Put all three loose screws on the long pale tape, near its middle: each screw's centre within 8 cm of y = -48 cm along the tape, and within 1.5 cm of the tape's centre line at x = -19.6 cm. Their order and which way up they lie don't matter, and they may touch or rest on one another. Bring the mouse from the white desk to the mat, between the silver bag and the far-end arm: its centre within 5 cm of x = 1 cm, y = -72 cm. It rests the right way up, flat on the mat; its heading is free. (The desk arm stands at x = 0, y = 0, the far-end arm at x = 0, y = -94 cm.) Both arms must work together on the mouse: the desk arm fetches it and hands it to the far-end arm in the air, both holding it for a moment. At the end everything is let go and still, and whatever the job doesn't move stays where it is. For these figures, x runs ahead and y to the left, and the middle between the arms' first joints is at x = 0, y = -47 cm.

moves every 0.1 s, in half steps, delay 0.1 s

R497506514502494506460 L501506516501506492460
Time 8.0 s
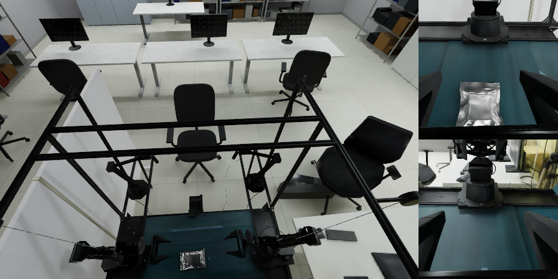C550 R443844325600498503503498400070 L526851330400505494494496600070

R494510528503490512460 L502512532501512486460
R491518545504484522472 L504516556502522478473
R492518556504480526492 L503510572500528474492
R492514560502478528500 L503508576498530472500
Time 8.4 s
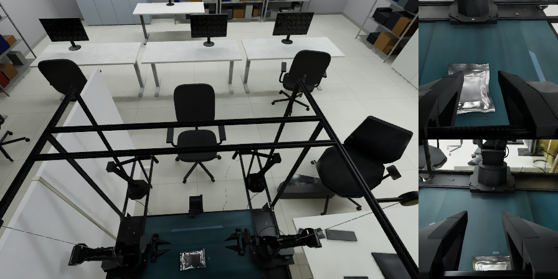C550 R441849332599511512512500401029 L527856338402520504503496600029

R494512560500478528500 L501508576496528470500
R496512560498480530500 L499508574492528469500
R500514560498480532500 L499508576490530469500
R500516560496480532500 L501506574488530471500
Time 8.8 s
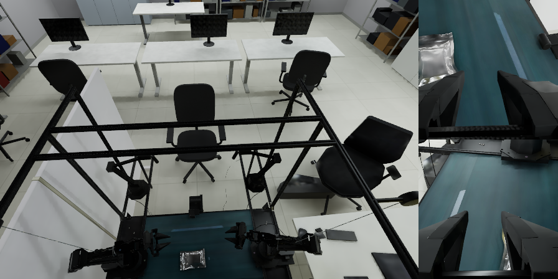C550 R440853342592530525526502403029 L528860350411541519519496598029

R500514560494482530500 L505508575488530473500
R494514560492482530500 L513508575486530475500
R490514561490480529500 L523510576486532475500
R480516561490480527500 L535508571483534479500
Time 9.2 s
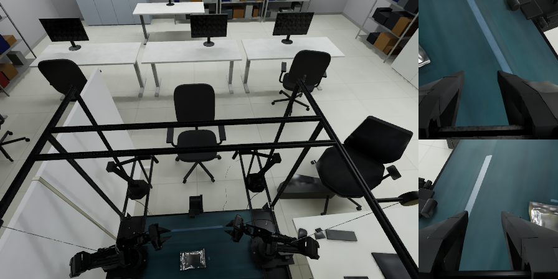C550 R438858352580549533537502407029 L530865363425559530536499593029

R474514560490480525500 L548510565485534483500
R479506543493486516500 L537500545491526491500
R468506534493486512500 L542502537490524493500
R453510535493484514500 L552504534490526493500
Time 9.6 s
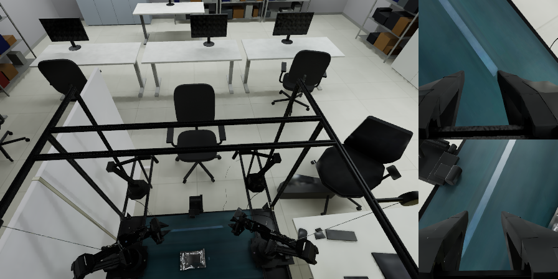C550 R433863360569562537546502411029 L537869371437569536550501586029

R451508535493484512500 L556500536492526495500
R446508530493482510500 L562504530492528495500
R438510522495482508500 L571514521490530493500
R436514520495484508500 L571516519490528493500
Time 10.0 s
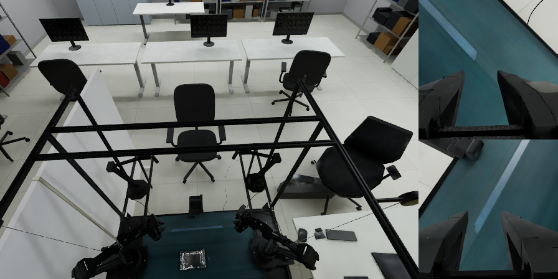C550 R422866366559569541556501417029 L548870376447574541564503577029

R431522513493484510500 L575518515490528493500
R427524509493482508500 L579522514490530493500
R431524505493484508500 L573520511492528493500
R432526503493484508500 L572524509491528491500
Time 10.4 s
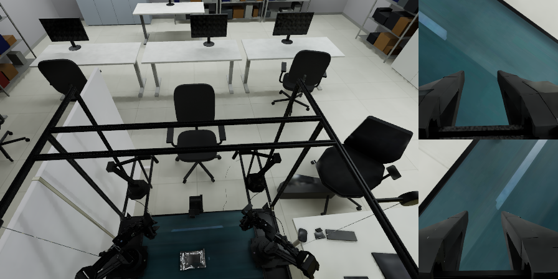C550 R410870368551574544565501424029 L561874378459579545576503565029

R430530503491482509500 L574526509491528491500
R434530501491484509500 L568524509491528491500
R434532503491484511500 L565526511489528491500
R431536505489482511500 L565530513489526489500
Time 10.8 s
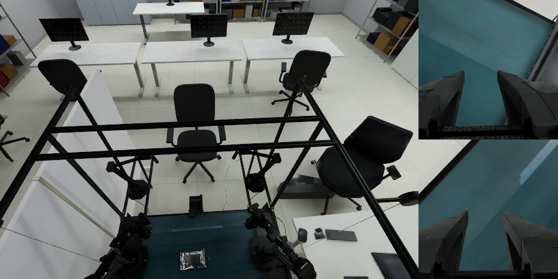C550 R397875368541579546573502431029 L572879380471584546586502552029

R437536506489482511500 L563528512489526489500
R437536508487482511500 L561530514487526491500
R437540506483484511500 L563532514485526489500
R439540508483484511500 L559530514485526491500
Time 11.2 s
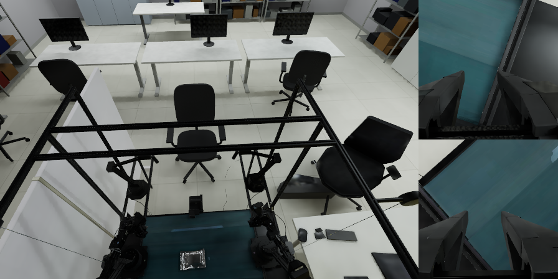C550 R386882370530585544580503440029 L583884383483589543593499538029

R437542506483482509500 L559530512484526493500
R438546504483482507500 L561532510482526493500
R438542502485482507500 L559528510484526495500
R440542500488480505500 L560530508484526497500
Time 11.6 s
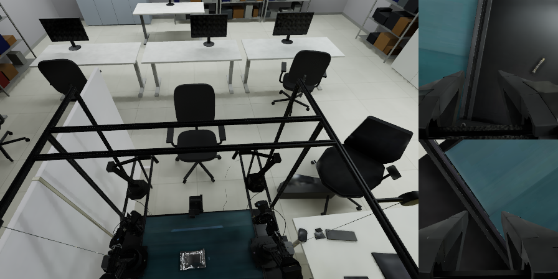C550 R374889371520590539587502450029 L593890385494594535597498523029

R438546496486482503500 L562530508484526497500
R442546494488482501500 L558528508484524497500
R446552492490482501500 L558536504484524499500
R455558491490484499500 L560540506486526499500
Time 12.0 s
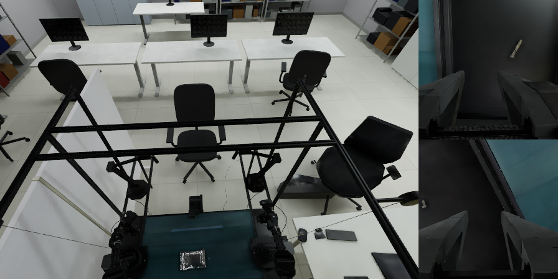C550 R363897370514593534592501461029 L603896385500597524599498510029

R461556491492486499500 L560540506488526501500
R476536494496492498500 L538524505494516500500
R490532497 L520524503498508500500
R498534498498500498500 L508530503
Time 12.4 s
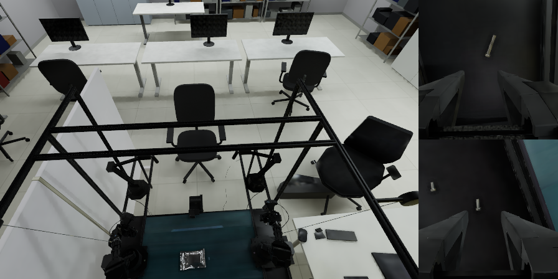C550 R358904369512594532594499467029 L610902386502598518600498499029

R500534498 L506534500500504500500
R500528498 L506530498
R502524498 L506526498
R502520498 L506520498
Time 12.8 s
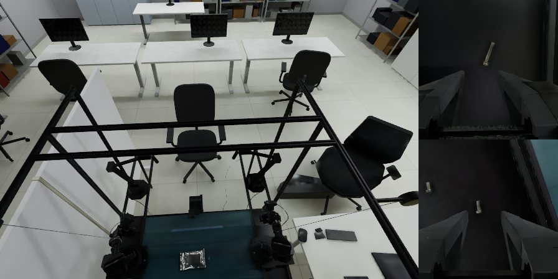C550 R358910369512594531594499467029 L611908386502598518600498498029

R502518498 L504518496
R502516498500498500500 L504516496500504502500
R502516498 L504516498
R502516498 L504516498
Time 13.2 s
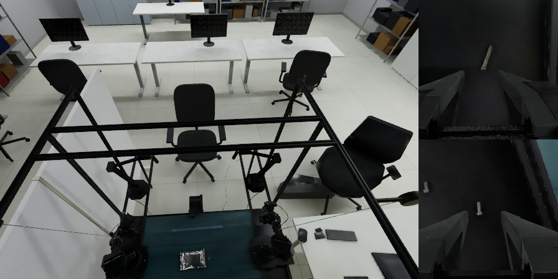C550 R357913369511594531595499468029 L611911386502598517600499497029

R504510498 L502510496
R504506498 L502504496
R504502498
R504502498
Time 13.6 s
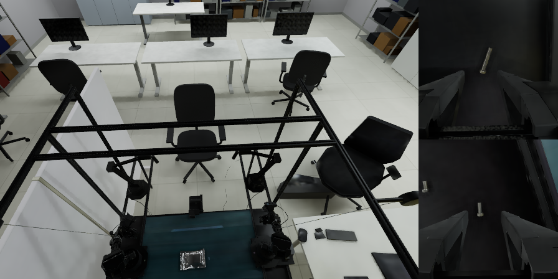C550 R357914369511594531595499469029 L611913386502598517600499497029

R504502498
R504500498
R504500498
R504500498
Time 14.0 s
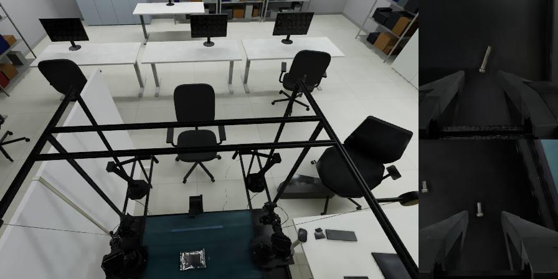C550 R357914369511594531595499469029 L611913386502599517600499496029

R504500498 L500498502
R504500498
R504500498
R504500498
R504500498
hold
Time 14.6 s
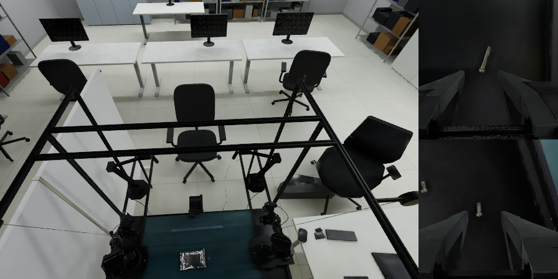C550 R358914369512594531595499468029 L611913386502598517600499496029

hold
R500506498490496501489 L502504502498510500489
R496510500480492505489 L502508502498520500489
R494512506475492508494 L502512502498524498494
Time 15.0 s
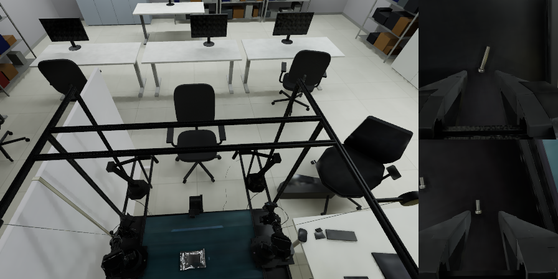C550 R358915367510596525596497472019 L612913386503598517599499490019

R493510510475494508500 L500512502498524498500
R493510510485498507500 L496516500498514500500
R493510508494500504500 L494518494
R493506508 L494514494
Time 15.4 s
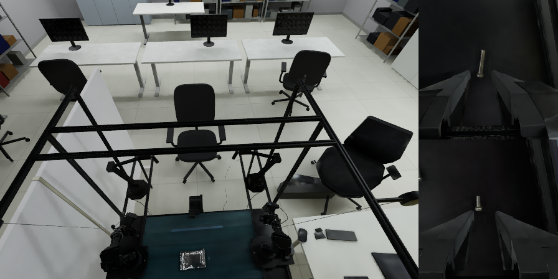C550 R357918367507599514597497475019 L612915386505598517598498479019

R493504508 L496512496
R495502508 L496510496
R496504506 L496512496
R496506504 L496512494
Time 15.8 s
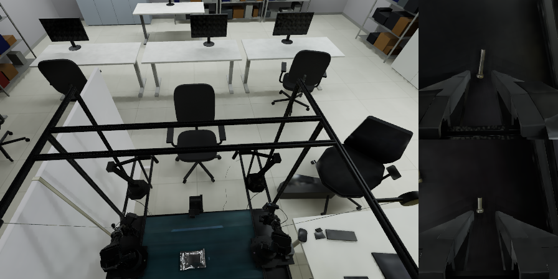C550 R357919368507599514597497475019 L612917386505598517598498479019

R496506502 L496512494
R496506502 L496512494
R498508498 L496510496
R498508498 L496510496
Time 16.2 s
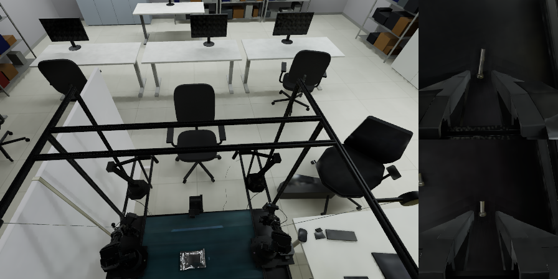C550 R356919368506599515597497475019 L612918385505598517598498479019

R496508498 L496512494
R496508498 L498512494
R498510498 L496512494
R498510498 L496510494
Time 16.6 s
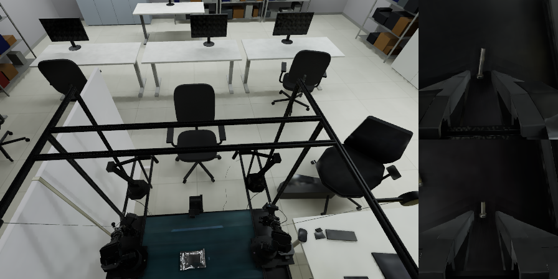C550 R356921368506599515597497475019 L612919385505598517598498479019

R498508498 L498510494
R498508496 L496512494
R498508496 L496512494
R496510496 L498512494
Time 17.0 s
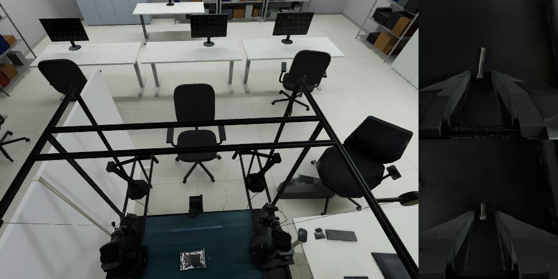C550 R356922368506599515597497475019 L612921384505598517598498479019

R500500500 L500500500500500500500
R500500500 L500500500
R498504504
R498502504
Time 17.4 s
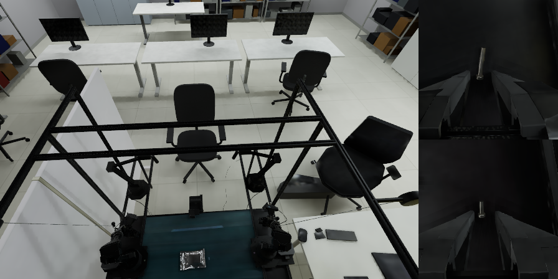C550 R356922367507599515597497475018 L612921384505598517598498479019

R498500502
R500498502
hold
L496500504500508500500
L493502508498516500500
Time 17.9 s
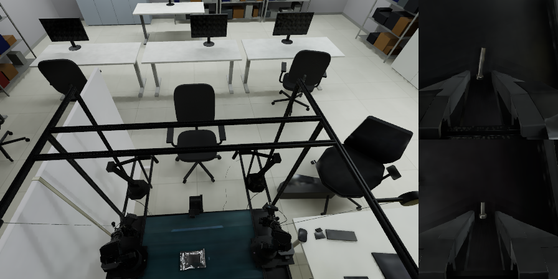C550 R356922367507599515597497476018 L612921384506598517597498477019

L489504511498518500500
L487504515498518500500
L491504513500510500500
L500500500
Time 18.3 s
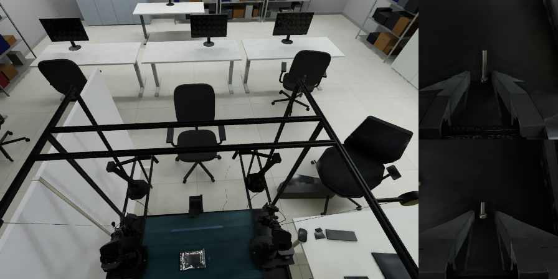C550 R356922367506599514597497476018 L610921385508598516594498466018

L500500500
hold
hold
R500498500502500500494 L500502500500502500494
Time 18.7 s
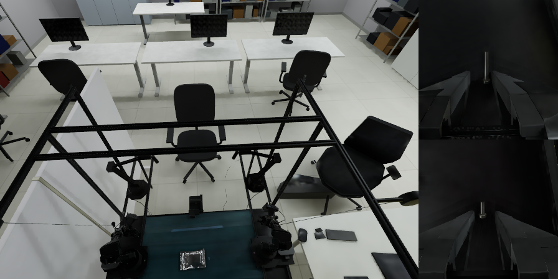C550 R356922367506599514597497475018 L610921385508598516594498467018

R498498502502500500494 L500502500500502500494
R500500500500500500492 L500500500500502500492
R500500500500500500493 L498502498498502500493
R500500500500502500495 L500502498498502500495
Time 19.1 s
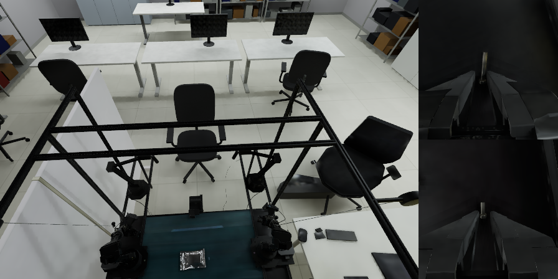C550 R356922367506599514597497476006 L610921386508598516594498466006

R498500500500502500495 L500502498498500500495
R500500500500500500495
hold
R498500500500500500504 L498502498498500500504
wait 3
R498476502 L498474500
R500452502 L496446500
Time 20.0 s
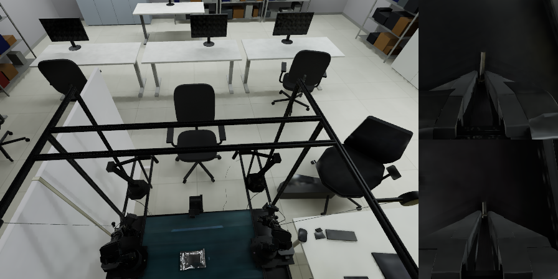C550 R356921367506599514597497475006 L611921384508599514594497466005

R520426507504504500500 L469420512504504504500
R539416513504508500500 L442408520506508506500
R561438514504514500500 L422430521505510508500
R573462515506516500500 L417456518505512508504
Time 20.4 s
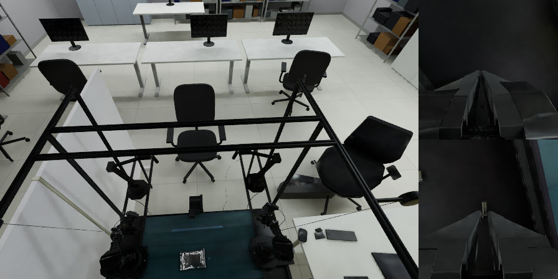C550 R362908369507599515596497472006 L603908385506599514592500460000

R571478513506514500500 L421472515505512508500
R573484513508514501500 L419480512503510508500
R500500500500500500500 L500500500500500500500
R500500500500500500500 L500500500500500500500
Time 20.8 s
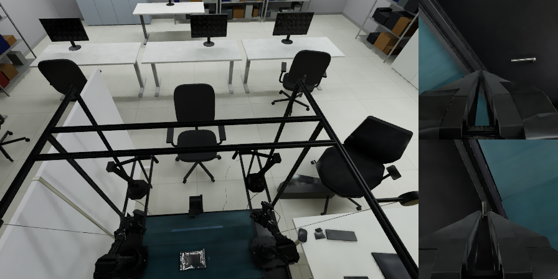C550 R372906370508598517593498463006 L591906385503599514590503456000

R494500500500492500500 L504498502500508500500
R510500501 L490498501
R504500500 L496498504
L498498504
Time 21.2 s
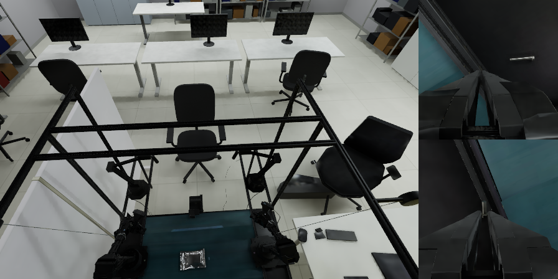C550 R371906370508598517594498467006 L593906385504599513588503453000

L498496504
L500500502500490500528
L502502502500480498528
L508504501498468496518
L510506497496460496500
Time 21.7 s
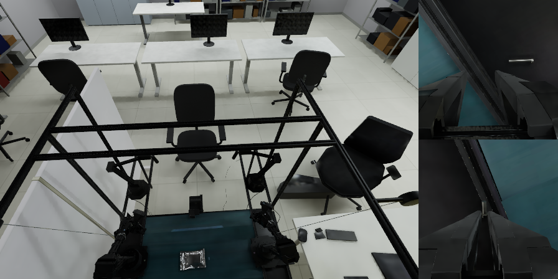C550 R371906370508598517594498467006 L593907385504599513593501464027

L512510495496458496500
L512510495496458496500
L512510495496458496500
L513510493494460496500
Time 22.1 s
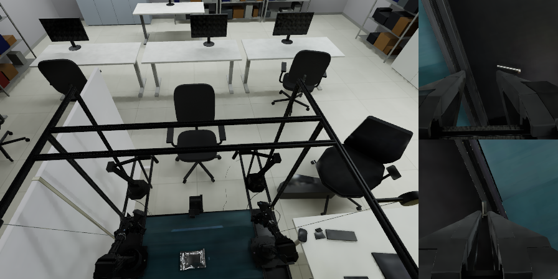C550 R371906370508598517594498467006 L595908383503599511600497492027

L511510493496460496500
L511510493494458496500
L510510495496458498500
L511510493496458498500
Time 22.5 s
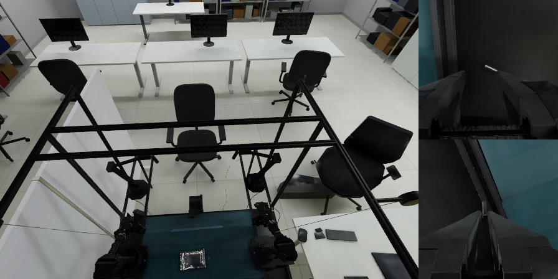C550 R371906370508598517594498467006 L597910382503600509598495520027

L511510493496460498500
L511510493496458498500
L511510493496458500500
L511510493494458500500
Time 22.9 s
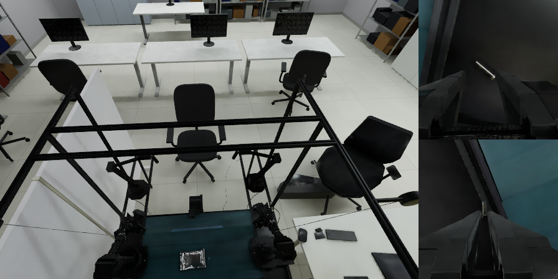C550 R371906370508598517594498467006 L599911380503600507588494547027

L509510493494460500500
L509512491496458500500
L509510491496458500500
L511510493496460500500
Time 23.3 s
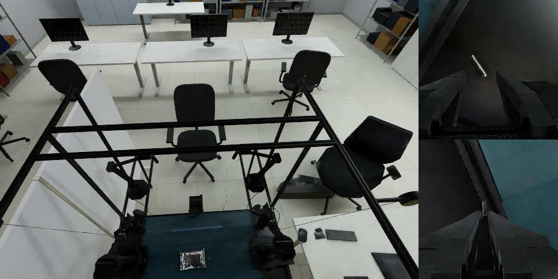C550 R371906370508598517594498467006 L601913379502600505571495570027

L509512491496460502500
L509512491496458502500
L509510489496460502500
L507510490496460502500
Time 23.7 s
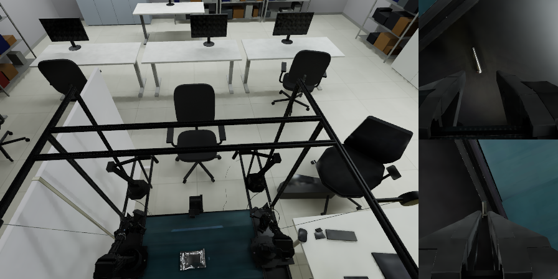C550 R371906370508598517594498467006 L603915378501600503549497587027

L505508492496474502500
L502504496498490502500
hold
hold
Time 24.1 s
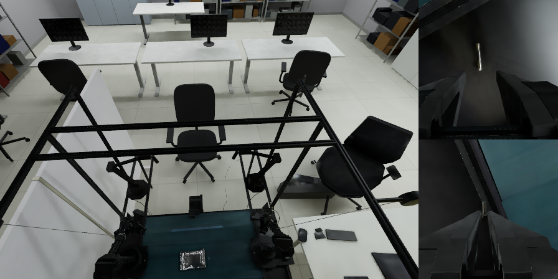C550 R371906370508598517594498467006 L604915377500600501539499592027

hold
hold
L500508496498500500494
L502512494498500500494
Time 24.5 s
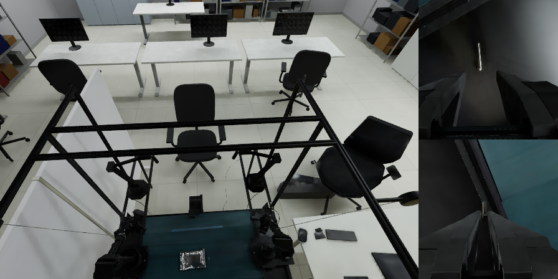C550 R371906370508598517594498467006 L604916377500600501539499592025

L504516494498500500493
L504516494
L504516496
L502516498
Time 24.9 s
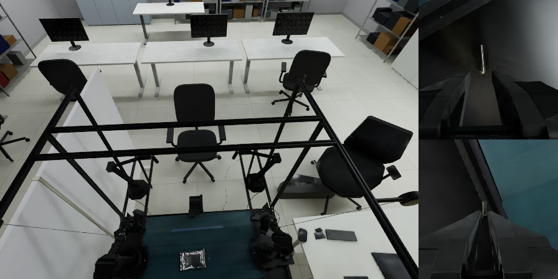C550 R371906370508598517594498467006 L605919376500600500539500592019

L502510500
L500508500
L500506498
L500506498
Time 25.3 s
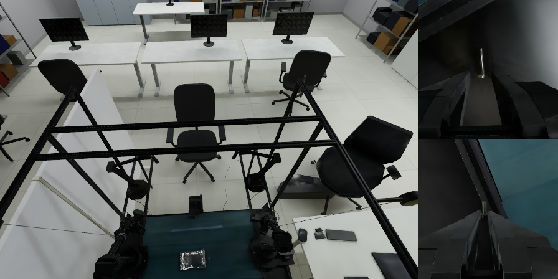C550 R371906370508598517594498467006 L605920376500600500539500592019

L500506498
L500506498
L500508498
L500504498
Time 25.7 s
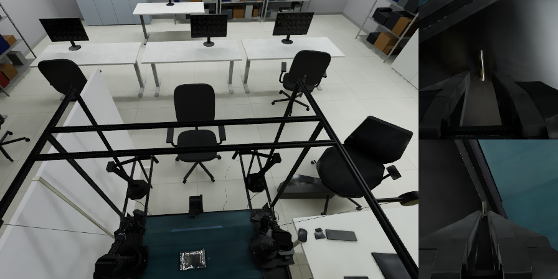C550 R371906370508598517594498467006 L605921376499600500539500592019

L500502498
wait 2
L502502500500500500494
L502502498500500500494
L502502498500500500492
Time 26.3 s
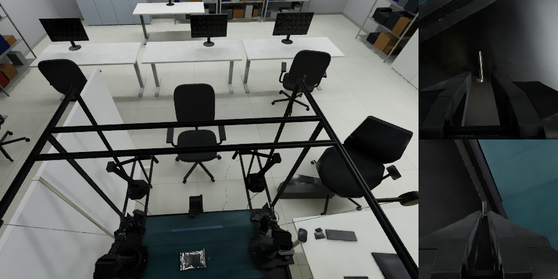C550 R371906370508598517594498467006 L605921376500600501539499592014

L500502494498500500493
L500502494498500500494
L500502494498500500495
L500502494
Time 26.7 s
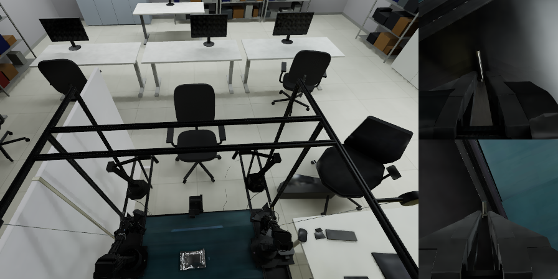C550 R371906370508598517594498467006 L605921377500600502539499592005

L498502494
L498500496
L500502494498500500504
L500502494
L500502496
L500502494
L498498496
L498496496
L498494498
L498492502
L498488506
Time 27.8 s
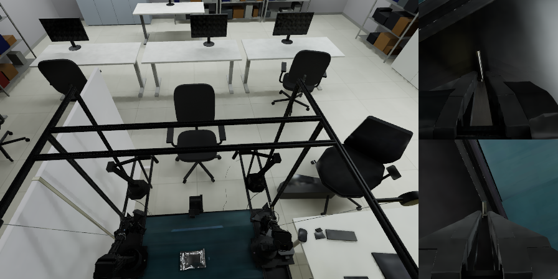C550 R371906370508598517594498467006 L605921375500600499539501592005

L500486506
L499482508
L499480510
L499474512
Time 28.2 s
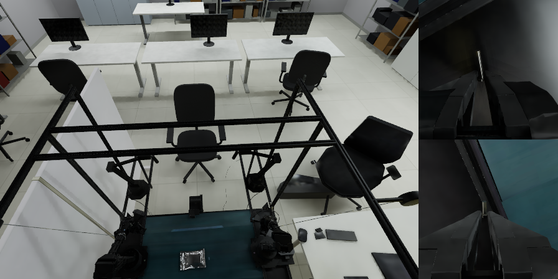C550 R371906370508598517594498467006 L605920374500600499539501592005

L499470514
L499478512
L499484514
L499490514
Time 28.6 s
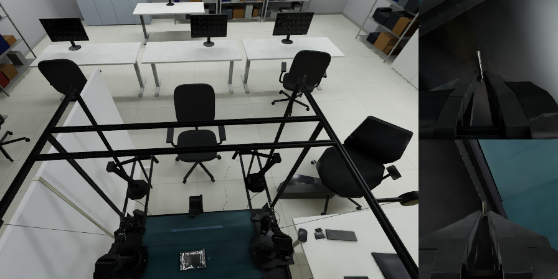C550 R371906370508598517594498467006 L605917374500600499539501592005

L499490514
L499492514
L499492512
L499492514
L499492512
L499492514
L499492514
L499492514
L499492514
L499492514
L499494510
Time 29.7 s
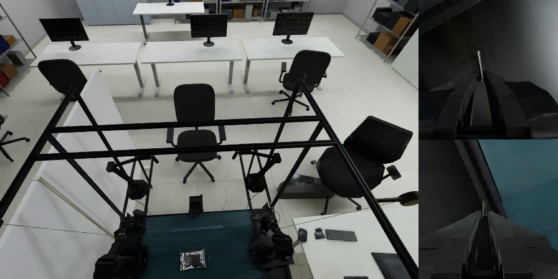C550 R371906370508598517594498467006 L605917375500600499539501592005

L497494508
L499494508
L499494510
L499494510
L497494510
L499496508
L499496508
L497496508
L497496508
L497496508
L497496508
R506490502 L497468508
R512484501 L497440508
R530482506500504500500 L483424515502512500500
R541484511502506500500 L467424520502524500500
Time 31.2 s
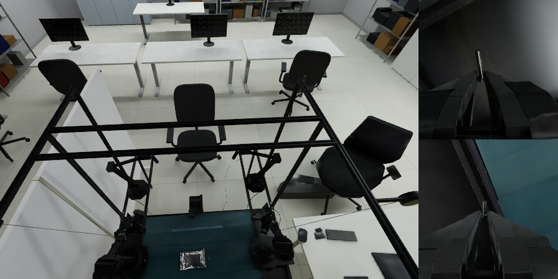C550 R373905369508598516594498467006 L605909375500600499542501591005

R533488512504506500500 L469446518504520500500
R537494511502506500500 L461466519504524500500
R543496513502504500500 L450476523504534500500
R555496512504506500500 L438482524504538500500
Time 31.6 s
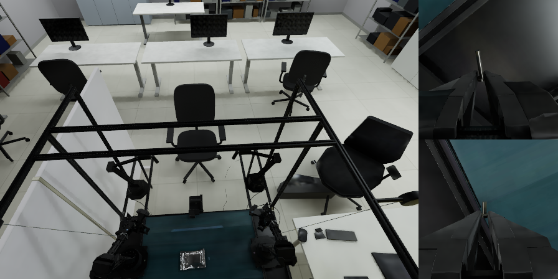C550 R380904370508598516593498464006 L598902378500600500559500581005

R557496510504508500500 L432488523506538500500
R557496512504508500500 L431492519506538502500
R555496512504508500500 L431494519506538502500
R555496514504508502500 L429494517506538504500
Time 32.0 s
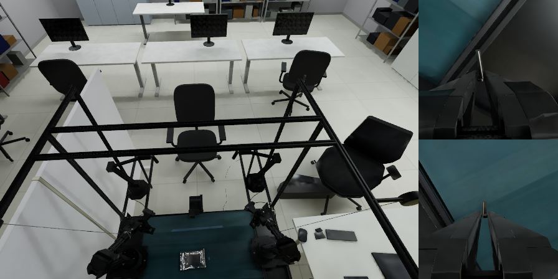C550 R390905371509598517592499461006 L586902380501600501578498562005

R557496514504508502500 L427496515506538504500
R557496512504508500500 L425496515508538507500
R557496512504506500500 L423496513508538507500
R557496512502506500500 L421494513507538509500
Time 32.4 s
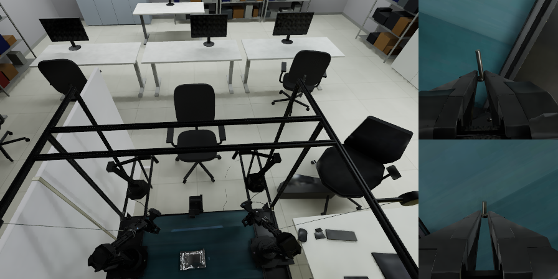C550 R399905372508598518590500457006 L574902381500600504592499539005

R559496512504508500500 L421494511507538509500
R557496510504506500500 L421494511507538511500
R559496510504506500500 L419494510507538511500
R559494510504506500500 L419494510505538512500
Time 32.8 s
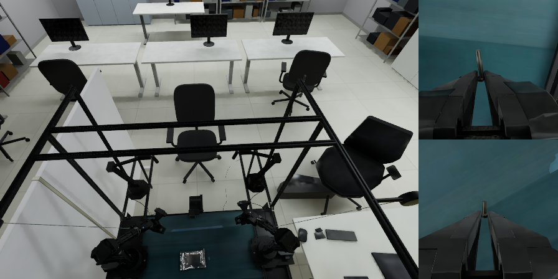C550 R409905373508598518589501454006 L561903381497600507599502512005

R559494510506506500500 L419494508505536512500
R560494506506506500500 L419494506503538512500
R562494506506506500500 L418494504503538512500
R562494508506506498500 L418494502503538514500
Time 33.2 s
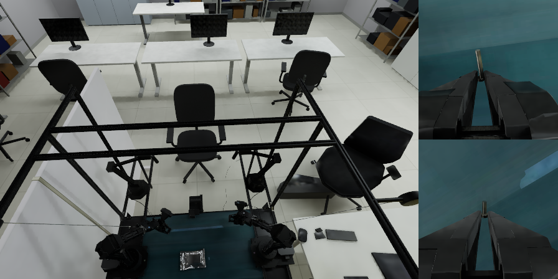C550 R419906373508598520587503451006 L548903382493599508599508486005

R560492508506504498500 L418494502501536514500
R560494508506502498500 L420492502501536514500
R562492508506502498500 L420492500501538514500
R560492506506502498500 L420490498499538514500
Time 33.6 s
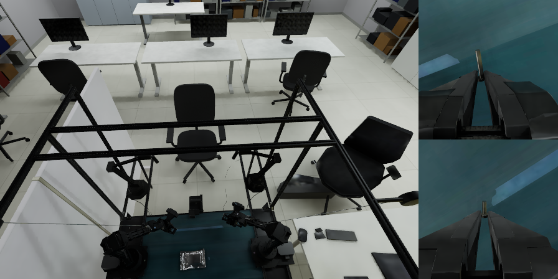C550 R429906374508597522587504450006 L535904381489599510591514460005

R560492506506500496500 L420490498499536516500
R560492508506500496500 L422492499499536516500
R562492508504498496500 L422490499499536516500
R562492508504498494500 L422488497499536516500
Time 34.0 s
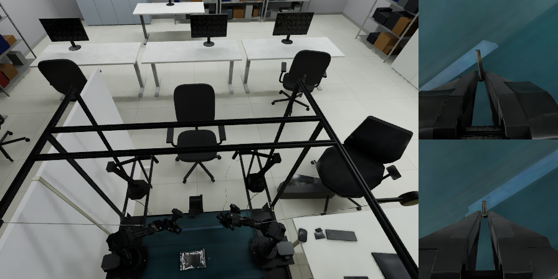C550 R438906375509597523587504451006 L523905380485598510576518438005

R562490506506498494500 L422488497497536518500
R560492506506498494500 L422488497497536518500
R562492504506498494500 L422488497497536518500
R562494504504498494500 L424488495495536518500
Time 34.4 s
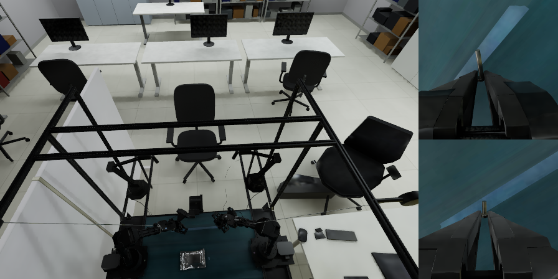C550 R448907375511596525588503453006 L511905380480597511556521420005

R562496504504498494500 L424488493495534520500
R560498504506498494500 L424490495495536520500
R558502504506496494500 L422492493495534520500
R550514501504498494500 L424496491493534520500
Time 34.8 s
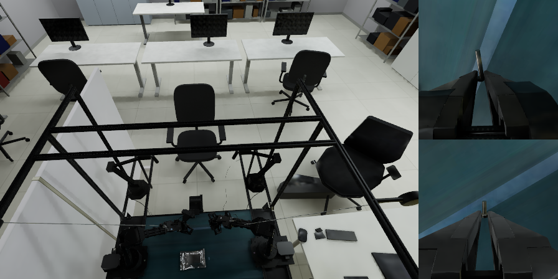C550 R458910375511596527589502455006 L500906379474596512532520408005

R538522505504500494500 L428498491493532520500
R526514504504500494500 L446494494495520514500
R516506507504500494500 L462502495499510510500
R512500505 L474510498499506508500
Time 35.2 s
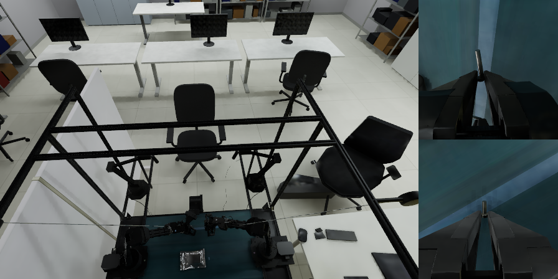C550 R462915374513595528590501456006 L492909378470595512516517403005

R508500505 L476512498501504508500
R506500504 L478508496501504508500
R502502504 L480504495502502506500
R502500502 L484500495502500506500
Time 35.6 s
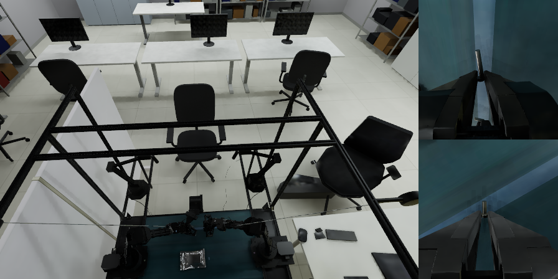C550 R463917375514595528590500456006 L490914378469594512512517402005

R500500502 L486500497502502506500
R500498502 L484500497
R500500502 L486502497
R502496502 L486496495502500504500
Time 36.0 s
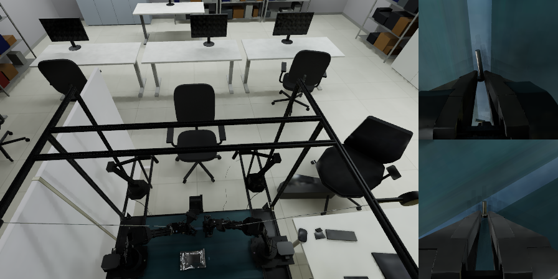C550 R463918375514595528590500456006 L489917378468594513510517402005

R502494502 L488490495
R502492502 L490486497
R500490502 L488484497
R502490500 L488484497
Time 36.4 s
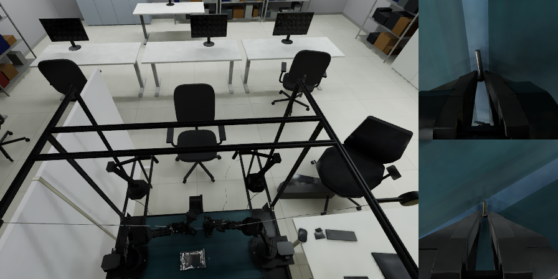C550 R463919375514595528590500456006 L489918378468594513510516402005

R500490502 L488484495
R500490502 L488484497
R500490502 L488484495
R500490502 L488484495
R500490502 L488484495
R500490502 L490484497
R500488502 L488484495
R500490502 L490484497
R502490500 L492486499
R502490502 L492484501
R502490502 L492484501
R502490502 L492486501
R502490502 L492486501
R502490502 L492486501
R502490502 L494486500
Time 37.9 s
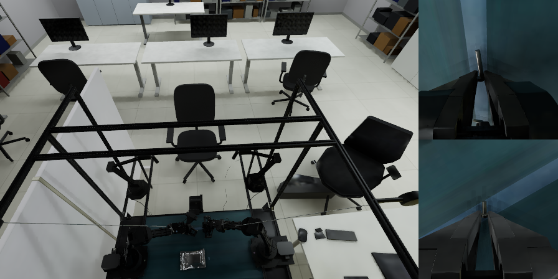C550 R463919375514595528590500456006 L489918378468594513510517402005

R502490502 L494488500
R502490502 L496490500
R502490500 L496488500
R502490500 L496488502
R500492500 L496490500
R502490500 L498490500
R500488500500500500523 L496486500500500502540
R502482500500500498523 L498482500500500502540
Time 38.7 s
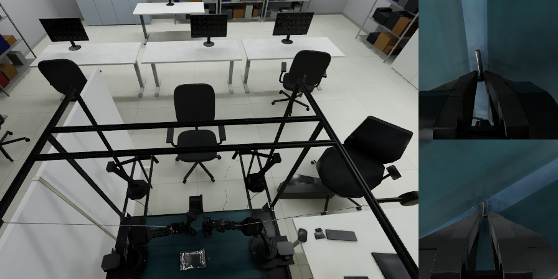C550 R462919375513595529590501456013 L488917377468594513510517402016

R498466500500500498515 L506456500500500502540
R496446504 L512430501502498502534
R483426507 L550418497504490498521
R469418510502502498500 L585422494508484495508
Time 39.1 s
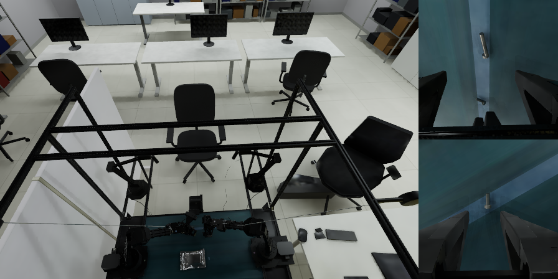C550 R461913374513595528589501455028 L490908377467593513513518403068

R457434513500502500500 L603450493509482491500
R449456518500502502500 L600474497507484488500
R445470516 L596490497507484488500
R459478513 L570498497505490492500
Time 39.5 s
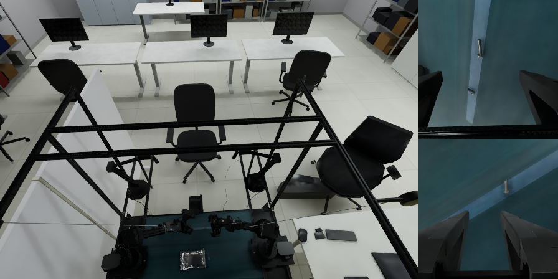C550 R453906375512595527588502453028 L506900374469594514525522406069

R459484511500502502500 L572502497505488490500
R453488511 L580504498505486488500
R445486512498502502500 L594502499505484486500
R459488513 L572504501505490490500
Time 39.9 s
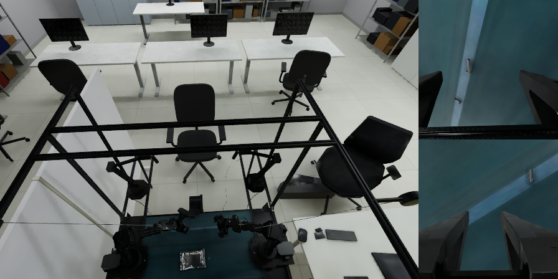C550 R446904376511596526587503452028 L517898373472595515535524409069

R459490511498500502500 L572508501505490488500
R453492509 L580510500505486486500
R443494510498502502500 L594510501505484484500
R459494509 L572510501503490488500
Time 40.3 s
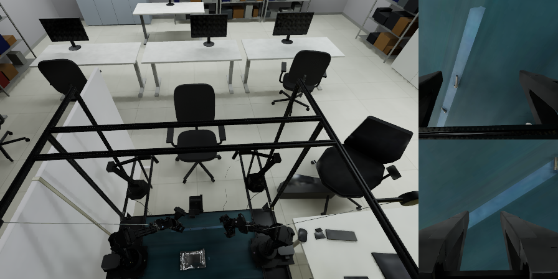C550 R438903377510597524587504450028 L529897373475595516544526414069

R459494509 L572510503501490486500
R453496507498502502500 L582514502501488484500
R445496508 L594514504503488482500
R457498509 L572514503501492486500
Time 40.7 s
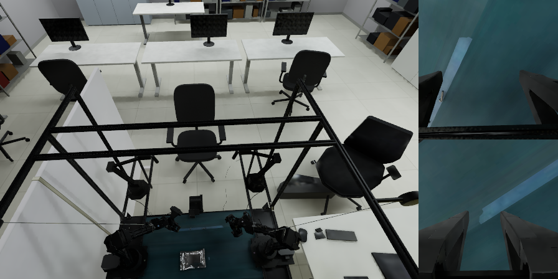C550 R430903378509597523586504449028 L541897374479596517552526419069

R459496507498498500500 L572514501499492484500
R455496507498500502500 L582516504499490482500
R445498508 L596516505499490480500
R459498507 L574516503499494484500
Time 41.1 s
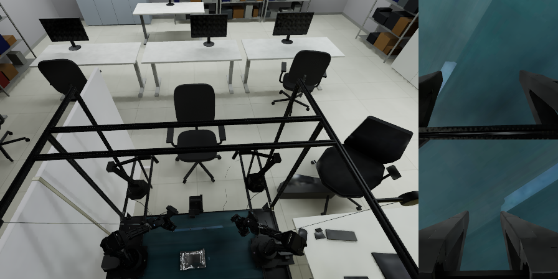C550 R423903378508597522586505449028 L553896375485597518559524423069

R457500507496498500500 L572514503497494484500
R453498507 L580514502495492482500
R443498508496496500500 L594516502495492480500
R457500507 L570516499495496484500
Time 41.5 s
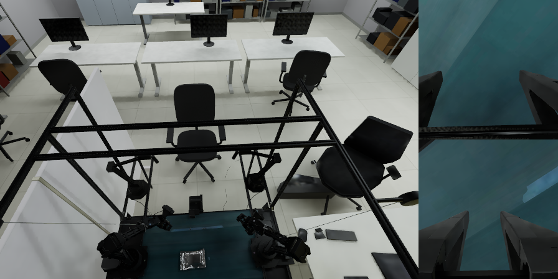C550 R415903379508598520586504449028 L565896376491598519565520427069

R458502505498496502500 L570516497493496485500
R454502505496496502500 L579516495491494483500
R445500506496496500500 L594516499489498481500
R458500505 L571518495489500485500
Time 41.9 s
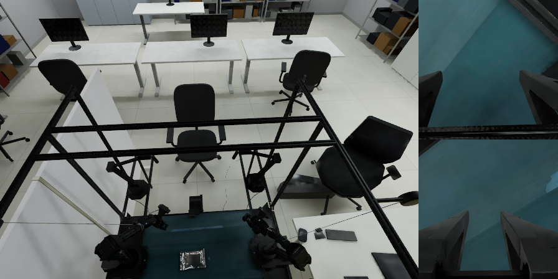C550 R408903380507598519586504450028 L577896377497598518570514430069

R458502503498494500500 L569516493489500487500
R454502501 L575516491487498487500
R444500504496494500500 L589514492485500485500
R458502503496494500500 L567516489487504489500
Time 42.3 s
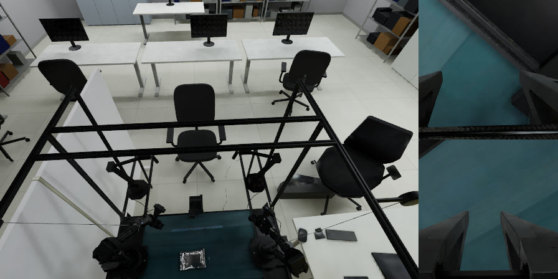C550 R400903380507598518587503451028 L589897377504599514572507431069

R458502501496494500500 L565514488487502491500
R454504499 L573514489484500493500
R444502502498494500500 L589514490482504493500
R458502503498492500500 L563514490484506495500
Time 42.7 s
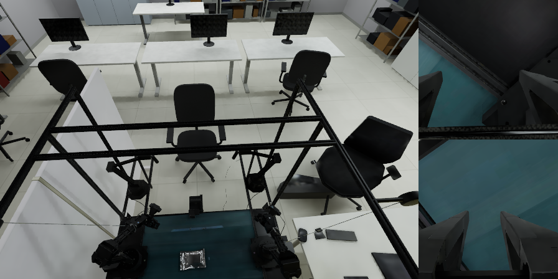C550 R392903380506598517588503453028 L602897377508599510572501431069

R458502499498494500500 L561510492484502497500
R454502499498496500500 L569508495484496499500
R444502500496494500500 L584506496484502499500
R458504499496494498500 L560506496486504501500
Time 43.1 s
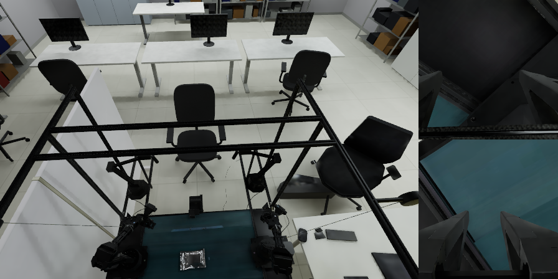C550 R384903381506598517589502455028 L614898376510599503573494432069

R460504497496494498500 L561508494486500503500
R456502499498494498500 L569508495486496505500
R446502500498492500500 L585508492486498505500
R458504499498494500500 L561506494490500503500
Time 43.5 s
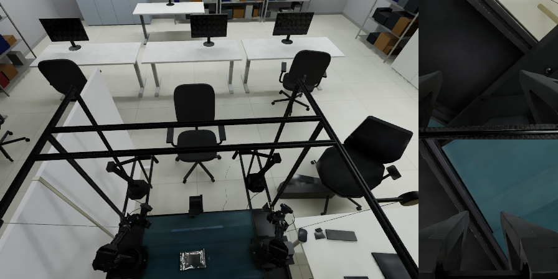C550 R377903380506599516591502458028 L625898376509600497575491435069

R460504499498494498500 L561508492490496505500
R456504499 L569510495489492507500
R444502500496492498500 L583508490489494509500
R460502499496492498500 L559510492491496507500
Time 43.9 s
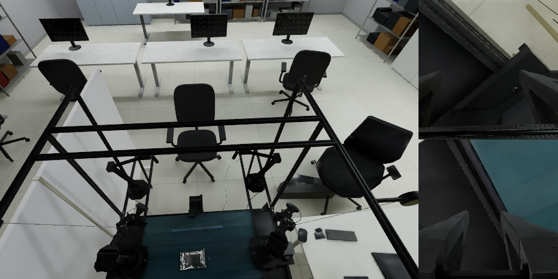C550 R369903380506599516591501459028 L637898375507599493578490439069

R462504499496494498500 L561508492491494507500
R458504503498496498500 L568510497491488509500
R446504504498494498500 L581510492491490511500
R460502505498494498500 L561510490493494510500
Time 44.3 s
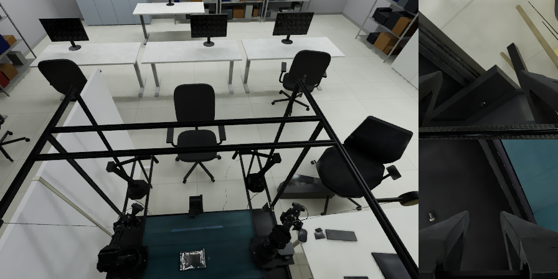C550 R362903379506599515592500461028 L649898375504599489583491445069

R460504505498494498500 L559512492495492510500
R456506505 L567514493495486512500
R444508504500492498500 L579514491495486512500
R458506505500492498500 L557512490495492510500
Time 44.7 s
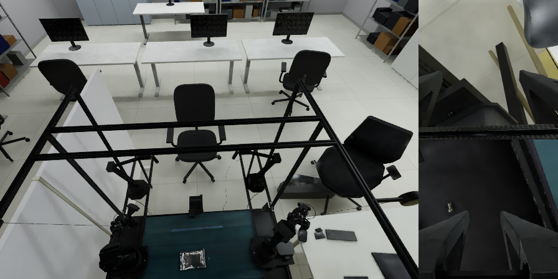C550 R354904379506599514593500463028 L661899374500599487588493453069

R464514505500494496500 L559516492497490508500
R464522504 L567522491497486510500
R458528501500494498500 L573526489497486512500
R466522502500494498500 L557522488497492510500
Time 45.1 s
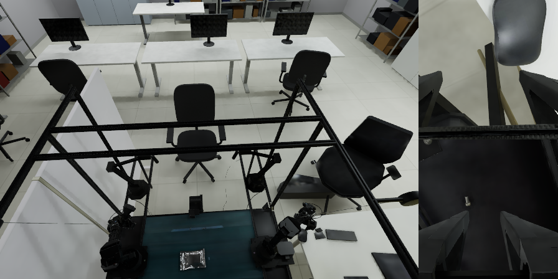C550 R348907379506599514594499465028 L672901373497599486592497461069

R482526503 L535532490497494508500
R492530501 L521538493498496506500
R496530500 L515542493
R496528498 L512536495
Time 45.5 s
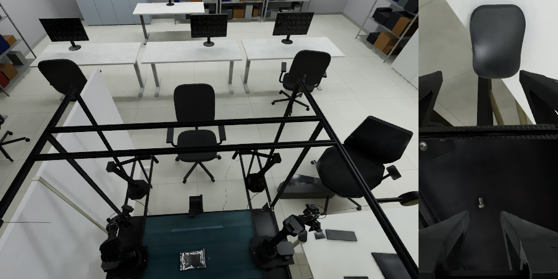C550 R346911380506599515594500465028 L677906373495599484593499464069

R498524496 L511532493
R498522496 L509528493500500504500
R498520496 L507524490
R498520496 L507524492
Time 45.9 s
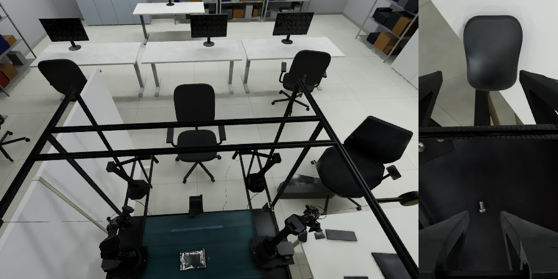C550 R346913380506599515594500465028 L678910373495599484594499465069

R498520496 L507522492
R498518496 L507522492500498502500
R498514496 L503516492
R498510496 L503510492
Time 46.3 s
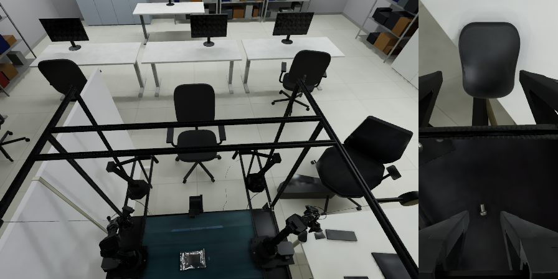C550 R345915380506599515594500465028 L680912373496599484594499466069

R498508496 L501508490
R500508496 L497508492
R500508496 L499508492
R500506496 L499508492
R500506496 L499508492
R500506496 L499508492
R500508494 L499508492
R500506496 L499508492
R498506496 L499508492
R500504496 L498506494
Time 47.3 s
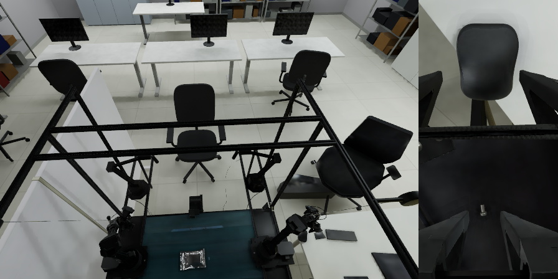C550 R345916379507599515594499466028 L680913372495599484594499466069

L498504496
hold
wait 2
R500504498500494500494 L498506496500502502500
R498508496500488500494 L496512494
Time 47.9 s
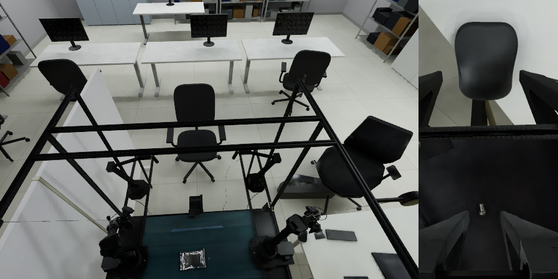C550 R345916379507599515594498467026 L680914372494599484594500466069

R496510498500484500493 L497514492500504502500
R496510498500484500500 L495518492
R496510496500484500500 L493518489
R494510498500482500500 L493518489498504502500
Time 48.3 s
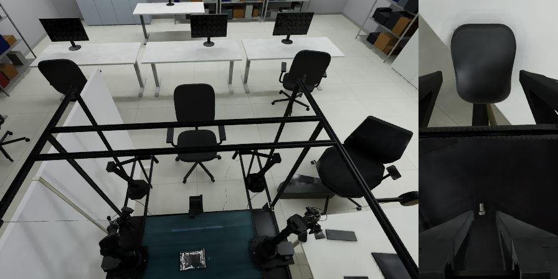C550 R345918378506599515597498476020 L680916371494599485594500465069

R496512498500488500500 L495522492
R496514500 L492526493
R498510500 L492518495
R500508500 L494518496
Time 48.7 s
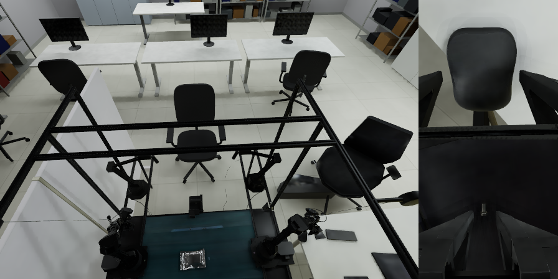C550 R345920378505599515598498480020 L680919370494599484593500464069

R500506500 L492520495
R500504502 L492516495
R500504502 L492516497
R500504500 L492518497
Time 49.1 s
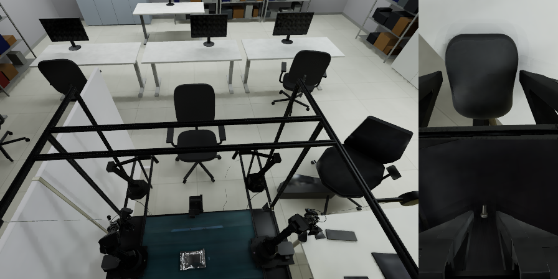C550 R344921378505599515598498481020 L680921370494599484593500464069

R500504500 L492518495
R500504500 L492518497
R500506500 L492520495
R500506500 L492518497
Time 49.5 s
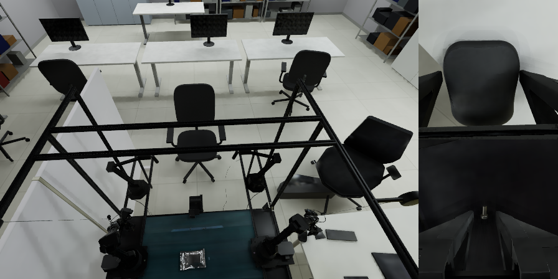C550 R345922378505599515598498481020 L680924370494599484593500464069

L492512495
L492506495
L492504497
L492504495
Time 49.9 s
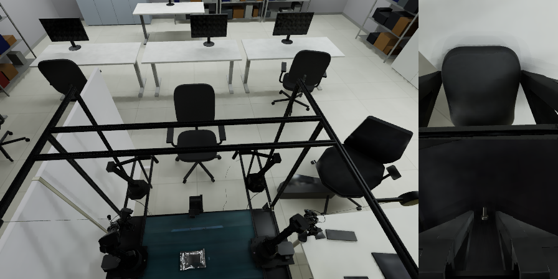C550 R344922378505599516598498481019 L680925370494599484593500464069

L492504495
L492504495
L492504495
L494502496
L492504497
L492504495
L492504495
L492504495
L492502497
L492504495
L492502497
L492504495
L492502495
L492502497
L492504495
L492504495
L494502498
L492502497
L492502495
L492502495
L492502495
R502502500498500500494 L492502497498502502494
R500502498498500500494 L492502495498502502494
R502502500500500500491 L494502498500502502489
R502502500500500500492 L496502498500502500489
R502502498498500500494 L494502498500502502489
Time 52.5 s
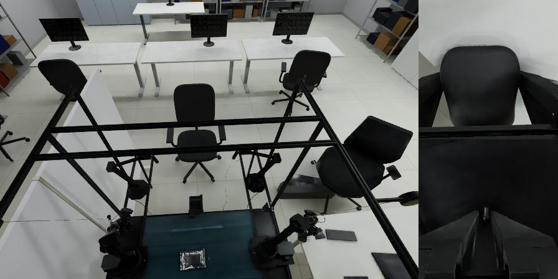C550 R344922378504599516598499481006 L680925370494599484593500464062

R502502498498500500495 L494502498500500502494
R502502498498500500495 L494502498500502502494
L494502498500502502494
R502502500500502500504 L496502498500502500504
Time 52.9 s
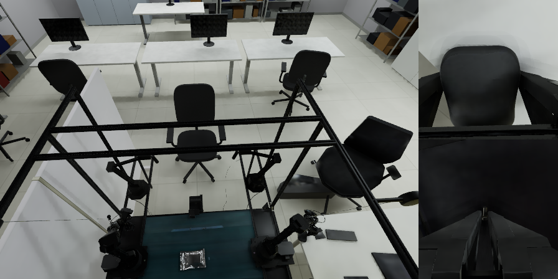C550 R344922378504599516598499481005 L680925370494599484593500464062

R504502498 L494502498
L496502498
R502502498 L494502498
L494502498
L494502498
R504502498 L494502498
L494502498
L494502498
L494502498
L494502498
L494502498
R502482500 L494474498
R502464500 L494446500
R512438503 L479410509500502498500
R517420513 L468384522503504492500
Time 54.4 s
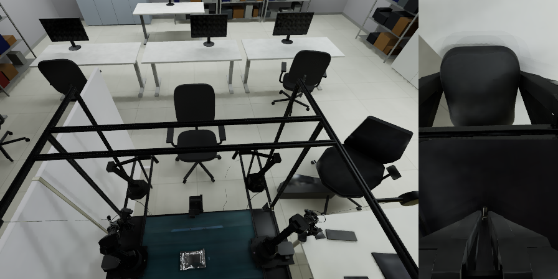C550 R345918377506599514598497481005 L678919369492598483593501462062

R533432518502504502500 L452400533503504490500
R543450517 L435428540503504490500
R547462519502506500500 L429448541505504490500
R533472518 L450466529502502494500
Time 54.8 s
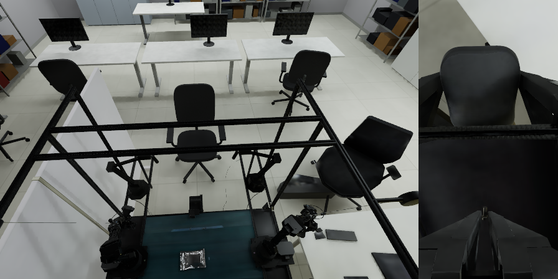C550 R352910378506599512598496480005 L669905375497599485591497458062

R533478516 L446472522504504494500
R541480515502502502500 L436472522505506492500
R551482516502506502500 L424468527505506490500
R537482515504506502500 L442478522504502494500
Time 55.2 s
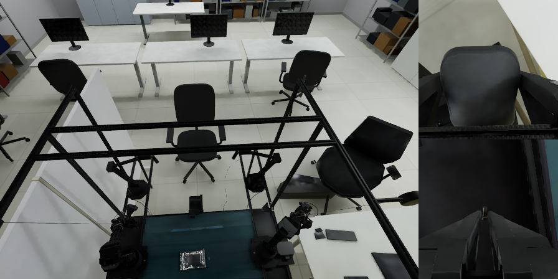C550 R359908378506599511598496479005 L659901378500599486589494454062

R537484513504504502500 L441482516504502494500
R543486513502504500500 L431482513506506494500
R555486514502506500500 L419478518507506492500
R539486513 L441484516504502494500
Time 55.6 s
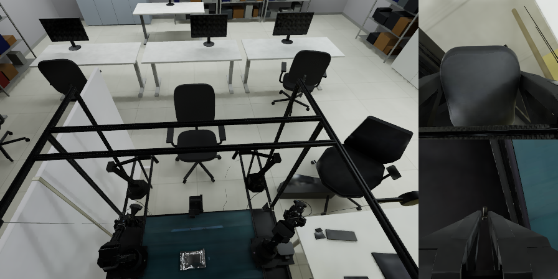C550 R367907379507599510597496477005 L648897381504599489587492451062

R539486513 L439486510506502494500
R543486513504502502500 L430486503508506495500
R555486514504506502500 L416484504510506495500
R541486513504506500500 L437490506506502496500
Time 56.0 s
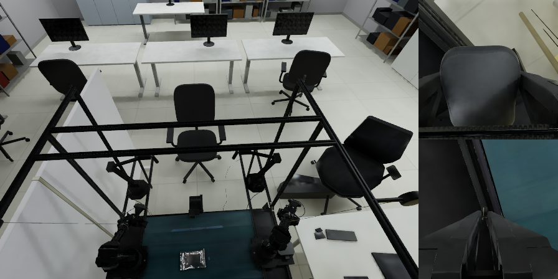C550 R374907379506599509597496476005 L637894382507600494584491447062

R541488513 L438492500508502497500
R545490513502502500500 L432492495510504497500
R559492512 L418490496514504497500
R543492511 L440494498508502499500
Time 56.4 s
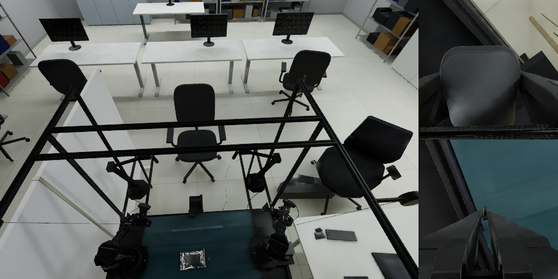C550 R382906379506599509597496474005 L625892381510600501582492443062

R543492511502504502500 L438498496510500501500
R547492515 L430498493512500501500
R559492514502504502500 L416498492516500501500
R543492511 L438500494512498503500
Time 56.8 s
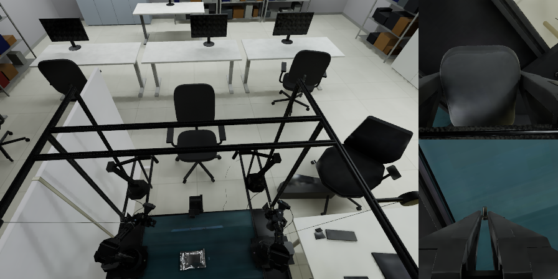C550 R389906380505600508596497474005 L613891380510599509581497441062

R543490511 L438502492510498507500
R549492511 L433504489509500509500
R561492512502502500500 L416504490511498511500
R545492509 L438504492505496508500
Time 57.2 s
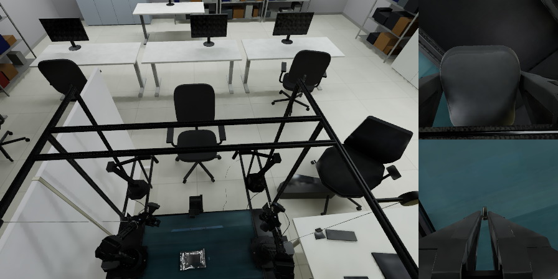C550 R397906380504600507596498473005 L602890378506598517580506440062

R545490511 L441506488501496510500
R551490512502500500500 L435506483499500512500
R562492508 L419506478497498514500
R546492507 L441504484495496510500
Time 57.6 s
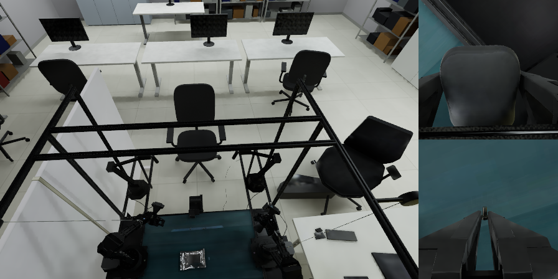C550 R404906380504600506596498473005 L590890376498598519579513440062

R545490509504500502500 L443504480495498510500
R551490510 L436504475493502512500
R564490506 L420504468493498512500
R548490507 L444506476495496508500
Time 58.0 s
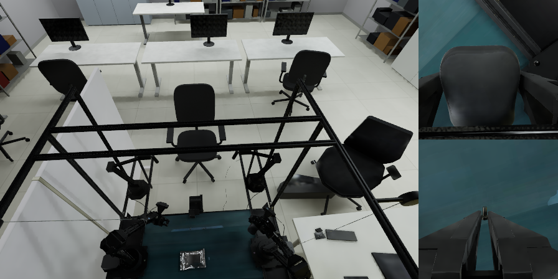C550 R412906380502600506597500474005 L579890372491598518577518438062

R546490505502498500500 L446504472495496510500
R552488508 L440504466493500512500
R564490502504498500500 L427504459491498513500
R550490503 L448506468493496508500
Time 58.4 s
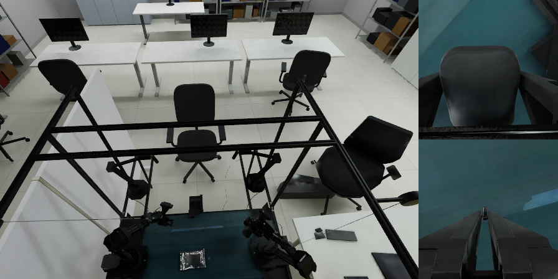C550 R419906380501600506597500476005 L569889366483597515575523438062

R548490503504498500500 L446504472491498507500
R552490506504494500500 L438502470491500507500
R564488504504494500500 L422500465489498509500
R550488503 L440496476494494506500
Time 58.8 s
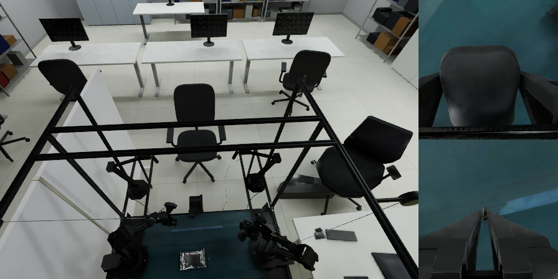C550 R427906380499600506598502479005 L559890361477597510573524436062

R548488503504498500500 L437496480494496504500
R554488506506494500500 L427494479492500503500
R564488502506494500500 L416494470490498503500
R550486501506498498500 L437494478494498504500
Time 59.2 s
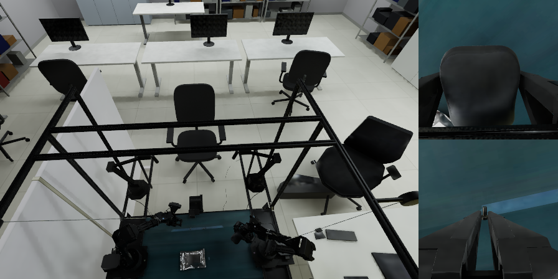C550 R435907379498600506598503483005 L548890356476597505573522435062

R550486503506498496500 L437494480494498502500
R556484506506494496500 L427494477492500499500
R562486504506492498500 L416494468492498499500
R550486501506496498500 L438496476494498500500
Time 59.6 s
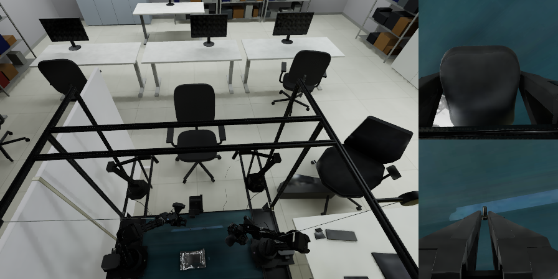C550 R442907379497600507599504487005 L538889353476597501572519433062

R550484501506496496500 L438496474494498500500
R556484502506494496500 L428494471494500498500
R564484502506492496500 L416494464494498498500
R550484499506496496500 L438496472
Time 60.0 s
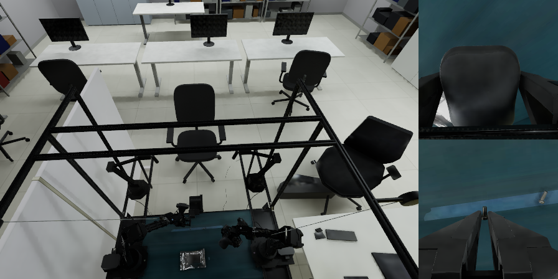C550 R450907379496600508600504491005 L527889348477597498572516433062

R550484501508496497500 L440496472496498498500
R556484502508492497500 L430494467494500498500
R564484498508492497500 L421494458494500496500
R550482497506496496500 L442496468
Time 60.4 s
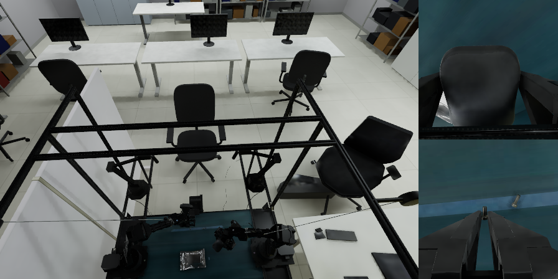C550 R458908378496599510600505496005 L516888343479598495572512432062

R550484497506496494500 L442494466496498496500
R556486500506492494500 L432492463496500496500
R564486498508492495500 L423494455494500494500
R550482497508496495500 L444494464
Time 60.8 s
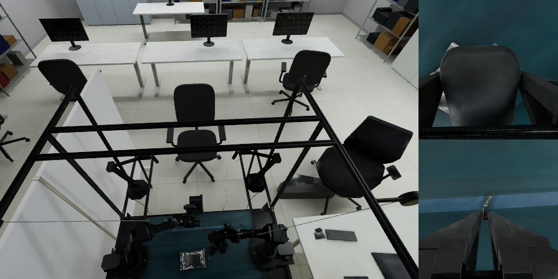C550 R466909378496599511600504501005 L506888338483598493572507431062

R548488495506496494500 L444494462498498496500
R552496500507494492500 L435492459498500496500
R554500498507492492500 L427490453496498496500
R544494497508496495500 L446492462
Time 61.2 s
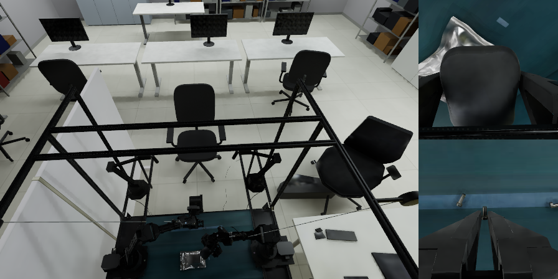C550 R472912377496599512600503505005 L496888332486599491572504431062

R532496498506498494500 L454492467498500498500
R524500502506500494500 L458490469
R518502503504500494500 L460490467500498498500
R516498505506500494500 L466492470
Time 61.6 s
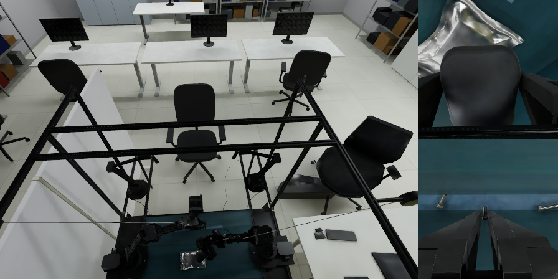C550 R475915376496599513600503506005 L489888328488599490572501430062

R516494503504500494500 L472490476500498500500
R514492501504500494500 L475490478500500500500
R512492501504500496500 L477490482
R512492501 L479490483
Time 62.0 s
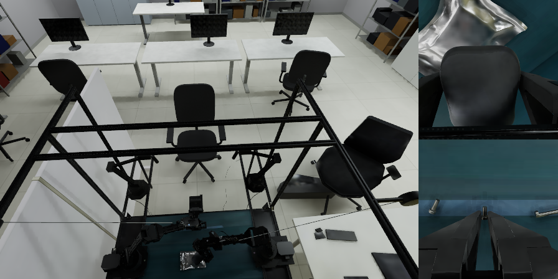C550 R476918376497599513600502506005 L485888325490599490571500430062

R512492501 L481490483500498500500
R514490501504500496500 L481492483
R514486501504500494500 L485488483
R512482501504502494500 L491490485
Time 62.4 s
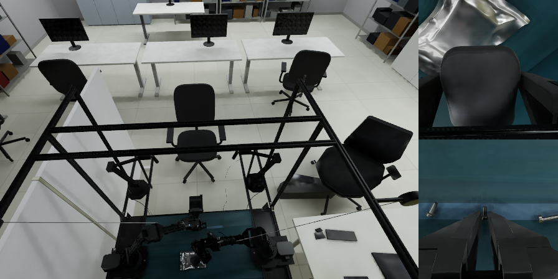C550 R476920376496599513600503507005 L483888324491599489571499430062

R512480501504502496500 L493490487
R510480501 L495490490
R510480499 L495488490
R512480501504502496500 L495488490
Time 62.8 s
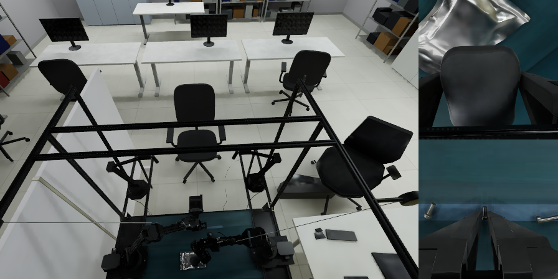C550 R476920376496599513600503507005 L483888324491599489572499430062

R512478501506502494500 L495490490
R512478501506502494500 L495490490
R512478499504500496500 L495490490
R510478499 L495490488
R510478499 L495490490
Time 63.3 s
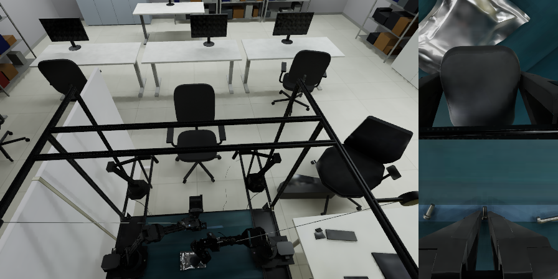C550 R476920376496599514600503507005 L483888324491599489571499430062

R514476501504502494500 L495490490
R512478501504500494500 L495490490
R514476501504500494500 L495490490
R512476501504502496500 L495490490
R510478499 L497492492
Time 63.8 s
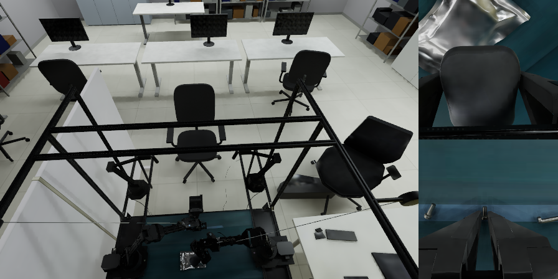C550 R476920376496599514600503507005 L482887323491599489572499430062

R512476501504502494500 L498494496
R512476501504500494500 L498496500
R510478499 L498494500
R510476501
R510476499
R510476499
R510478499
R510478499
R510476499
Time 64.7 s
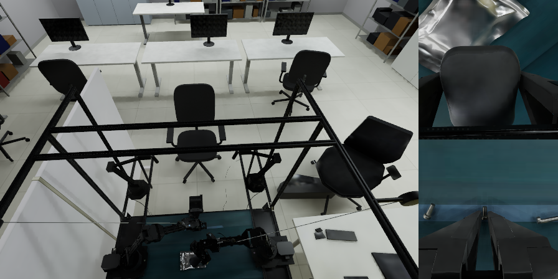C550 R476920376497599514600502507005 L482887323490599489572500430062

R510478501
R508478503
R506482504
R506482504
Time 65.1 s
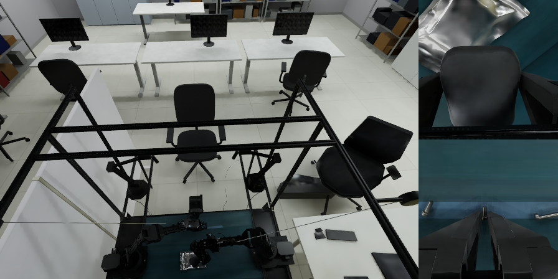C550 R476920376497599514600502507005 L482887323490599489572500430062

R506484502
R506480504502500498540
R506474504502500496540
R504448502502502496540
R506420500502502494533
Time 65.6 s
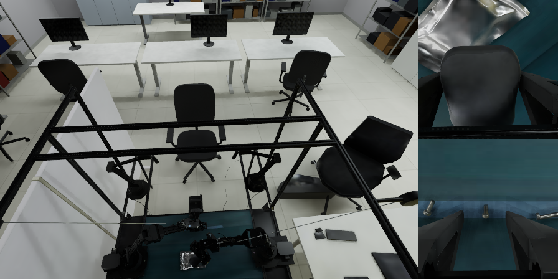C550 R476918376497599515600502507050 L482887323490599489572500430062

R475402488509508489520
R448398474515516481508
R432424465519520479500
R430454463519520481500
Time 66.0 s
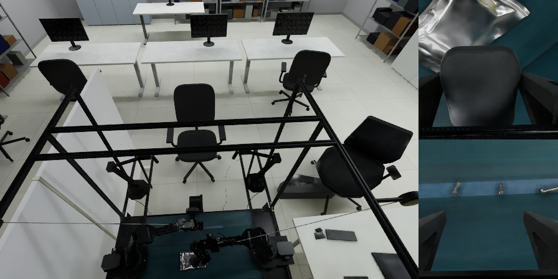C550 R468903372506598521600494500069 L482887323490599489572500430062

R430470465519520483500
R451482479513514489500
R451486477515512489500
R444488470517514489500
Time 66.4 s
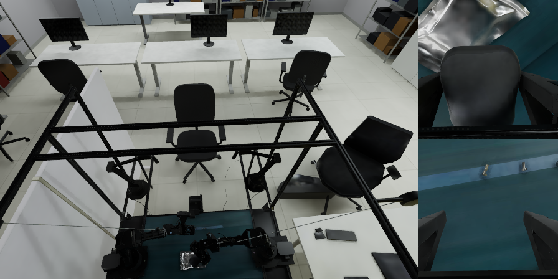C550 R458899367516594529599486491069 L482887323490599489572500430062

R437484462519518487500
R454490473515514491500
R452492471515514493500
R444492466517514493500
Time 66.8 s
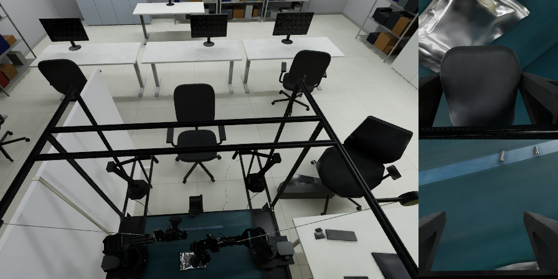C550 R448896361525589537596481481069 L482887323490599489572500430062

R439488456521518491500
R456494467514514495500
R473490458512516503500
R482484447511516509500
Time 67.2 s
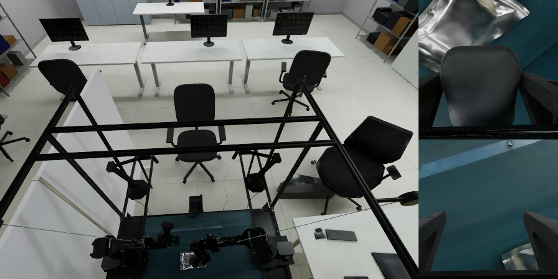C550 R440893354533584543593477472069 L482887323490599489572500430062

R483480433513518513500
R505478434509514515500
R522476439507508517500
R540472441505504516500
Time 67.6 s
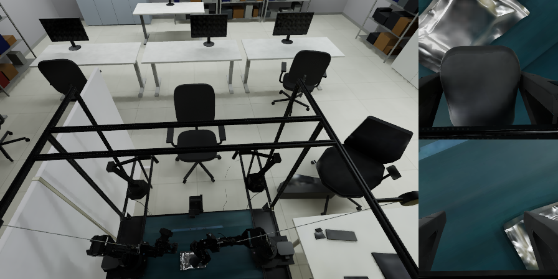C550 R440888342532584544591485462069 L482887323490599489572500430062

R531482458503502512500
R528472448514508501500
R529456432523514490500
R544458421525524492500
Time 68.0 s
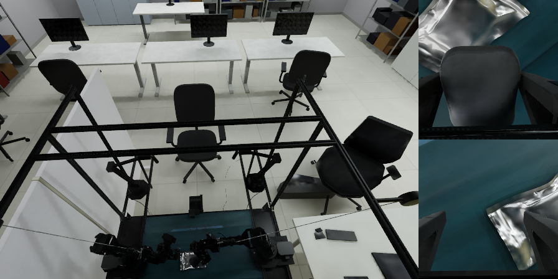C550 R444882332533581548590488458069 L482887323490599489572500430062

R553468429522528498500
R558476444520524501500
R541488465514516501500
R543492461514518503500
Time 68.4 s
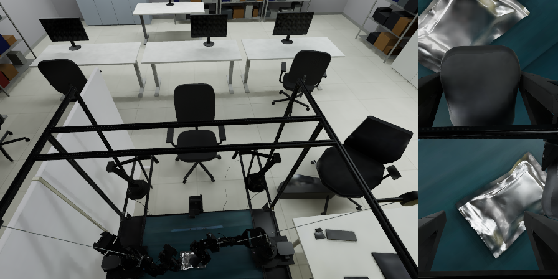C550 R452877321543575550583490444069 L482887323490599489572500430062

R551494453516520505500
R556492448516522507500
R547496455514520507500
R542508475510514505500
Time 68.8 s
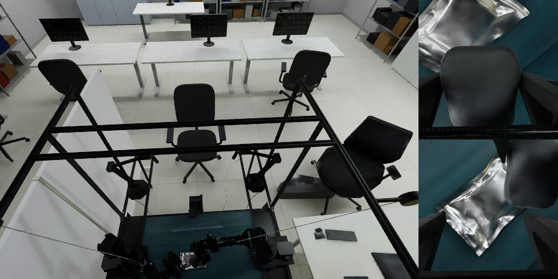C550 R459875314547573549576496435069 L482887323490599489572500430062

R539518489508510503500
R538522495508508503500
R534518498508506503500
R530514502508504503500
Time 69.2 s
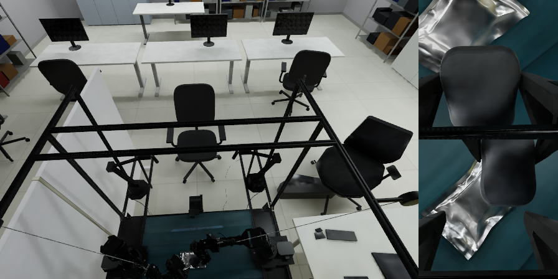C550 R464877311549572549572498431069 L482887323490599489572500430062

R526512506506504502500
R526512506506504502500
R524514506506502502500
R524514504506502502500
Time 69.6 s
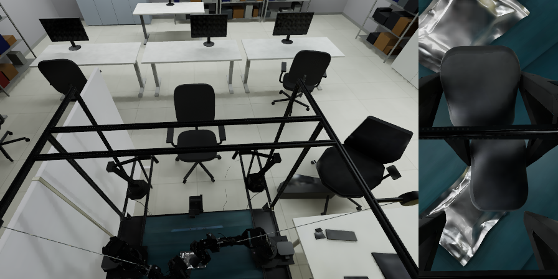C550 R467879311549572549571500429069 L482887323490599489572500430062

R520510503
R516508507
R512506507
R510504507
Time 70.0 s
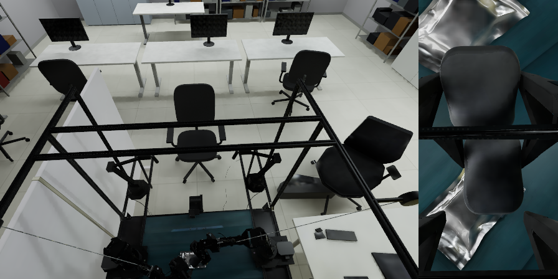C550 R468880311550572549570500429069 L482887323490599489572500430062

R510502507
R510502507
R510504507
R510504505
R510504507
R510504507
R510506507
R510506507
R508504507
R508504507
R510504507
R510502507
R510504507
R510504507
R508504507
R510504507
R510502507
R510504507
R510504507
R510504507
R508504507
R510504507
R508502507
R506502504
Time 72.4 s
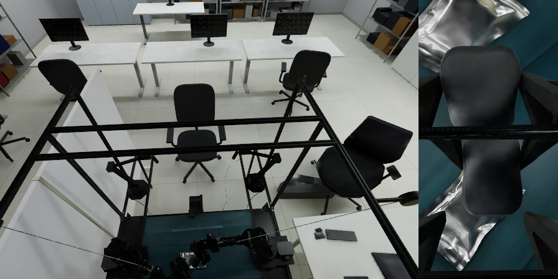C550 R469880311550571549570501429069 L482887323490599489572500430062

R506502504
R506502504
R512502505
R516504505
R514502507
R516502505
R520502505504500502500
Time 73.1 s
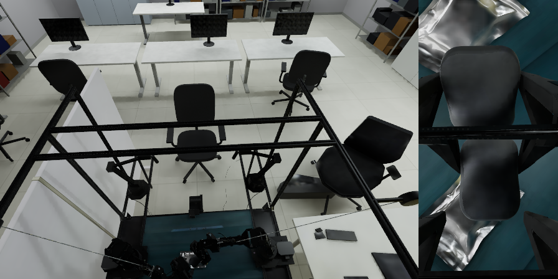C550 R470880311550571549570501429069 L482887323490599489572500430062

R516502505
R513506509
R513512511
R513512511
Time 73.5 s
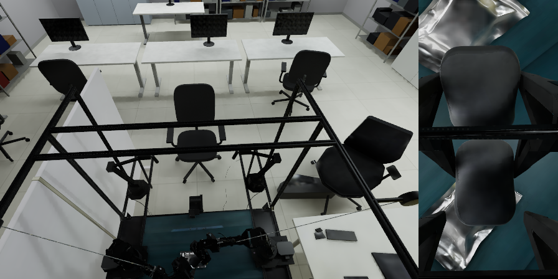C550 R472881312549571550570502429069 L482887323490599489572500430062

R511512511
R513512511
R511512511
R511512513
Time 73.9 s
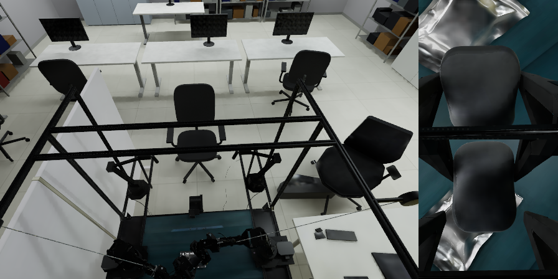C550 R473882313549571550570502428069 L482887323490599489572500430062

R511514513
R509512509
R511514511
R511516513
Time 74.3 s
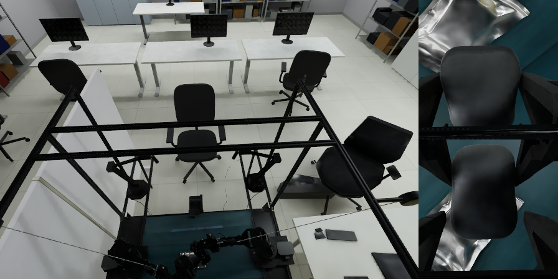C550 R475884314549571550569502428069 L482887323490599489572500430062

R509514511
R509514513
R511514513
R509514513
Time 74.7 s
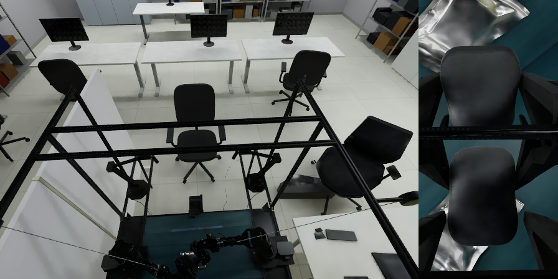C550 R476885315549571550569502428069 L482887323490599489572500430062

R509514513
R509514513
R509514511
R505510508
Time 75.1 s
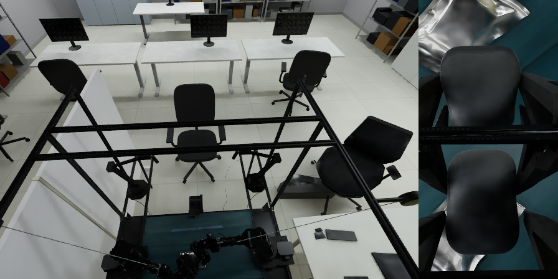C550 R477887316549571550570502428069 L482887323490599489572500430062

R503508508
R504506504
R502506506
R502506506
R502504506
R502504506
R502504506
R502504506
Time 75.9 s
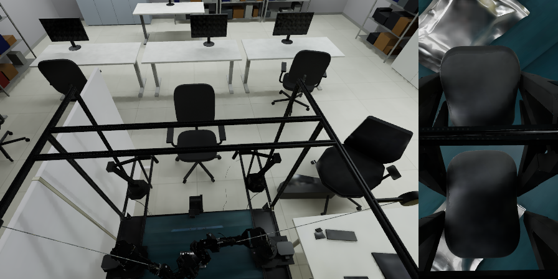C550 R478887317549571550570502428069 L482887323490599489572500430062

hold
hold
hold
hold
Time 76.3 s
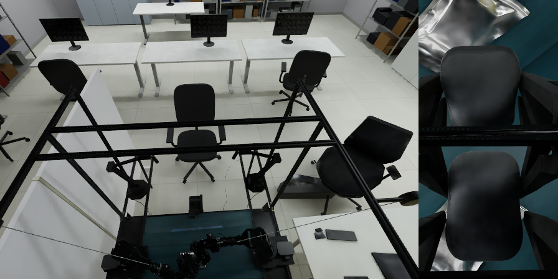C550 R478888317549571551570503429069 L482887323490599489572500430062

hold
R500498498500500500492
R500498500500500500492
R502498498498500500484
R500500498500500500484
R500498498500500500484
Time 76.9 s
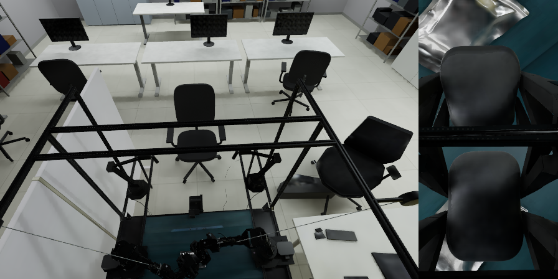C550 R478888317549571551570503429063 L482887323490599489572500430062

R500498498500500500492
R500498498500500500492
R500498498500500500492
hold
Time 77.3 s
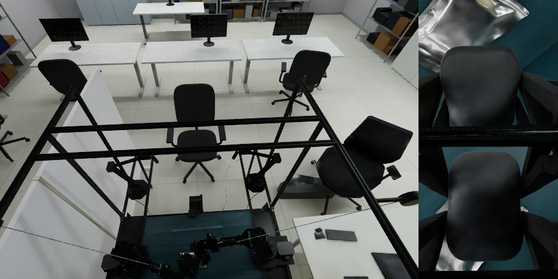C550 R478888317548571551570503429063 L482887323490599490572500431062

hold
R502498498
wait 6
L500500500498502500514
L500500500500502500508
L500500502500500500506
hold
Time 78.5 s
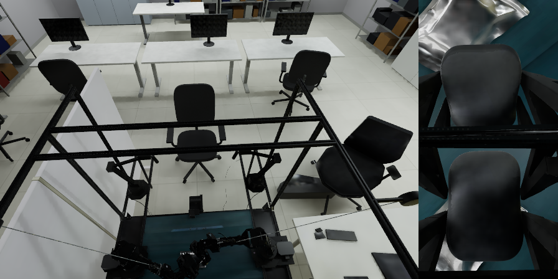C550 R478888317548571551570503429063 L482887323490599489572500430069

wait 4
R487512489 L502490502
R473524478 L504480502
R447534480500496502490 L506464504
R429538483498492502490 L508454505
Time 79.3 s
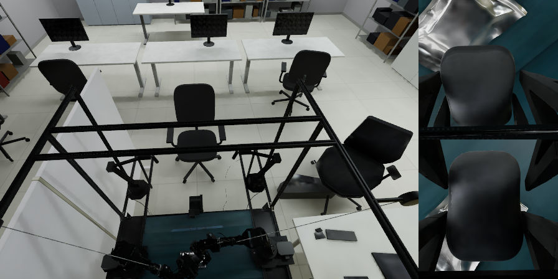C550 R475891315548571551571502430063 L483884323491599489572499430069

R440526494498492502490 L506462506
R437514506498488500490 L509464509
R427512515498482500490 L515466511
R435510514500484500490 L511470511
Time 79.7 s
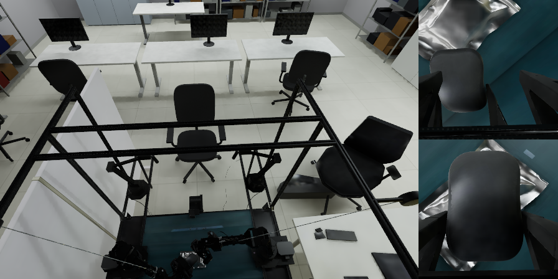C550 R464896315543572554577501436063 L485878323491599489572499431069

R431512511500484500490 L519474513
R421516513500482502490 L527480512
R431514509500486502490 L527486510
R429518509502484502490 L533494510
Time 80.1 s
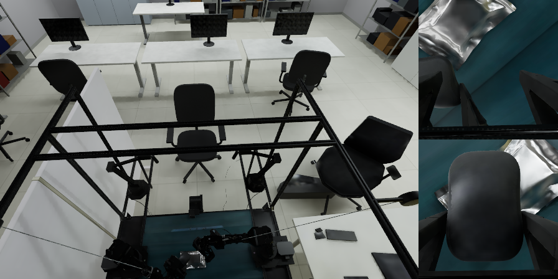C550 R453898317538572557583501444063 L489872325489599489572501430069

R423524509502482502490 L539502513
R431520509502484504490 L535502512
R429518511502484502490 L535506514
R419520514502480502490 L541508513
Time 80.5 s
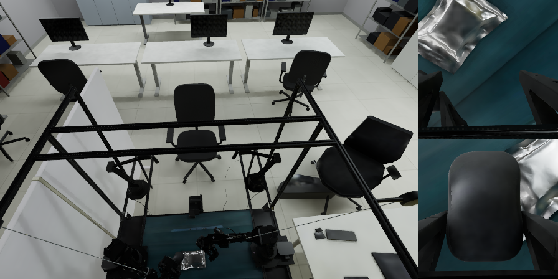C550 R443901318532572561588500453063 L495871326489599489572500431069

R431518513504486502490 L535510510
R427518513504484502490 L520510507
R419520516504482502490 L508512505
R429516515502486504490 L504514504
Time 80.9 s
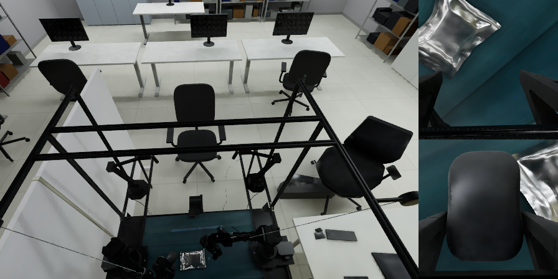C550 R431904319526572565593500463063 L498870327489599489572501431069

R433524515502488504490 L502514504
R435532516502486502490 L502512502
R437534512504488502490 L504512502
R455526511504492504490 L504514502
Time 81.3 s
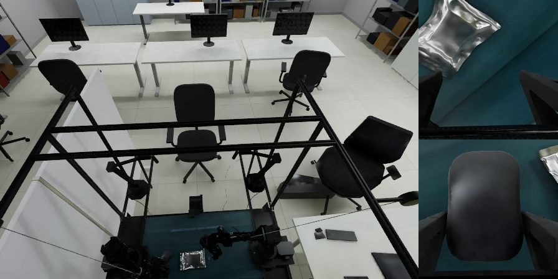C550 R422907320522572566595498470063 L498870327489599489572501431069

R469528512506496506490 L504514502
R477534512506498504490 L502512502
R479536511506498504490 L502512502
R481530511506500504490 L502512502
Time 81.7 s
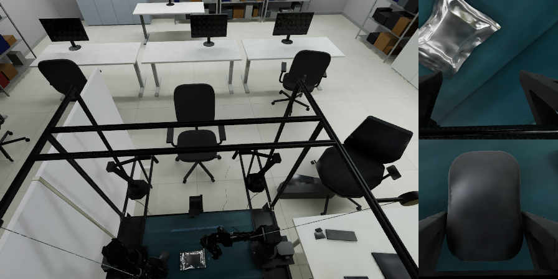C550 R420912320521572566596498472063 L499870327489599489572501431069

R483526513506500506490 L502512504
R483524513506500506490 L502510502
R481522513506498504490 L502510504
R481522513506498504490 L502510502
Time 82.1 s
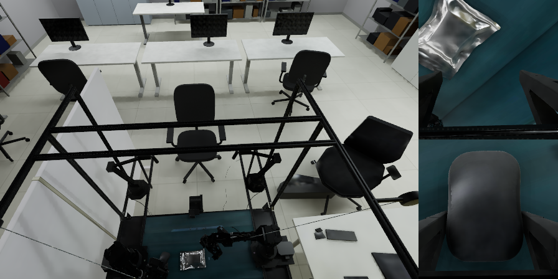C550 R420915320521572566596498472063 L499870327489599489572500431069

R481520515506500504490 L502510502
R483514513504500504490 L502510502
R483508513506500506490 L500510502
R483506513506500506490 L500508502
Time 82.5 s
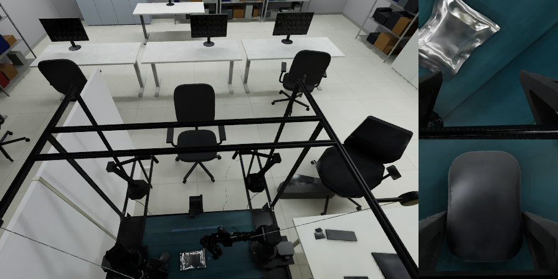C550 R420917320521572566596497472063 L499871327489599489572500431069

R483506513506498506490 L500508502
R483504513506498504490 L500508500
R483504513506498504490 L500508500
R483504513506498504490 L500508500
R483504513506500506490 L500508500
R483504515506498506490 L500508500
R483504513506498504490 L498506500
R481504515506498504490 L498506500
R483504515506498506490 L498506500
R483504513506500506490 L498506500
R481504515506498504490 L498506500
R483504513506498504490 L498506500
R483504515506500506490 L498506500
R483504513506500504490 L498506500
R483504513506498504490 L500506500
R483504513504500504490 L498506500
R483504513504500504490 L500506500
R483504513506498504490 L500506502
R485502513506498504490 L500506500
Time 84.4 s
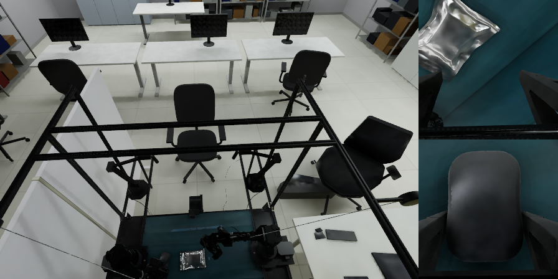C550 R420917320521572566596498471063 L499871328490599489572500431069

R485502513506498504490 L498504500
R483502513506498504490 L498504500
R483502515506498504490 L498504500
R483504513506498504490 L498504500
R483504513506498504490 L500506500
R483502511504498504490
R483502513506498504490
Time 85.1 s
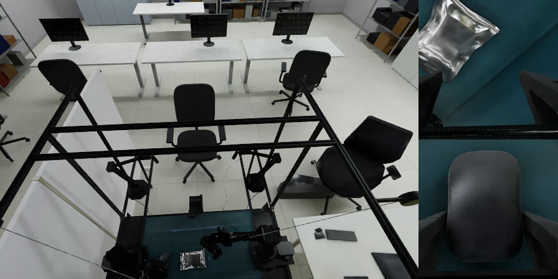C550 R420917320521572566596498472063 L499872328490599489572500431069

R483504513506498504490
R483506513506500506490
R485510511504500504490
R483514513506500504490
R483514513506498504490
R483514513506498506490
R483514513506500504490
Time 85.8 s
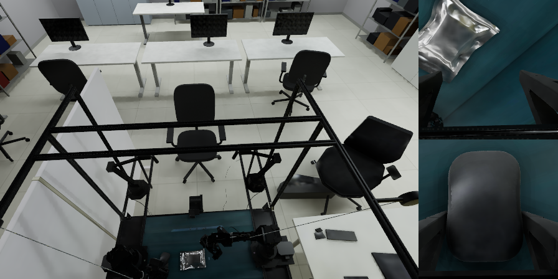C550 R420919320521572566596498472063 L499872328490599489572500431069

R483514513506500504490
R483514513506498504490
R500500500500500500490
hold
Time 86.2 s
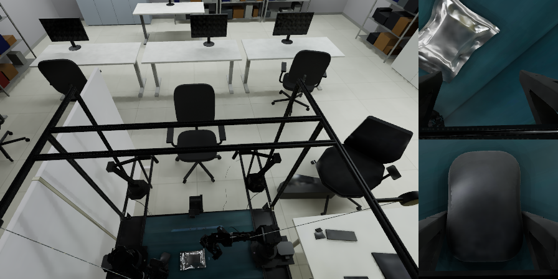C550 R420920320522571566596498471063 L499872328490599489572500431069

R496498502
R492498505
R491498507
R489500507
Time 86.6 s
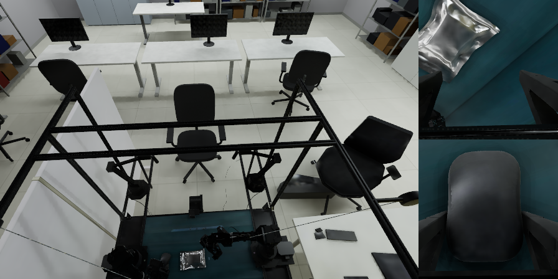C550 R421920319523572565596496471063 L499872328490599489572500431069

R489500509
R489500509
R489500509504498502514
R489500507504498502508
R489500509504500502506
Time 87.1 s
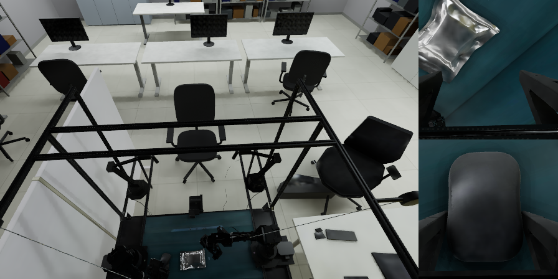C550 R421920319523572565596496471069 L499872328490599489572500431069

R489500509
R489500509
R487502509
R487502509
R487502509
R487494507
R488486505
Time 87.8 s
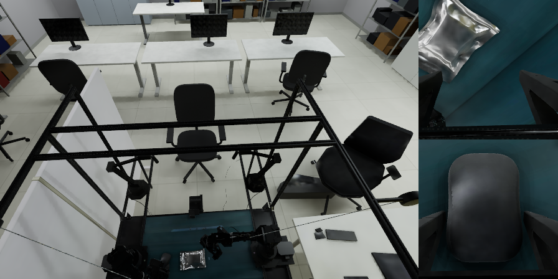C550 R421919319523572566596496471069 L499872328490599489572500431069

R486470501
R486458495
R487442489
R487430485
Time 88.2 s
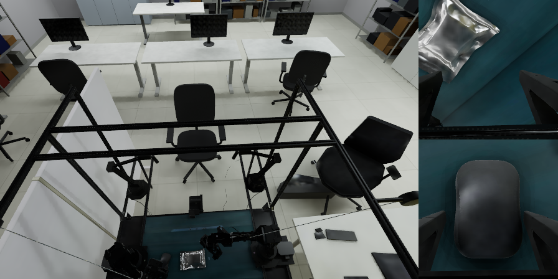C550 R420913318523572566596497471069 L499872328490599489572500431069

R487422483
R489420481
R491450487
R492478493
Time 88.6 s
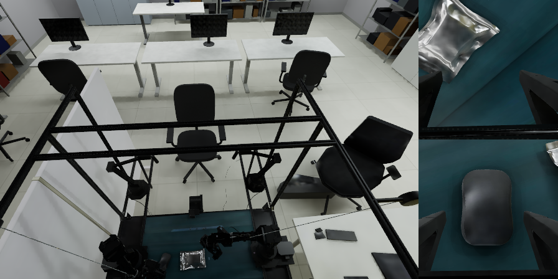C550 R419900315523572566596497471069 L499872328490599489572500431069

R494494500
R496498500
hold
hold
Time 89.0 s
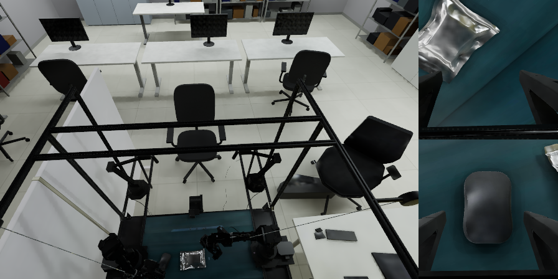C550 R419899315522572566596497471069 L499872328490599489572500431069

hold
hold
hold
hold
hold
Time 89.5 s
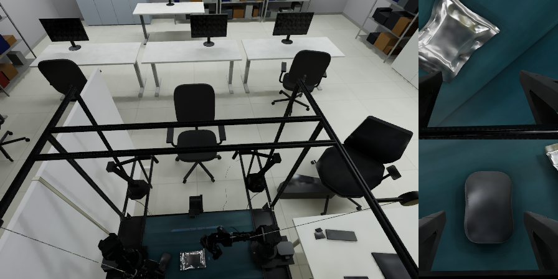C550 R418899315522572566596497471069 L499872328490599489572500431069

hold
hold
hold
hold
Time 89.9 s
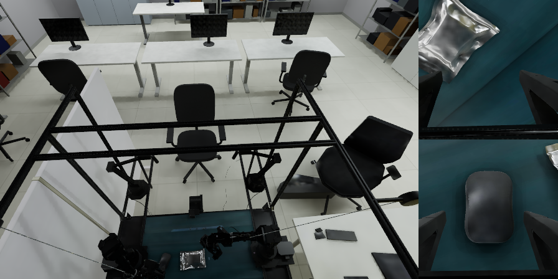C550 R418899315522572566596498471069 L499872328490599489572500431069

hold
hold
hold
hold
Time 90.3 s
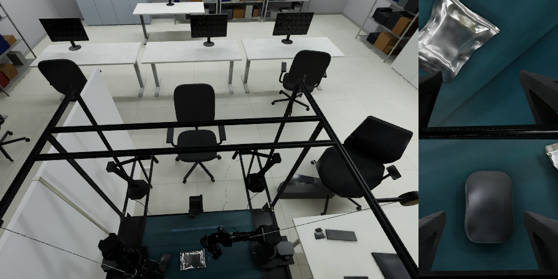C550 R418899315522572566596498471069 L499872328490599489572500431069

hold
hold
hold
hold
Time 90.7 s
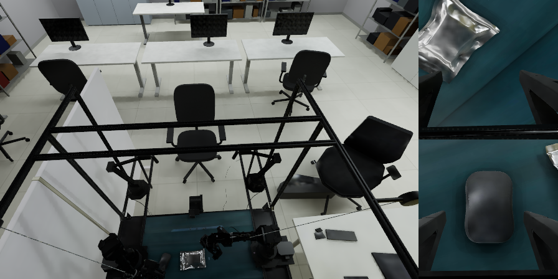C550 R418899315522572566596498471069 L499872328490599489572500431069

done
